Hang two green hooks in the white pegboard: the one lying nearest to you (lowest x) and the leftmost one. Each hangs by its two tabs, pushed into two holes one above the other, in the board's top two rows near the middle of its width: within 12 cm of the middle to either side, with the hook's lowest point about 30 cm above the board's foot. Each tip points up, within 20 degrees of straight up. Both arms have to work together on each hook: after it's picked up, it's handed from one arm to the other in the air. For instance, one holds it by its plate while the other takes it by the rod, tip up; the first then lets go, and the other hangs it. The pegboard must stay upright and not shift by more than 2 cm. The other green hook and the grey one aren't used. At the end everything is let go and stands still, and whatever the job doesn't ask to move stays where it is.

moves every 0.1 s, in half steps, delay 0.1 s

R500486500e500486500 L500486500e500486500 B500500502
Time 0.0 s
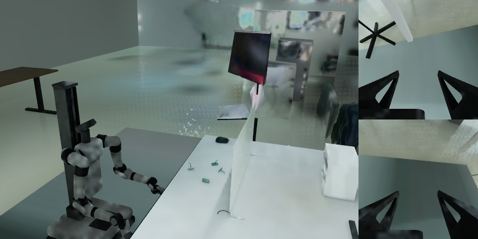C520 R446858629564565459463479410089e341805684 L496864761571569487461522410089e386805795

R496476500e498472501 L498472501e500472500
R496464500e498462501 L498462501e500460500
R498460501e498458501 L500458500e500456500
R498460501e500456500 L498458501e500456500
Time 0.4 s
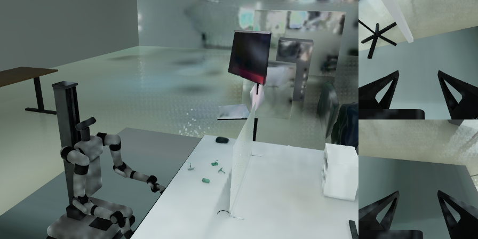C520 R446855629564565459463479409089e341802684 L496861762571569487462522410089e386802795

R498460501e498456501 L498458501e500456500
R498460501e498456501 L498458501e500456500
R498460501e498458501 L498458501e500458500
R498460501e498458501 L498458501e500458500
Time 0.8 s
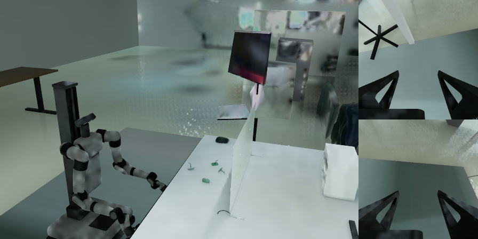C520 R446847629564565459463479409089e341795684 L496853762571569487462522410089e386795795

R498458501e498456501 L500458500e500456500
R498458501e498456501 L500458500e500456500
R498458501e498456501 L498456501e500456500
R498460501e498456501 L498458501e498456501
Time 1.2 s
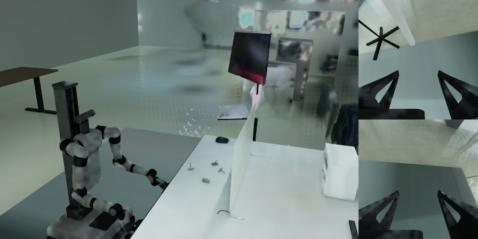C520 R446841629564565459463479409089e341788684 L496847762571569487462522410089e386789795

R498460501e498456501 L498458501e500456500
R498458501e498456501 L498458501e500456500
R498458501e498456501 L498458501e500456500
R498460501e498458501 L500456500e500456500
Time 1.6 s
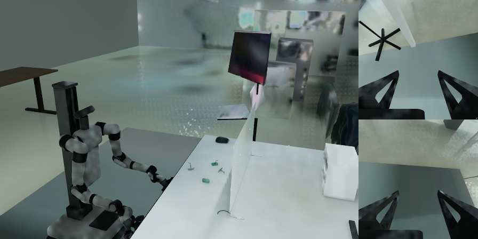C520 R446833629564565459463479409089e341781684 L496839762571569487462522410089e386781795

R498460501e498458501 L500456500e500456500
R498460501e498458501 L498458501e500456500
R498458501e500456500 L498458501e500456500
R500456500e500456500 L500458500e500456500
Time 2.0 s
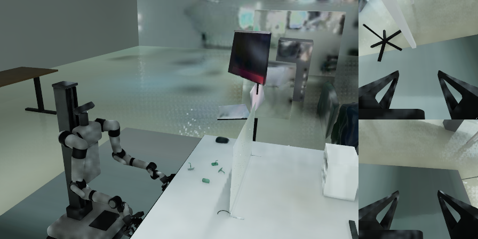C520 R446826629564565459463479409089e341774684 L496832762571569487462522410089e386774795

R500456500e500456500 L500456500e500456500
R500458500e500456500 L498458501e500456500
R498458501e500456500 L498458501e500456500
R498458501e498456501 L498456501e500456500
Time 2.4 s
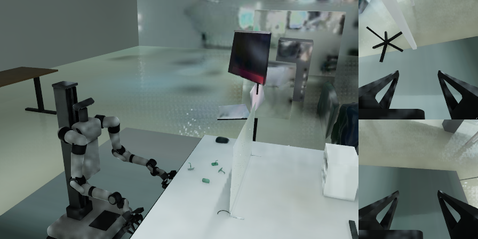C520 R446820629564565459463479409089e341767684 L496826762571569487462522410089e386768795

R498458501e500456500 L498458501e500456500
R500458500e500456500 L500458500e500456500
R500458500e500458500 L500456500e500456500
R498458501e500458500 L498458501e500458500
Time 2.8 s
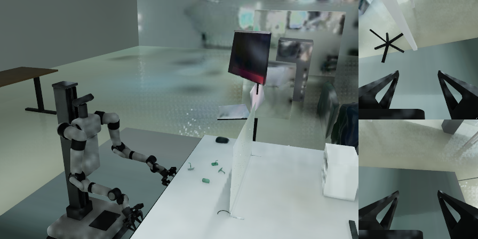C520 R446813629564565459463479409089e341760684 L496818762571569487462522410089e386760795

R498458501e500456500 L498458501e500456500
R500458500e500456500 L498458501e500456500
R500456500e500456500 L500456500e500456500
R498458501e500456500 L500456500e500456500
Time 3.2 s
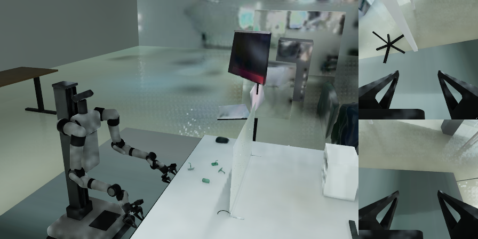C520 R446805629564565459463479409089e341753684 L496811762571569487462522410089e386753795

R500458500e500456500 L500458500e500456500
R500456500e500456500 L498458501e500456500
R500458500e500456500 L498458501e498458501
R500458500e500456500 L498458501e500456500
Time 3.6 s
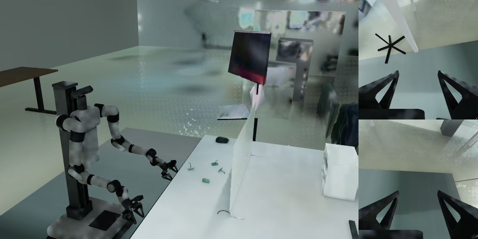C520 R446799629564565459463479409089e341746684 L496805762571569487462522410089e386746795

R500458500e500456500 L500456500e500456500
R498458501e498456501 L500456500e500456500
R498458501e498458501 L498458501e500456500
R500458500e500456500 L498458501e500456500
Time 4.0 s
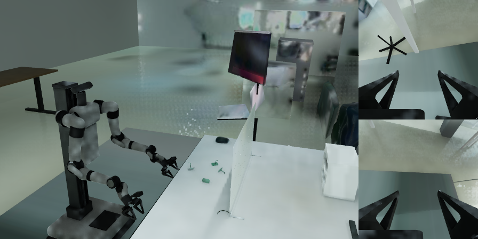C520 R446791629564565459463479409089e341739684 L496797762571569487462522410089e386739795

R500458500e500456500 L500458500e500456500
R498456501e500456500 L500456500e500456500
R498458501e500458500 L498458501e500456500
R500458500e500456500 L498458501e500456500
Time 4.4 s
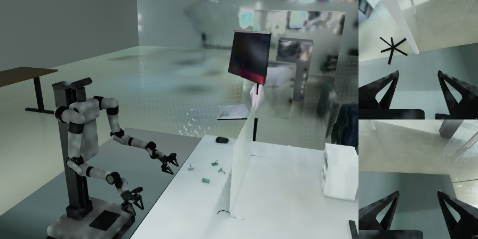C520 R446785629564565459463479409089e341732684 L496791762571569487462522410089e386732795

R500456500e500456500 L500456500e500456500
R500456500e500456500 L498458501e500456500
R500456500e500456500 L498458501e500456500
R500456500e500456500 L498458501e500456500
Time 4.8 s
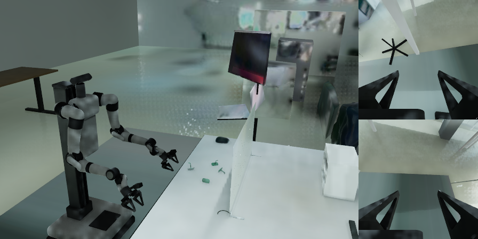C520 R446777629564565459463479409089e341725684 L496783762571569487462522410089e386725795

R500458500e500458500 L498458501e500456500
R500458500e500458500 L498458501e500458500
R500456500e500458500 L500456500e500456500
R500456500e500456500 L500456500e500456500
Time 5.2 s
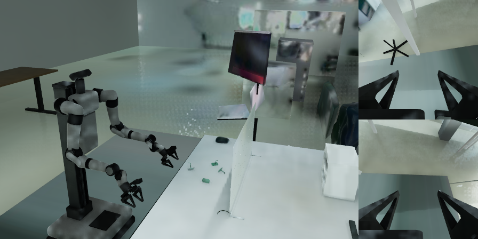C520 R446770629564565459463479409089e341718684 L496776762571569487462522410089e386718795

R500458500e500456500 L500456500e500456500
R498458501e500456500 L500456500e500456500
R498456501e498456501 L500458500e500456500
R500456500e500456500 L500456500e500456500
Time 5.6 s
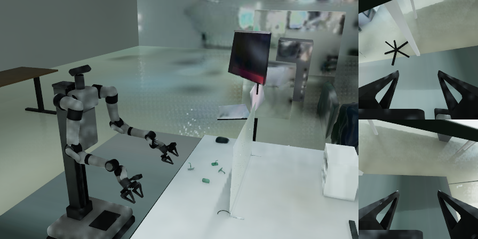C520 R446764629564565459463479409089e341711684 L496770762571569487462522410089e386712795

R500468500e500468500 L498468501e500468500
R500482500e500482500 L498484501e498482501
R500494500e500492500 L498494501e500492500
Re500496500 Le499496498
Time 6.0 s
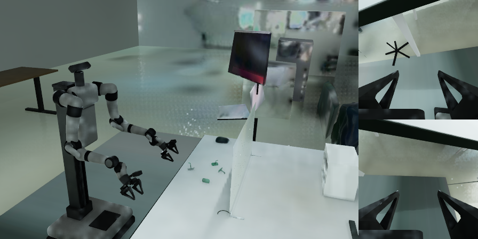C520 R446758629565564459463479409089e341706684 L496764762571569486462522410089e386706795

Re500496500 Le499496498
Re500496500 Le499496498
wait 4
R499478509490490496460 L495488487498510501477
R499458520477478490460 L488476475497518503477
R494450524472474490460 L484470470497524503489
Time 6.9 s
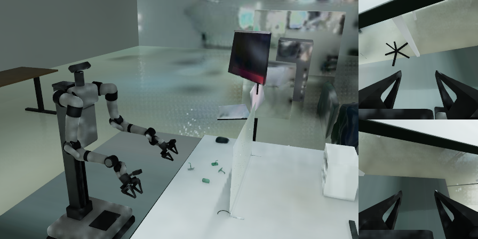C520 R447755630568561459466476409064e339706683 L495763760570569484458522412071e385706796

R487460522473474492467 L484472470495524504500
R492458523473474492482 L482476471495524504500
R495456526472472490495e453496491 L482476471497524503500
R495454526472472490500e455494490 L482474471497524503500
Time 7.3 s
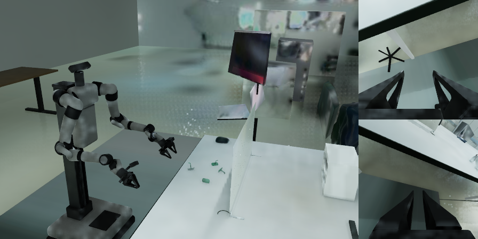C520 R446745634579546461480459411019e328706679 L492757754566570471444519419065e385705802

R493456525475474491500 L482474471496522506500
R492454523473474492500 L484470470495522504500
R495452526472472490500 L485468467495524504500
R496456527473472492500 L485468467497524503500
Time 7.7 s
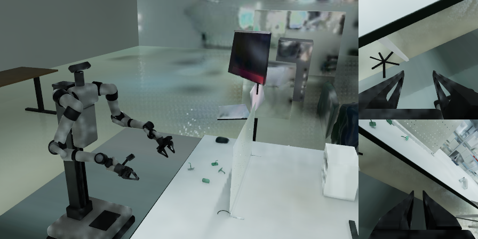C520 R445735639589532468491444418019e320704676 L488752748558571459432514428065e387702807

R493456526473474492500 L485468469497524503500
R495452526472474490500 L483468468495524504500
R494452524470474490500 L484468472496524501500
R494452517470474490500 L485468469496524501500
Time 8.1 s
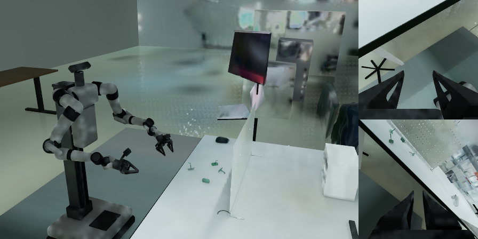C520 R445727645596522480500432427019e315700672 L485748742550571450422511438065e389699811

R495448519470474489500 L485468467495524504500
R495448519470476489500 L485464467494524502500
R496446521471476488500 L485464467496524501500
R496446521471474488500 L483468468497526503500
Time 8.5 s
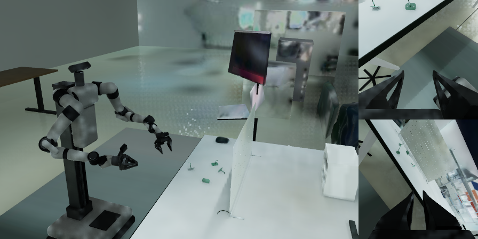C520 R444717651599511496507417445019e312695666 L481741736538571440412507453065e393695814

R495446519470474489500 L485466467494526502500
R497444519470476489500e498482486 L486464471494524502500
R499440520469476487500e503486486 L484468470497522503500
R499446524471474488500 L483468468497524503500
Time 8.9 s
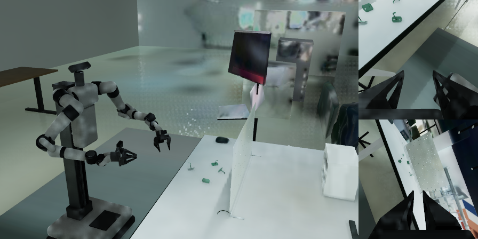C520 R442708655599504511508408462019e311691662 L478736730528569433406505466065e396691815

R497450525472474490500 L485466467494524502500
R498444516470476489500 L487468473495524504500
R496446517469476487500 L483472474497524503500
R497448519469474487500e516486487 L484468472497522503500
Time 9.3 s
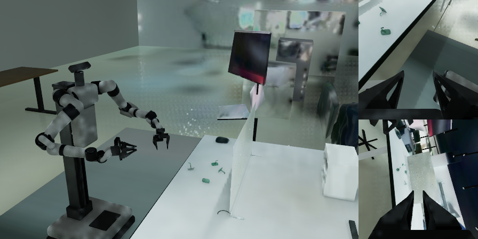C520 R441697662595500531505402483019e313686657 L474729722513567427401501484065e401687815

R497448519470476489500e518490491 L484468472497522503500
R500466506482488492500 L493480481496514501500
R503488501493496499500 L497490493498506501500
hold
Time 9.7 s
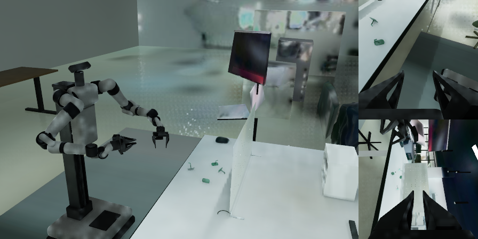C520 R441689665590499544499400499019e315683655 L472725718504566425400501495065e404684814

hold
hold
B505499502
B510498504
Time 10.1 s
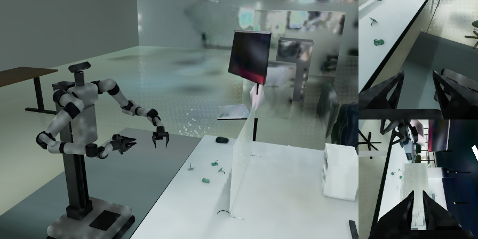C520 R441689665590499544499400499019e316683654 L472725719504566425400500495065e404684814

B515497505
B518496506
B518495506
B518495506
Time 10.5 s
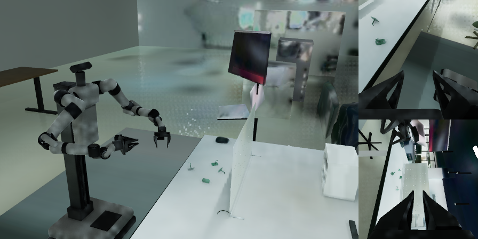C520 R444689664589499545499400500019e319683653 L474725719504566425400500495065e406684813

B518495506
B519495506
B519495506
B519495506
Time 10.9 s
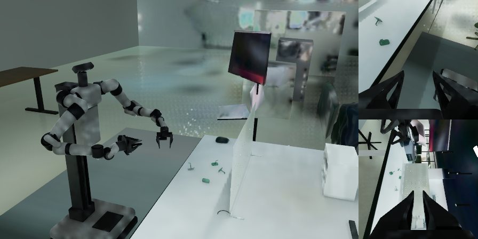C520 R450689663589499546499400500019e325683650 L479725717505566425400500493065e409684811

B519495506
B518495506
B518495506
B518495506
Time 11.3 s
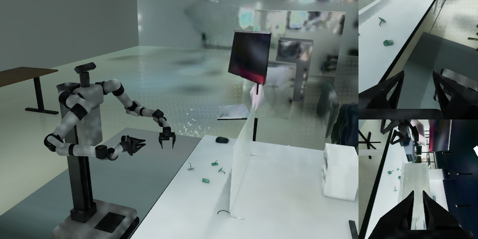C520 R455689662588499547499400500019e330683647 L484725717506566425400500492065e413684810

B518495507
B519494507
B519494506
B519494506
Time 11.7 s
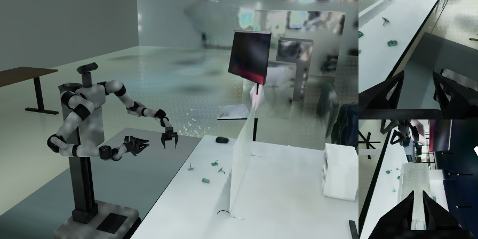C520 R460689661587499548499400500019e335683644 L488725716507566425400500490065e416684808

B519495506
B518495506
B518495506
B518495506
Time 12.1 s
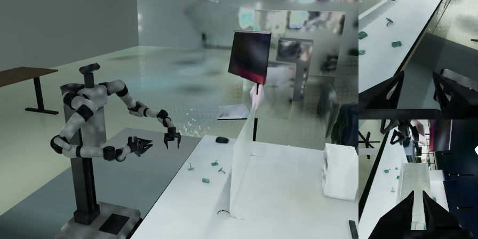C520 R465689659587499549499400500020e340683642 L492725715508566425401500489065e419684806

B518495506
B519495506
B519495506
B519495506
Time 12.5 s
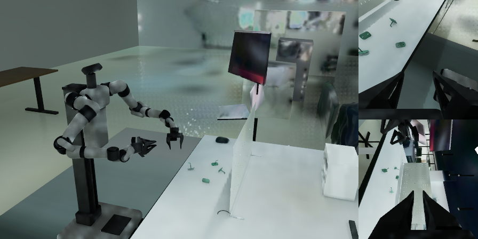C520 R470689659586499551499400500020e346683639 L497725714509566426401500488065e422684805

B519495506
B518495506
B518494506
B518494506
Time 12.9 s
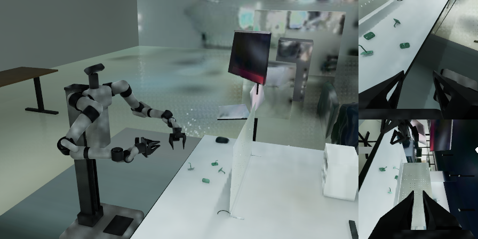C520 R476689657585499552499400500020e352683636 L502725714510566426401500487065e426684803

B518494506
B519495506
B519495506
B519495506
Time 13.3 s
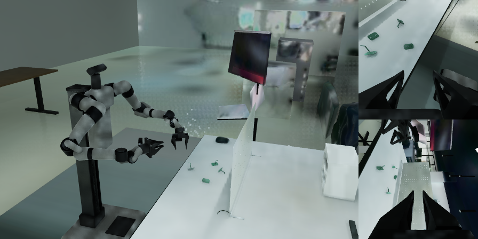C520 R481689656585499553499400500020e357683634 L506725713511566426401500485065e429684801

B519495506
B518495507
B518495507
B518495506
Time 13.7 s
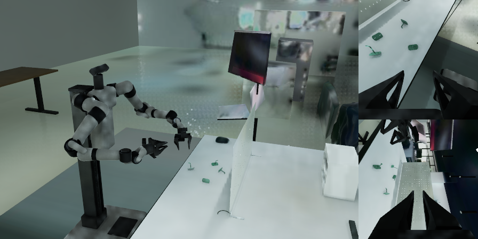C520 R487689656584499554499400500020e363683631 L511725713512566426401500484065e432684800

B518495506
B518495506
B518495506
B519494506
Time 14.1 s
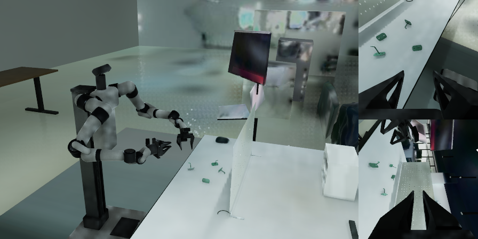C520 R492689655583499555499400500020e369683629 L515725712513566426402500483065e436684798

B519494506
B519494506
B519495506
B518495506
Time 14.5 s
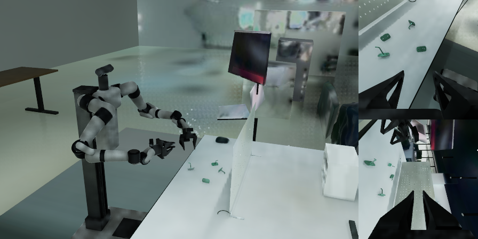C520 R497689654583499556499400500020e374683626 L520725712514566426402500481065e439684797

B518495506
B518495506
B518495506
B518495506
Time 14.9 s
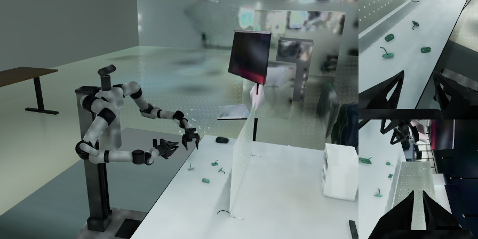C520 R502689654582499557499400500020e380683624 L524725712515566427402500480065e442684795

B518495506
B518494506
B519494506
B519494506
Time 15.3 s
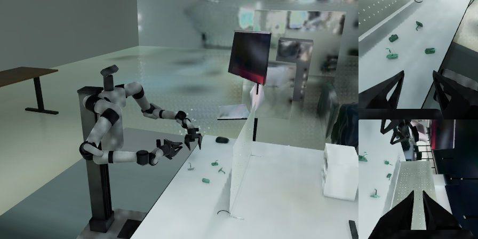C520 R508689653581499559499400500020e386683622 L529725711516566427402500479065e446684794

B519495506
B519495506
B518495506
B518495506
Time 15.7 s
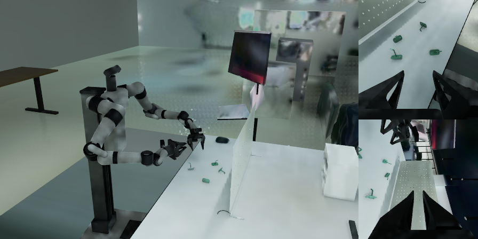C520 R513689652580499560499400500020e392683620 L533725711517566427403500477065e449684793

B518495506
B518495507
B518495506
B518494506
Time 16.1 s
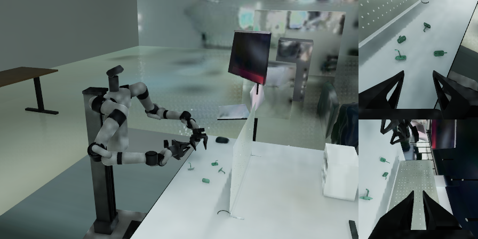C520 R518689652579499561499400500020e397683618 L538725711518566427403500476065e453684791

B518494506
B519494506
B519495507
B519495506
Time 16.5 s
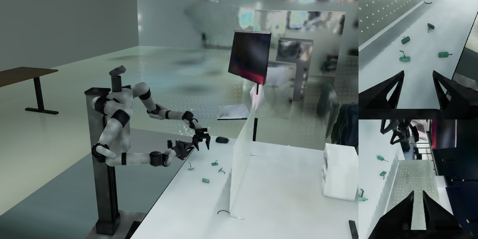C520 R524689652579499562499400500020e403683616 L542725711519566427403500475065e456684790

B518495506
B518495506
B518495506
B518495506
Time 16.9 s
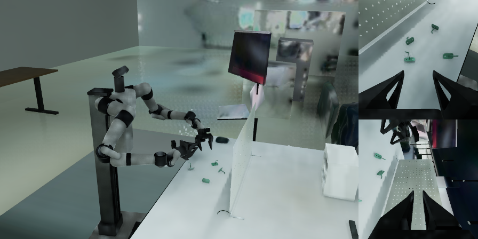C520 R529689652578499563499400500020e409683614 L547725711520566428404500474065e460684789

B518495506
B518495506
B519495506
B519495506
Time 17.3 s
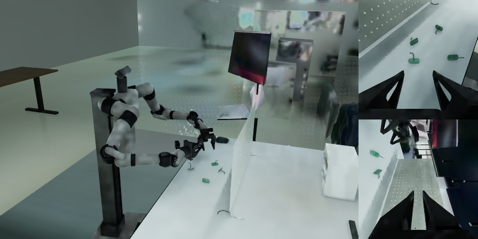C520 R534689651577499564499400500020e415683612 L551725711521566428404500472065e463684788

B514496504
B509497503
hold
hold
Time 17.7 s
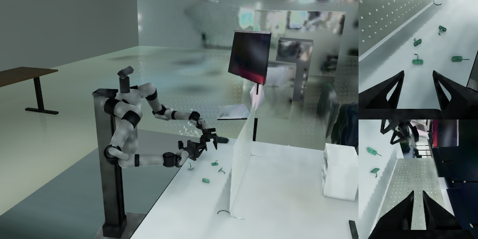C520 R538689651576499565499400500020e419683611 L555725711521566428404500471065e466684787

hold
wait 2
L508520483
L513542464500502500500
L514550454
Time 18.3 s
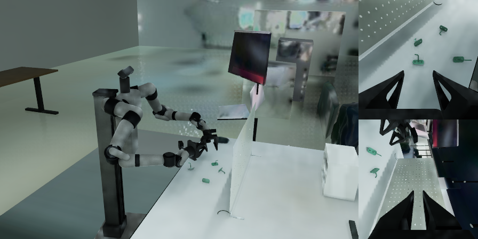C520 R538689651576499565499400500020e419683611 L556728709521566428404499472065e467685785

L514536458502502498500
L516522470
L517514476
L516516482
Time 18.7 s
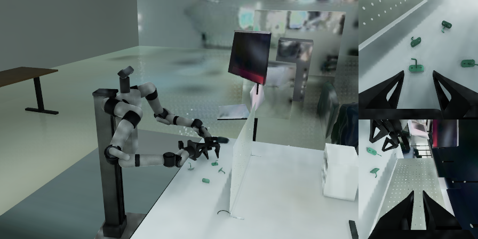C520 R539689651576499565499400500020e419683611 L557736702518566428404498474065e470688778

L510516483
L510510486
L511506488
L509506491
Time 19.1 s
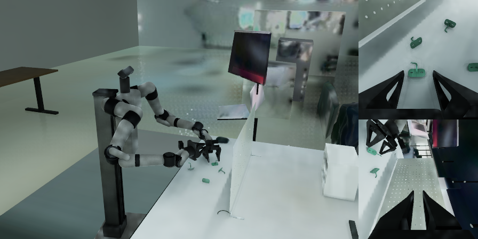C520 R539689651576499565499400500020e419683611 L558740698519566427404498473065e471689774

L509506491
L507510495
L506510499
L504506501
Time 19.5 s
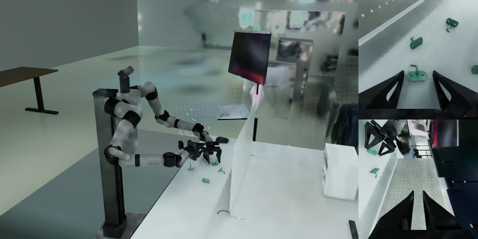C520 R539689651576499565499400500020e419683611 L559742697519566427404498474065e472689772

L504502501
L504500501
L504500501
L504500501
L504500501
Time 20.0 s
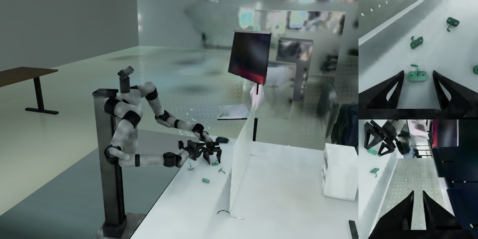C520 R539689651576499565499400500020e419683611 L559742697519566428404499473065e472689772

hold
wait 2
L500500500
L500502500
L500504500
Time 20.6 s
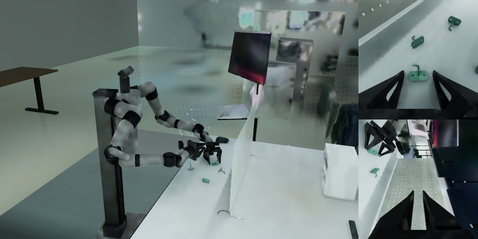C520 R539689651576499565499400500020e419683611 L560743697520567428404500473065e472689772

L500504500
L500502500
L500502500
L500504500
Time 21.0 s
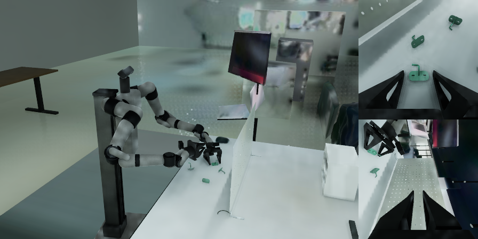C520 R539689651576499565499400500020e419683611 L560743697520567428404500473065e472690771

L500504500
L500500500500500500494
L500500500500500500494
L500500500500500500488
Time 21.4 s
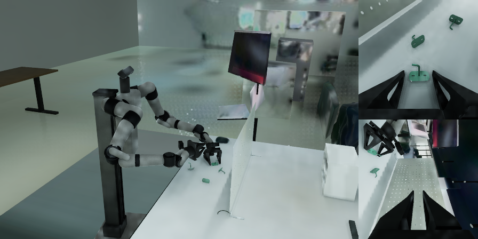C520 R539689651576499565499400500020e419683611 L560744697520566428404500473063e472690771

L500500500500500500488
L500498500500500500488
L498496502500500500488
L498496502500500500488
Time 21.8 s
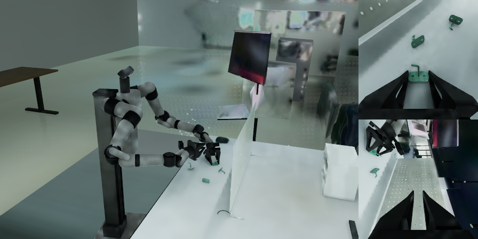C520 R539689651576499565499400500020e419683611 L560744696520566428404500473044e472690771

L499500504500500500488
L498498502500500500494
R502498502503496506500 L498468502500500500494
R505500503508492511500 L498438500500500500494
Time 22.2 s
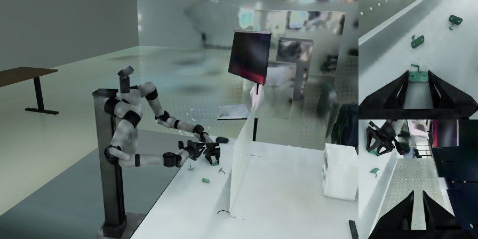C520 R539689651576499565499400500020e419683611 L560744696520566428404500473043e472690771

R507498507508490513500 L500426502500500498504
R505498509508488515500 L502422498501506490500
R505498509508486517500 L497426494500510482500
R505498505506490513500 L495446497500510486500
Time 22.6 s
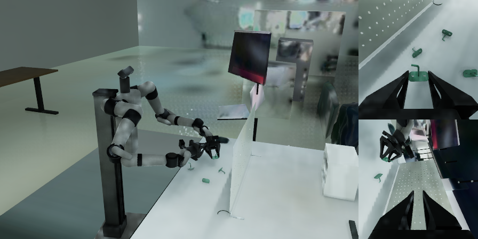C520 R540689652572502569508400494020e423681610 L560731695521565427403504475043e472687775

R507496507506490513500 L495460493500512482500
R507498509508486517500 L494460487498516474500
R509498509511484519500 L493456481500518468500
R511492509511486519500 L496460482500518468500
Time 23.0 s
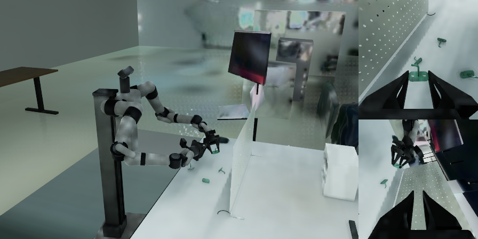C520 R541690653564507576522403490020e429677609 L559719691525560424403521485043e472685778

R510492513511484519500 L494464485500518470500
R508492511511484519500 L496460484500516470500
R510492511511486519500 L494460483500518470500
R510492511510484517500 L494460483500518468500
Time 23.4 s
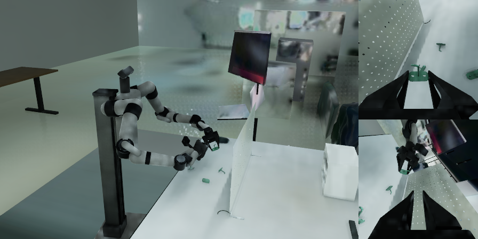C520 R543690655555509583537408486020e436673609 L558711686527553419409542497043e471685779

R510492513511484519500 L496460484500516468500
R512492513511486519500 L496456482498518468500
R513490522510484517500 L495454480498518468500
R516494526510486517500 L500458482500516470500
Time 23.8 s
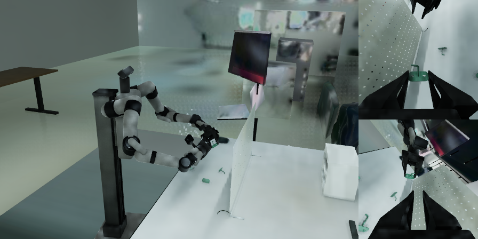C520 R544690657544510589551416484020e443671611 L556703681527545415422562508043e472684779

R509494523508490511500 L501476490502510482500
R509494523505494503500 L499482490498506488500
R509500525 L499484492499506490500
R508502527503498504500 L499486494499504492500
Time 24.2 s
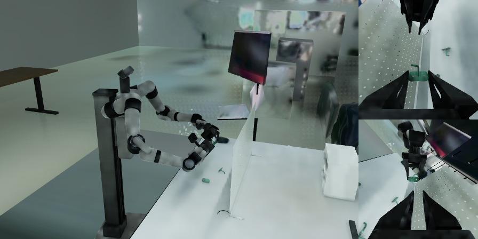C520 R547690660539509592557420484020e448670613 L556699679527541413431571512043e473683779

R505502524 L501486494499504492500
R505500520 L499486494499504492500
R505498520500496502500 L501486496501504494500
R507498519 L501486496501504494500
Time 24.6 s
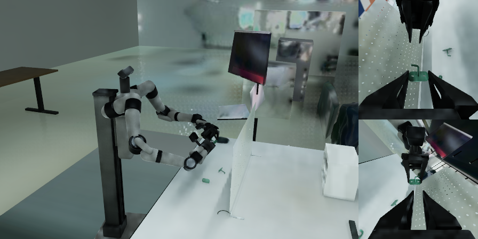C520 R548690664538509592558420484020e450671615 L556697678526539412436575514043e474683778

R507500519 L501488496499504494500
R504502514 L499492496499502494500
R501502508 L502494500
R501502504 L500494500
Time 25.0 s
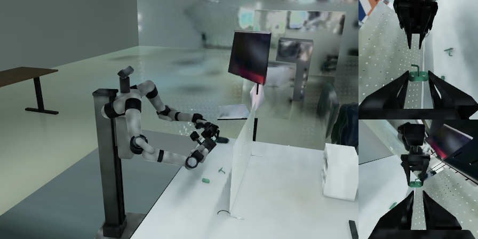C520 R549690667537508593559421484020e451672616 L556696677526538411439578516043e474682778

R501502504 L500496500
R499502504
hold
R500504502
R500504502 L500496500
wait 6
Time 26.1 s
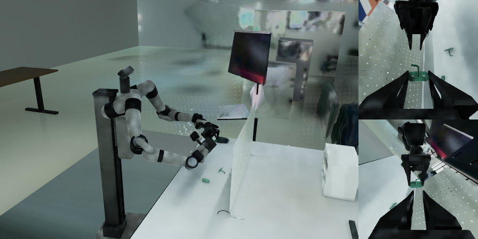C520 R549690667536508593559421484020e451672616 L556695677526538411439578515043e474682778

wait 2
R507506521499498504500
R515512536497496506500
R513508539499494504500
R510504531
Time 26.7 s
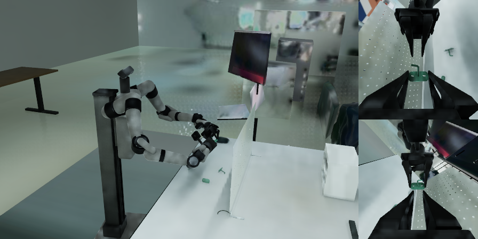C520 R551692671535510593561422486020e453672618 L556695677526538411439578516043e474682778

R509504525
R507502523
R506500517
R506498515
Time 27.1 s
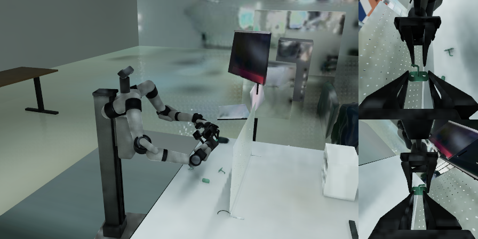C520 R552693676533512594562423487020e455674621 L556695677526538411439578516043e474682778

R506498515500500500500
R505496509
R505494509
R506496511
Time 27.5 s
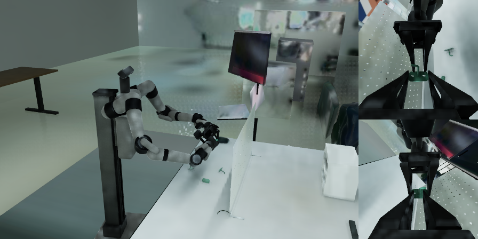C520 R553694679533512594562423488020e456674622 L556695677526538411439578516043e474682778

R503498510
R503496504
hold
R502496500
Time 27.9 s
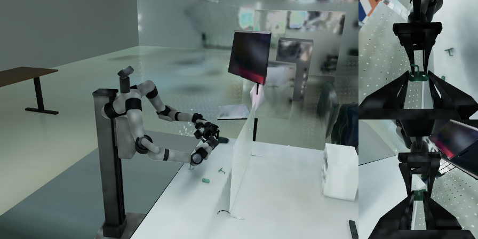C520 R554694680533512594562423488020e457675622 L556695677526538411439578516043e474682778

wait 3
R502496500
R500496500
hold
hold
R500498498500500500480
R500498498500500500480
R500498500500500500492
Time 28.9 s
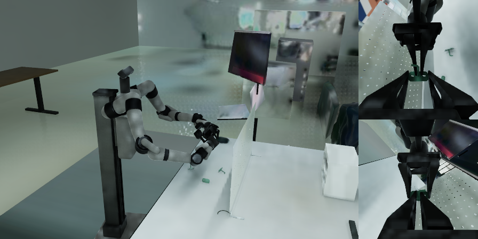C520 R554694680533512594562423488005e457675622 L556695677526538411439578516043e474682778

hold
hold
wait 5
L500498500500500500524
L500498500500500500524
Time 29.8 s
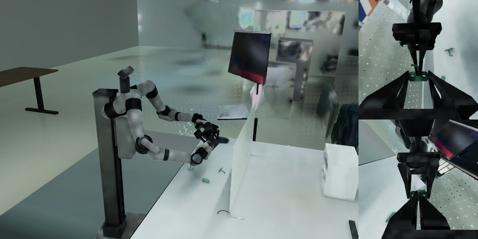C520 R554694680533512594562423487002e457675622 L556695677526538411439578516047e474682778

L500498500500500500515
hold
hold
hold
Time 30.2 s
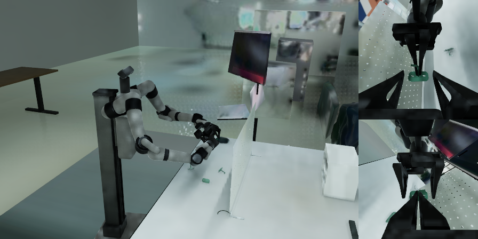C520 R554694680533512594562423487002e457675622 L556695677526538411439578516066e474682779

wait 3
L494488529
L487480556
L488478576
L474494572509494509500
L456498563512490514500
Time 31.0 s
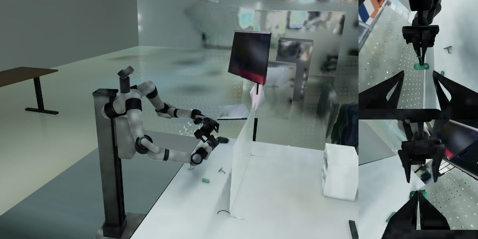C520 R554694680533512594562423487002e457675622 L554690687527537411440579514066e471679786

L459498552512492513500
R517480492495508491498 L451510539516486514500
R534462483489514479498 L437518525521480519500
R528458484493512481498 L447508509514490514500
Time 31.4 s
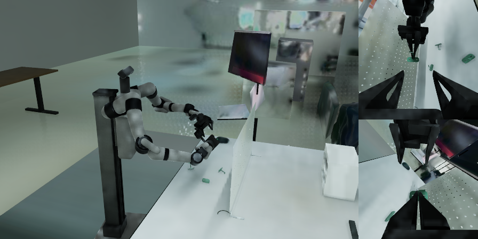C520 R555693680536513592559420488002e457674622 L544689696532548418431571516066e464673797

R532456482493514481498 L453512508514488516500
R538452481489518477498 L445520511519480522500e497446525
R545444476488520473498 L427514500519482524500e511422519
R543442476488520471498 L446512507523478519500
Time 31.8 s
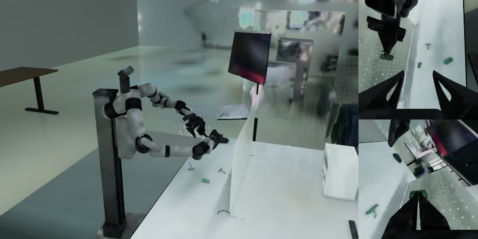C520 R563685677548514587545412489002e457673621 L532693696532562428420558514066e462665802

R543444476488520471498 L461508507524476517500
R542438480488518471498 L464506503524478517500
R544438482488520471498 L471504494520480515500
R544436482488520471498 L467508482519482518500
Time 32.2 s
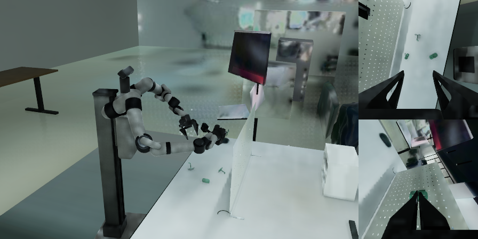C520 R570677672560512579529405493002e458672621 L523698699533577445411545509066e467651801

R546438482488518471498 L469516478519480522500e555500444
R549438477488518471498 L470522474517480522500e558504434
R559450476491514477498 L491514479516482514500
R567466473496510484498 L491516477514486514500
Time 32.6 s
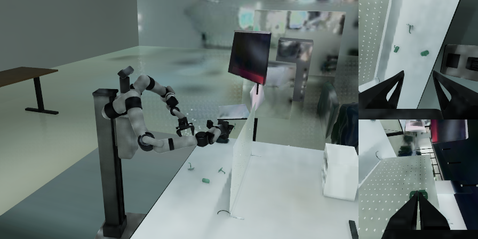C520 R581666668573507568508400501002e462670624 L517702696528589463405530499066e478653790

R562474480498506488498 L489520481512488515500
R534474497501502492498 L491524475515484518500
R509474507 L495532475519480522500e542498422
R499484504 L501534466519480522500
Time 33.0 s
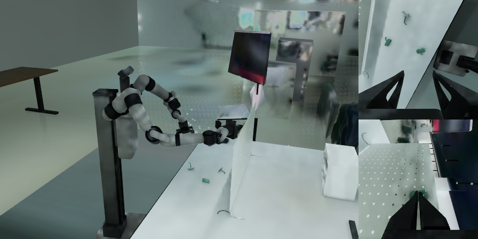C520 R591663664577504564502400504002e471665630 L515709694520595478402518490066e485658777

R498490500 L513528464519480518500
R500490498 L515538462519480520500
R500492498 L513540462519482520500
R500492498 L508522471512490513500e514472438
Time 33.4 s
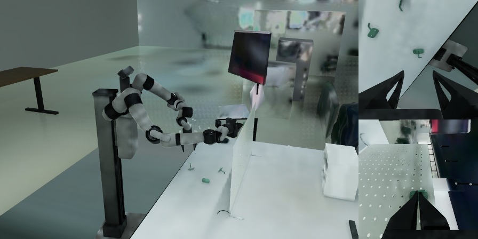C520 R591662664576504564501400504002e471665630 L518718689507600494403506476066e492655761

R498492498 L503518477505496507500e509472460
R498492498 L502520486503496506500
R500492498 L503526490505494505500
R500492498 L499524490505496505500e502478471
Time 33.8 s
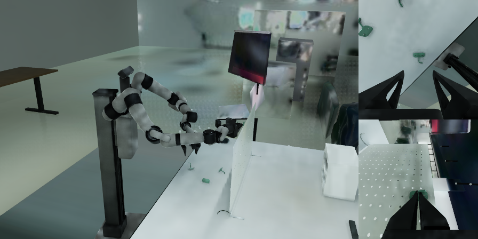C520 R591662664577504564501400504002e471665630 L520722686503600500404503471066e494651752

R500492498 L497520490503498506500e502466473
R500492498 L501508492
R500492498 L506502487500496502500
R500492498 L501510490
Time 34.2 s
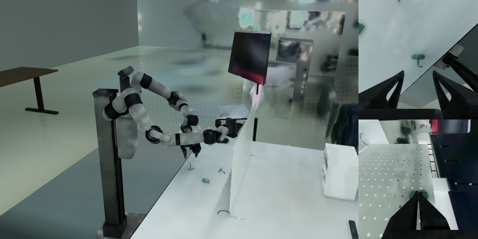C520 R591662664577504564501400504002e471665630 L520726685500600502405501469066e494648747

R500494498 L499514492503498504500e500470474
R500494498 L497510494e500460474
R500494500 L499498494
R498496500 L502490488
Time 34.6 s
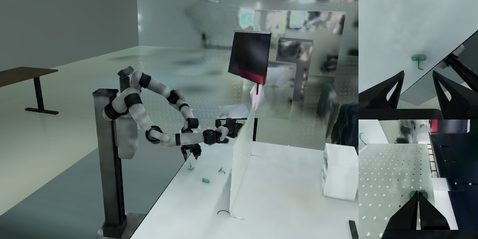C520 R591662664577503564501400504002e471665630 L520730686499600506405501468066e494646744

R498496500 L495496493
R500496500 L497500496
R500496500 L496500499
R500496500 L496500497
R500494500 L497498496
R500496500 L497498496
R500496500 L497498496
L496500497
L496500497
L497498496
L497498496
L497498496
L496500497
L496500497
L497498496
L497498496
L497498496
L496500497
L496500497
L497500496
L497498496
L497498496
L496498497
R504502501502502498498 L496498497
R508504503506502497498 L497500496
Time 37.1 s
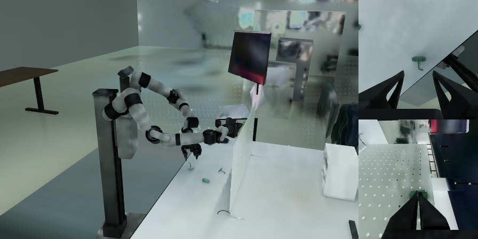C520 R591662664577502564500400503002e471665631 L521729684500600505405501468066e494645743

R508504503
R510504501502500500498 L497498496
R512498498 L496498497
R510494499 L497498496
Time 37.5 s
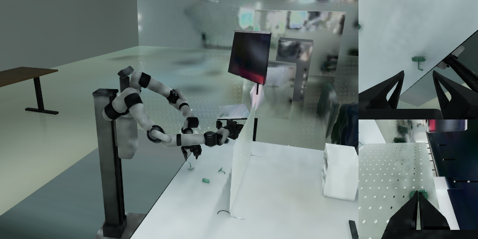C520 R592664664577500564500400500002e472665633 L521729684500600505405501468066e494645743

R504490503 L497498496
R500494502 L497500496
L497500496
L496498497
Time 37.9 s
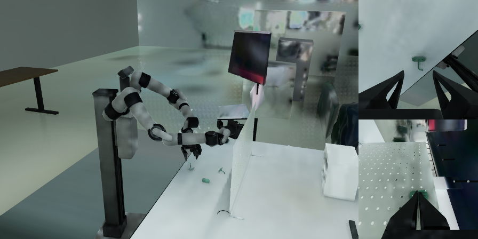C520 R593663664577499564500400499002e474663634 L521729684500600505405501468066e494645743

L496498497
L497498496
hold
L497500496
L497500496
L496498497
L496498497
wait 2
R502500500
R504500499
R503502496
R502496498
R504494497
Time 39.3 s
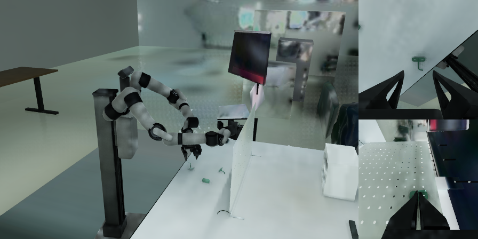C520 R594664663577500564500400500002e475662635 L521729684499600504405501468066e494645743

R504496499
R504494499
R504496499
R504496497
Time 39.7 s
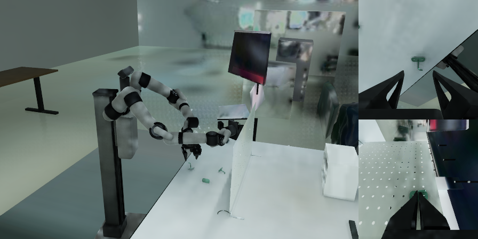C520 R594664663577500564500400500002e475661635 L521729684499600504405500468066e494645743

R502498498
R502498498
R504500497
hold
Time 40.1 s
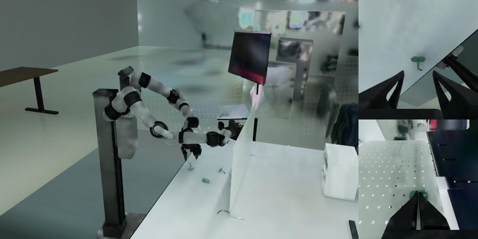C520 R595665663577500564500400500002e476660637 L520729684499600504405500468066e494645743

R500500500
R500500500
hold
hold
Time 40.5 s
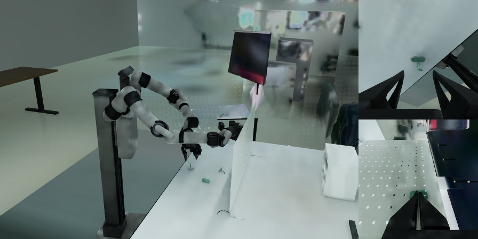C520 R595665663577500564499400500002e477659637 L520729684499600504405500468066e494645743

hold
hold
R500500500500500502534
R500500500498500502534
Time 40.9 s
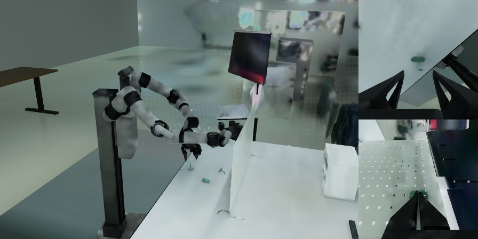C520 R595665663577499564499400500006e477659638 L520729684499600504405500468066e494645743

R500500500498500500525
R500498500500500500506
hold
hold
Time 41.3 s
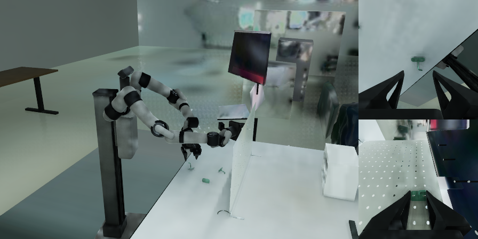C520 R595665663577500564500400500034e477659637 L520729684499600504405500468066e494645743

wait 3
R489498479
R476498459
R481502464
R478516469
R473510479
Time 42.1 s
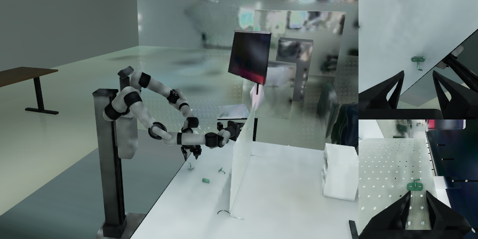C520 R592663657577498564498400500034e474661633 L520729684499600504405500468066e494645743

R472506475
R485510476
R488510485
R485506492
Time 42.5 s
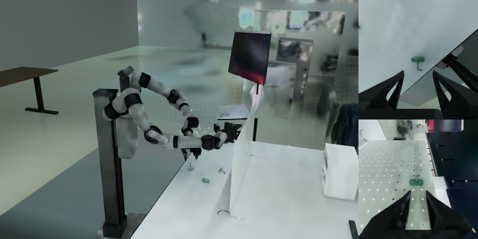C520 R588664653577499564498400500034e470664628 L520729684499600504405500468066e494645743

R485504494
R486508488
R488508489
R487506492
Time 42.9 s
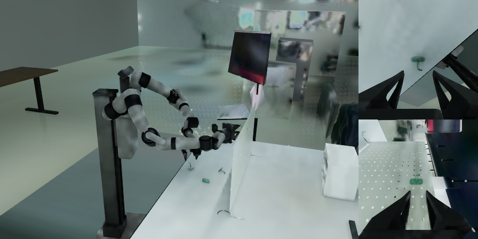C520 R585663652576498565498400500034e466666625 L520729684499600504405500468066e494645743

R489506491
R493506493
R497506496
hold
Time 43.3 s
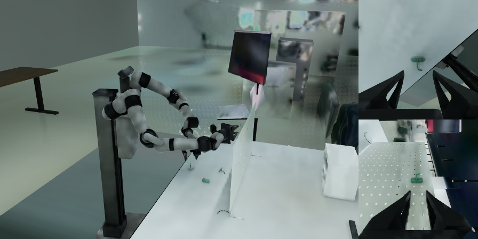C520 R583664650576499564498400500034e464667623 L520729684499600504405500468066e494645743

hold
R500504500
R500504500
hold
hold
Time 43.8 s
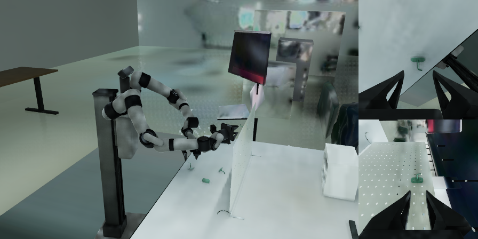C520 R583664650577499564499400500034e464667623 L520729684499600504405500468066e494645743

hold
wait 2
L503520495502494502500
L507538491502492502500
L503536490502494502500
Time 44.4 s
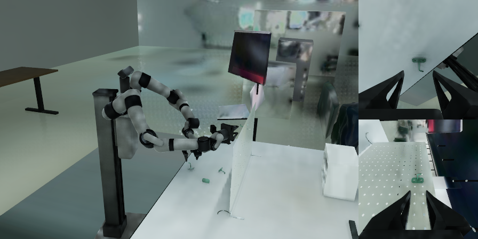C520 R583664650577499564499400500034e464667623 L521731684498600505406500465066e494645741

L497528490e497492474
L497524496e495482478
L500518500
L505510495
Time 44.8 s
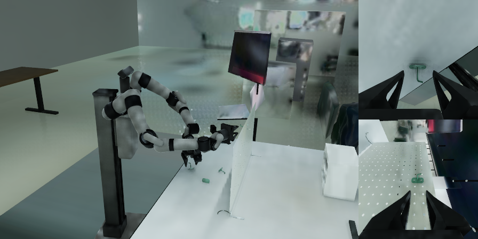C520 R583664650577499564499400500034e464667623 L521739683497600506407499463066e493647737

L501512496
L500514500
L498512500
L498512500e497490490
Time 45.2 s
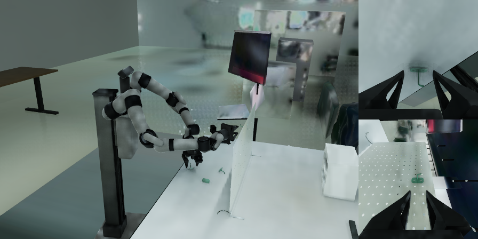C520 R583664650577499564499400500034e464667623 L521740682497600505407499463066e493647736

L500512500e496490488
L500504498
L503496495
L501496496
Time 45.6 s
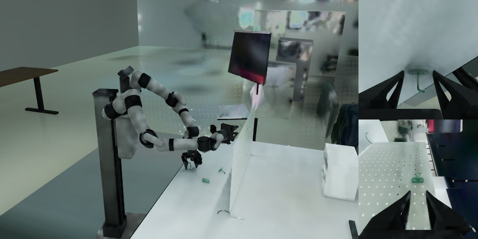C520 R583664650577499564499400500034e464667623 L521743683497600506407499463066e492647735

L502496498
L500496498
L502496498
L502496500
L502496498
L502496500
L502496500
L504496499
L504496499
L502496500
hold
L502496500
L504498499
L504498499
L502496498
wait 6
L500500498
L500502498
L500504500
L502506502
L502508502
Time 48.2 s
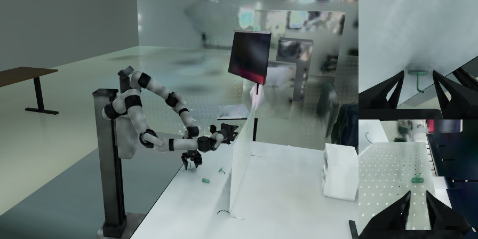C520 R583664650577499564499400500034e464667623 L521743682497600505407499463066e492647734

L502508502
L498508502
L498508502
L500504502500500500494
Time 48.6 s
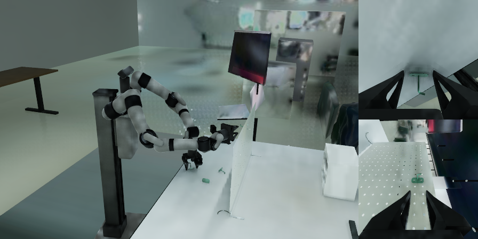C520 R583664650577499564499400500034e464667623 L522744682497600505407499463066e492647734

L500502502500500498494
L501502504500500498488
L503502506502500500488e499492496
L501502506502500500488e499492496
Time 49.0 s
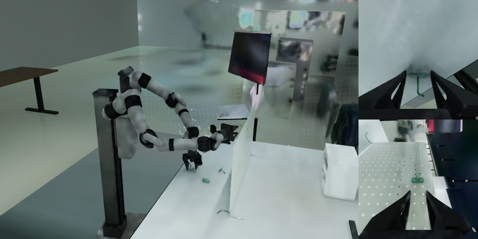C520 R583664650577499564499400500034e464667623 L521744681498600504407499464055e492647734

L501500506502500500488
L501500504500500500488
L499500504500500500488
L499500504502500500494
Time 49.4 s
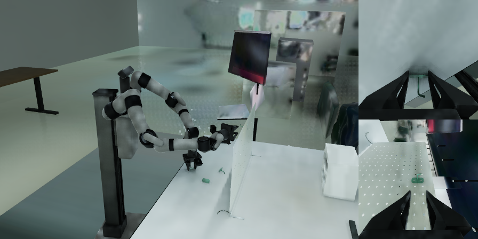C520 R583664650577499564499400500034e464667623 L522745682498600505407499464043e492647733

L499500506502500500494
L501502506502500500494
L501502506502500500504
L499500506
L499500506
L501502506
L501502506
L499500506
L501500506
L501502506
L501502506
L499500506
L499500506
L501502506
L501502506
L499500506
L499500506
L501502506
R491504491502502500486 L503472506500498500500
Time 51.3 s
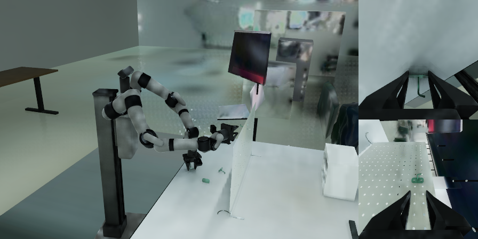C520 R583664650577499564499400500034e463667623 L521745682498600505407499464043e492646733

R479512483504504499486 L501442504
R474522475506506501492 L507422505
R485518480504506501500 L516450512
R481514476506508501500 L525458505492488501500
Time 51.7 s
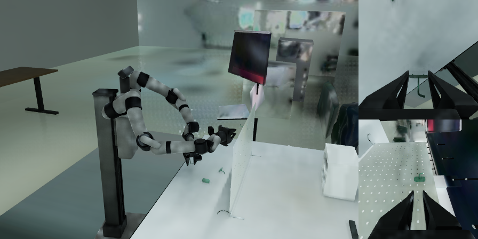C520 R579668649578499563500400498020e459670621 L521734680497600503407498464043e493641735

R469512468510508499500 L529450494482478504500
R476508473506506499500 L524462499488482504500
R478524469506508501500 L530478496486482502500e499480508
R470518470510508499500 L532484486478476505500e501488510
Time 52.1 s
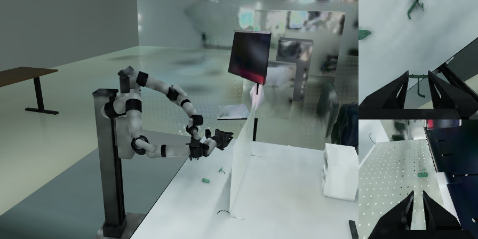C520 R575671645580497560501400494020e453674618 L525726677494600493411492455043e493637738

R461520465512510498500 L541482486477472507500
R459530463510512501500 L543480486475472507500
R458532469512512498500 L538484485475472509500
R460530471514512498500 L534488485475472509500
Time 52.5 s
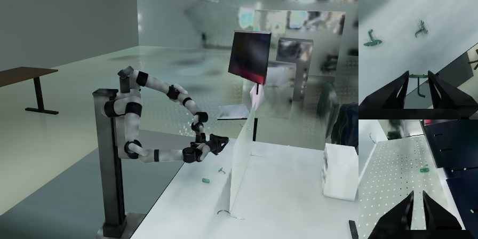C520 R568675640583494555500401488020e445678615 L532722673494597477419482444043e494636740

R460534475514514500500 L538486485475470509500
R459534479514514500500 L538486485475470509500
R458534488514514498500 L541488486475470509500
R460538489514514498500 L539488487477472507500
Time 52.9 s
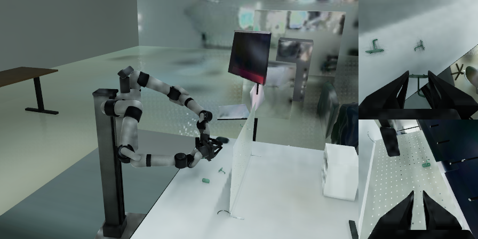C520 R560682636588488546499402478020e433685615 L539718666494589455435462434043e494639742

R461538497514514500500e450548531 L541488488477472507500
R464538499514514500500e451554539 L541486488477472509500
R465540511516514500500 L543488488475470509500
R468544516516514500500 L541488486475470509500
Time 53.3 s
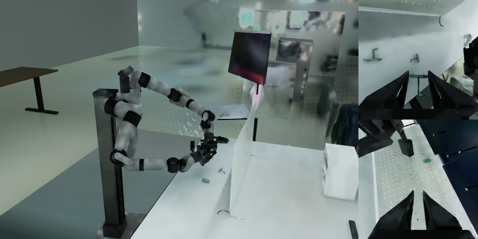C520 R552690636592484536496405469020e424693620 L547713661499578438450446432043e495642743

R470536520516514498500 L537490487477472509500
R473534526514514498500e466546561 L541490488477470509500
R479532535514512498500e471550572 L541490486477470509500e500510500
R482536533516514500500 L539492487477472509500e500510498
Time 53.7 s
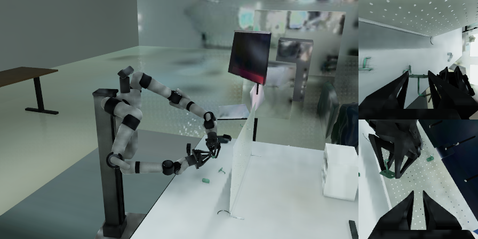C520 R547698641594481527493409460020e417701628 L555709656509565425467431436043e495646744

R492522517508510501500 L519496493489486506500
R503508522508506499500 L512492484487488506500
R512502516506508497500e509522551 L519486479483484506500
R512506527508508497500e510526559 L522490485483482506500
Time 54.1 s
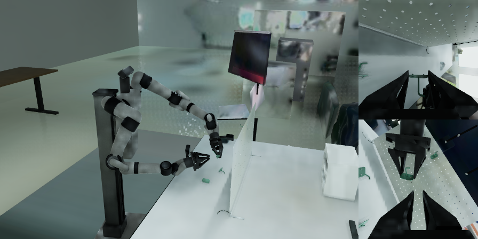C520 R546703646596481519492411455020e414706637 L561707654517557420477423441043e495648743

R514504516506506499500 L517496490487486506500
R515506508 L511498492491490505500
R518500500 L509496491490492503500
R519494504e518508530 L509496493492492503500
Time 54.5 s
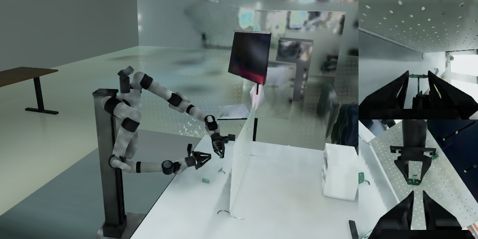C520 R548704649597480517490413452020e416709643 L564706651523551417484418445043e495650743

R517494506e517510534 L509496495492492503500
R514496500502502498500 L509494493492492503500e498518502
R512500498 L507498493493492505500e498520502
R508498499 L500506498
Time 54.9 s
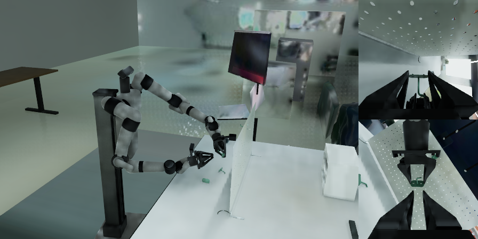C520 R551704650597480516490413452020e419711648 L567703650527544415489413451043e495652743

R504492499 L496508501
R502496500 L498504502
L499504504
Re501502510 L498504502
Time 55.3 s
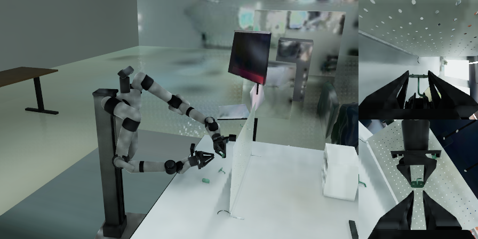C520 R552704650597480515490413452020e420711648 L567704649528544415490413452043e495654743

R500496500e502502512 L499506504
R500496498 L501506504
R501498494 L501506504
R501498496 L498504502
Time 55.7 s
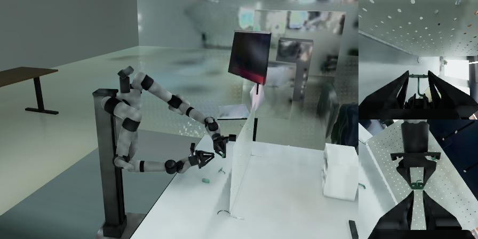C520 R552703650596479516489413452020e421711649 L567704649528544414490413452043e495654743

R501498496 L499504504
R499498496 L501504504
R499498496 L501506506
R499498496 L499506504
R501498496 L499506504
R501498496 L501506506
L501506506
L499504504
L499504504
L501506506
L501506506
L501506506
L501506506
L499506504
L499504504
L501506506
R516500502500498498500 L501506506
R531500504500496498500 L499506504
R531492504501496496500 L499504504
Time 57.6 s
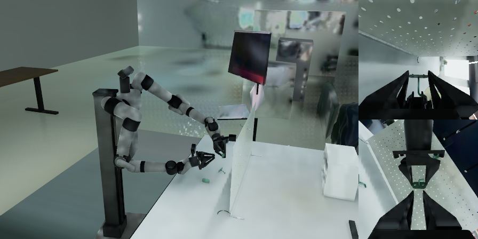C520 R553705650597480516490413452020e422711649 L567704649528544414490413452043e495654742

R525480509501498494500 L501506506
R522484511e525500521 L501506506
R517490510e521502523 L501506506
R515490504 L499506504
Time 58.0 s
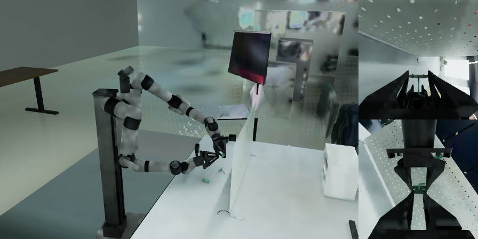C520 R559704651596478518489413452020e428710650 L567704649528544414490413452043e495654742

R514494500 L499504504
R512494500 L501506506
R512492502 L501506506
R515492504e516498516 L501506504
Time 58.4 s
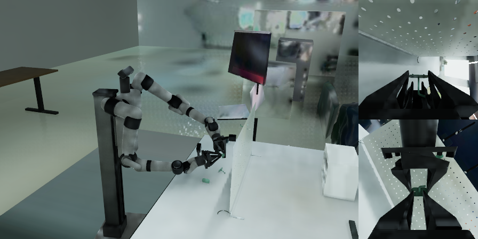C520 R561704651596478517489413452020e430710651 L567704649528544414490413452043e495654742

R511492505e513500518 L499506504
R504492501 L499504504
R500496502 L499504504
L501506506
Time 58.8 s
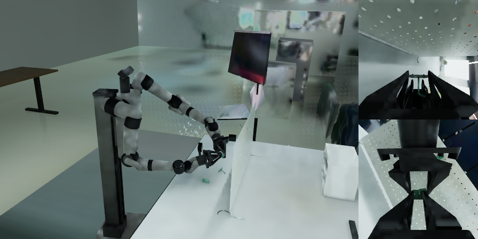C520 R563703652596478517489413452020e433710654 L567704649528544414490413452043e495654742

R500496500 L501506506
R500494500 L501506506
R500496500 L499504504
R500496500 L499504504
R500496500 L501506506
R500496500 L501506506
R500496500 L501506506
L499504504
R500496500 L499504504
L501506506
L501506506
L501506506
L499504504
L499504504
L501506506
L501506506
L501506506
L499504504
L499504504
L499506506
L501506506
L501506504
R500496502 L501506506
R502492502 L499504504
R502494502500500500479 L499504504
R503496504500498500479 L501506506
R503498504500498500492 L501506506
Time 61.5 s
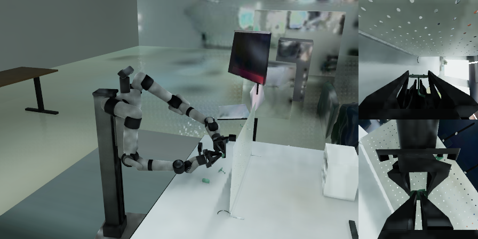C520 R563702652596478517489413452005e433710654 L567704649528544414490413452043e495654742

L499506506
L499506504
L499506506
L499506506
L501506506
L499506504
L499506504
L499504504
L499506504
L499506506
L499506506
L499506506
L499506504
L499506506
L499506506
L499506506
L499506504
L499506504
L499504504
L501506506
L499504504
L501504504
L501504504
L501506504
L499504504
L499504504
L501504504
L501504504
L499506504502500500524
L498504502502500500524
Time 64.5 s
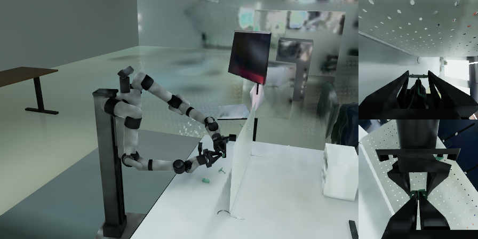C520 R563702652596478518489413452002e433710654 L567704649528544415490413452047e495654742

L501504504502500500515
L499504504
L501504506
L501504504
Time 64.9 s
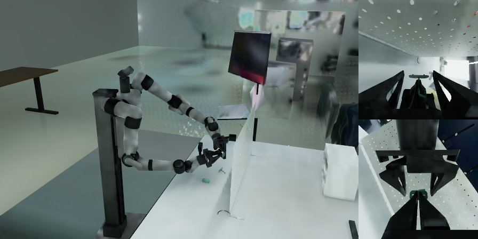C520 R563702652596478518489413452002e433710654 L567704649528544415490413452065e495654742

L498504502
L501504504
L501504504
L494490531
L490476558
L497480569
L511492583504494501500
L509488582e491502564
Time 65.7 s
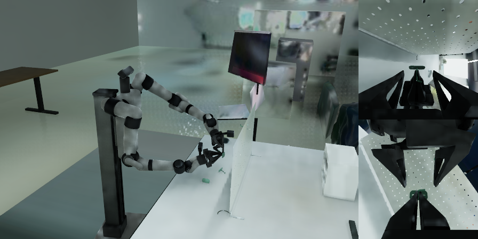C520 R563702652596478518489413452002e433710654 L564699656527543414489412453065e494653753

Re502502514 L507488568e491504552
R508474501492494499498e510496497 L515500569
R516452502484486500498 L516518574
R518448500482486498498 L519516568
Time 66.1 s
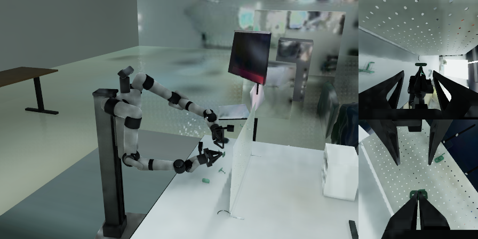C520 R564701653595479522491412454002e434710654 L566697669527544414490413452065e493653762

R520436497481486496498 L528514569
R521440503480484499498 L526518571
R518448500482486498498 L525518567e496508515
R520444497482486498498 L527518567e498510512
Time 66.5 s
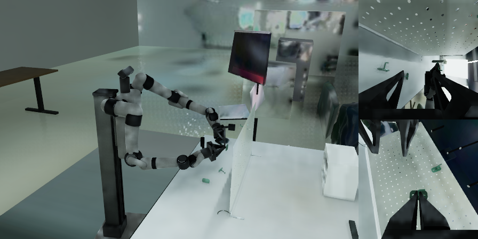C520 R568690654592482534494406465002e439706646 L571699681527544414490413452065e492652766

R520446501480484501498 L523524567
R518452498482486500498 L519526562
R520440497480484499498 L511514533
R524436501476482499498 L502504512
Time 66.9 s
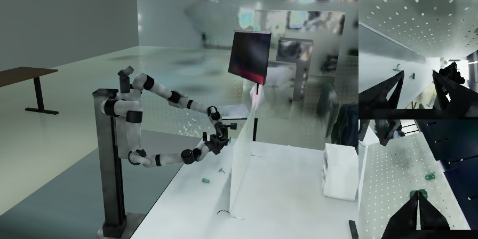C520 R572680655588487546497403477002e446700639 L575703692528544415490413451065e492653767

R520448495482488498498
R522442497484488498498
R522452499482486500498
R522458495482488500498
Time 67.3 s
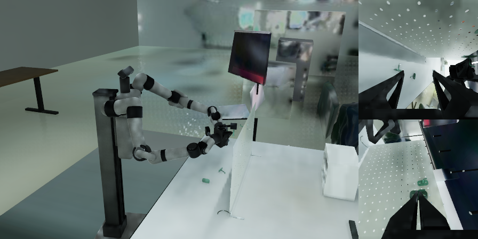C520 R576670654583493556499401490002e454690633 L575703693528544415490413451065e492653767

R526460498488490498498
R528478498494492501498
R526488497496496501498
R520488501496496499498
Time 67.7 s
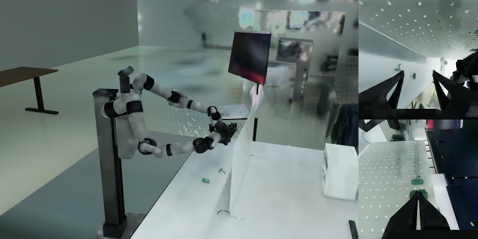C520 R581664652580498561499400498002e461681630 L575703693528544415490413451065e492653767

R517488504
R514484502498496498498
R512486502
R514488502498496498498
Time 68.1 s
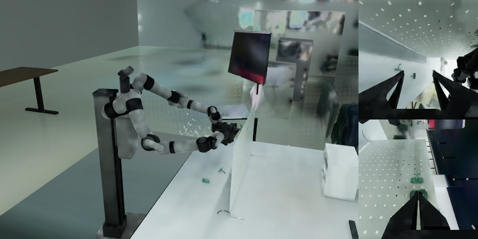C520 R584664651579500562500400500002e465676630 L575703693528544415490413451065e492653767

R513490504
R509488505
R503490508
R501496506
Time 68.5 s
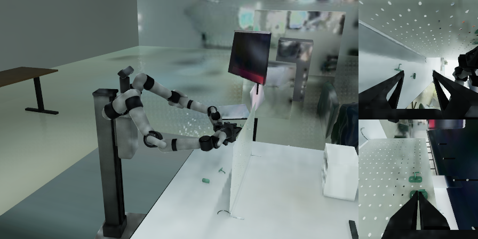C520 R587662651578500563500400501002e469671631 L575703693528544415490413451065e492653767

R501500504
R501498506
R499496506
R499496506
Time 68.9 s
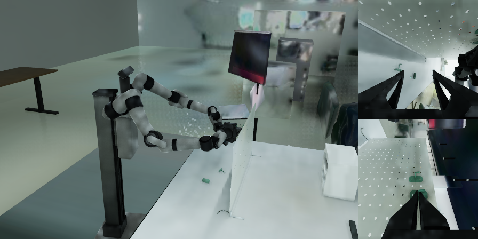C520 R587663651578500563500400501002e469670631 L575703693528544415490413451065e492653767

R499498504
R499498506
R499498506
R499496506
R501496504
R501496504
R499496506
R499496506
R499498504
R499498504
R499498504
R501498504
R501498506
R499498506
R499498506
R499498504
R499498504
R499498504
R499498504
R505498505
R509500507
R507500507
R501494508
R499496506
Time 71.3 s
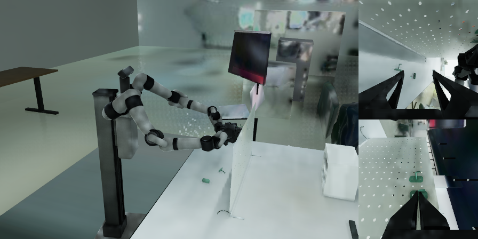C520 R588663651578500563500400501002e470669632 L575703693528544415490413451065e492653767

R499496506
R501498504
R501498504
R499496506
R499496506
R499498506
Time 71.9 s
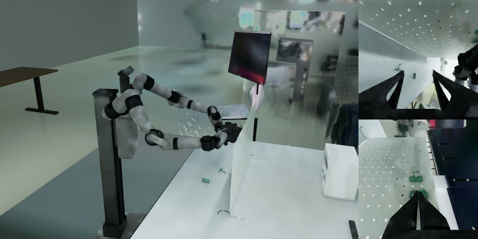C520 R588663651578500563500400501002e470669632 L575703693528544415490413451065e492653767

R499498506
R499496506
R499496506
R501498506
R501498504
R499498504
R499500504
hold
R499498504
R499498504
R501498504
R501498504
R499498504
R499498504
R499498504
R499500504
R501500504
R502498502
R502500502
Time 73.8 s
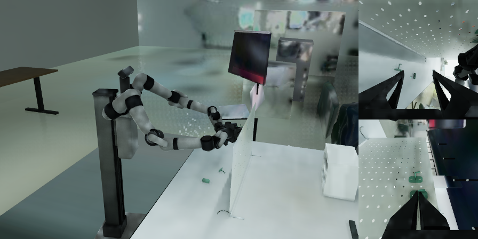C520 R588663651578500563500400501002e470669632 L575703693528544415490413451065e492653767

R505498503
R503496504
R503496504
R502498502
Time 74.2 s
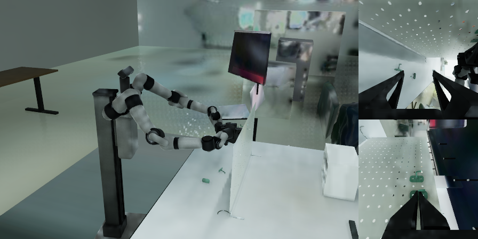C520 R589664651578500563500400501002e471667632 L575703693528544415490413451065e492653767

R502500502
R502498502
R504498501
R504498501
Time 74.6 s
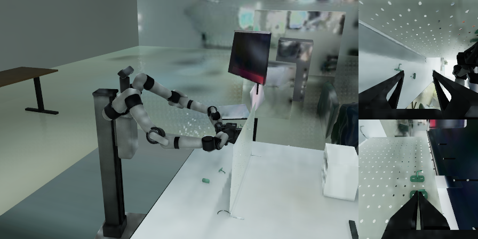C520 R590664651578500563500400501002e472666633 L575703693528544415490413451065e492653767

R502500502
R500498502
R502500502
hold
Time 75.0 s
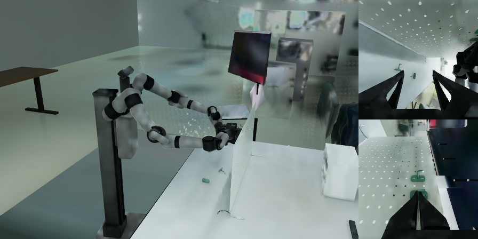C520 R590665651578500563500400501002e473665633 L575703693528544415490413451065e492653767

R502500502
R502500500
R502500500
R500500500
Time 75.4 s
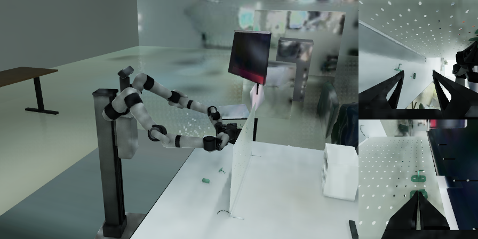C520 R591665651577500563499400501002e474663634 L575703693528544415490413451065e492653767

R500500500
hold
hold
hold
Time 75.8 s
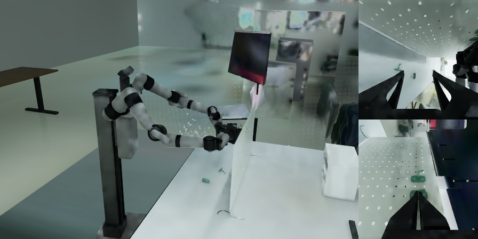C520 R590665651577500564499400501002e474663634 L575703693528544415490413451065e492653767

R500500498500500500534
R500500500500500500534
R502498500500500500525
R502496498500500500506
R500496498
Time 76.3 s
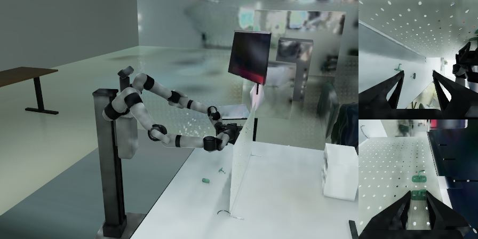C520 R591666651577501563500400501034e474663634 L575703693528544415490413451065e492653767

R500490500
R500492498
R500494498
R500496498
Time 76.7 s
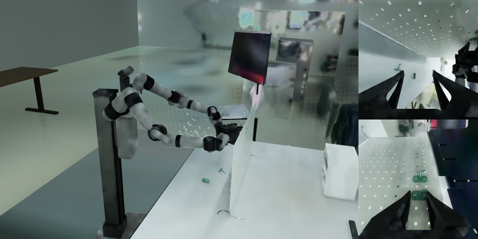C520 R591666651577501564500400501034e474663634 L575703693528544415490413451065e492653767

R486492474
R471494449
R453500440
R444506447
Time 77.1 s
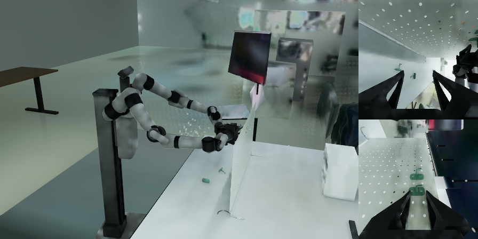C520 R587664647576499564498400500034e471665631 L575703694528544415490413451065e492653767

R444512461
R451514466
R460508473
R480504483
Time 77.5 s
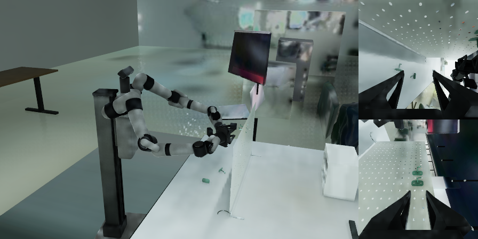C520 R576664641576499565498400500034e461674624 L575703694528544415490413451065e492653767

R484502484
R482498486
R481498482
R484504484
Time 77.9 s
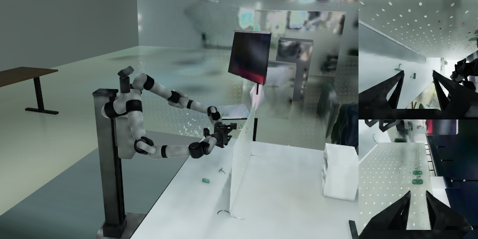C520 R573664639576499565498400501034e457676622 L575703694528544415490413451065e492653767

R486502488
R488498487
R488498487
R488498489
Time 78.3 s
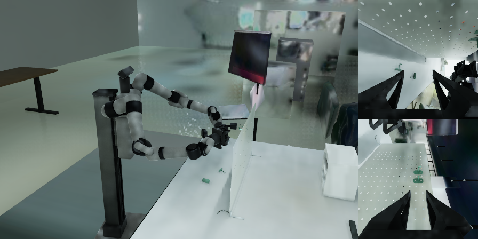C520 R569665637576499565498400501034e454678621 L575703694528544415490413451065e492653767

R493500491
R497500494
R499498494
R501496494
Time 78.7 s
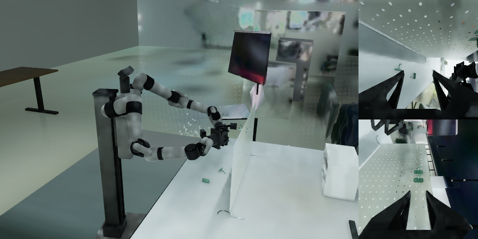C520 R568665637576499565499400501034e453679620 L575703694528544415490413451065e492653767

R501496494
R501496496
R501496496
R501496496
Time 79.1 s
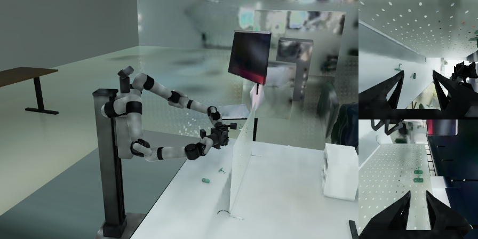C520 R568665637576499565499400501034e453679620 L575703694528544415490413451065e492653767

R501498496
R501498494
R501496496
R499496496
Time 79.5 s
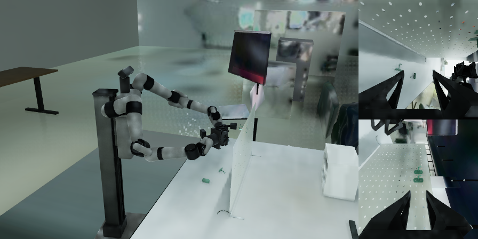C520 R568665637576499565499400501034e453679620 L575703694528544415490413451065e492653767

R501496496
R501496494
R501496494
R501496496
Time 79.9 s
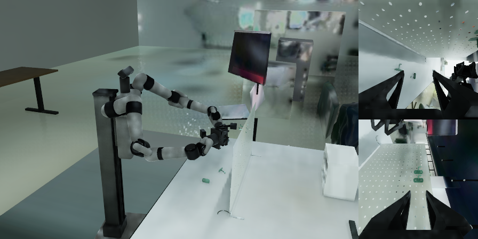C520 R568665637576499565499400501034e453679620 L575703694528544415490413451065e492653767

R501496496
R501496494
R501496494
R501496496
R501498496
R501496494
R499496496
R499498496
R501496496
R501496496
R499498496
hold
hold
R501498496
R501498496
R500496498
done
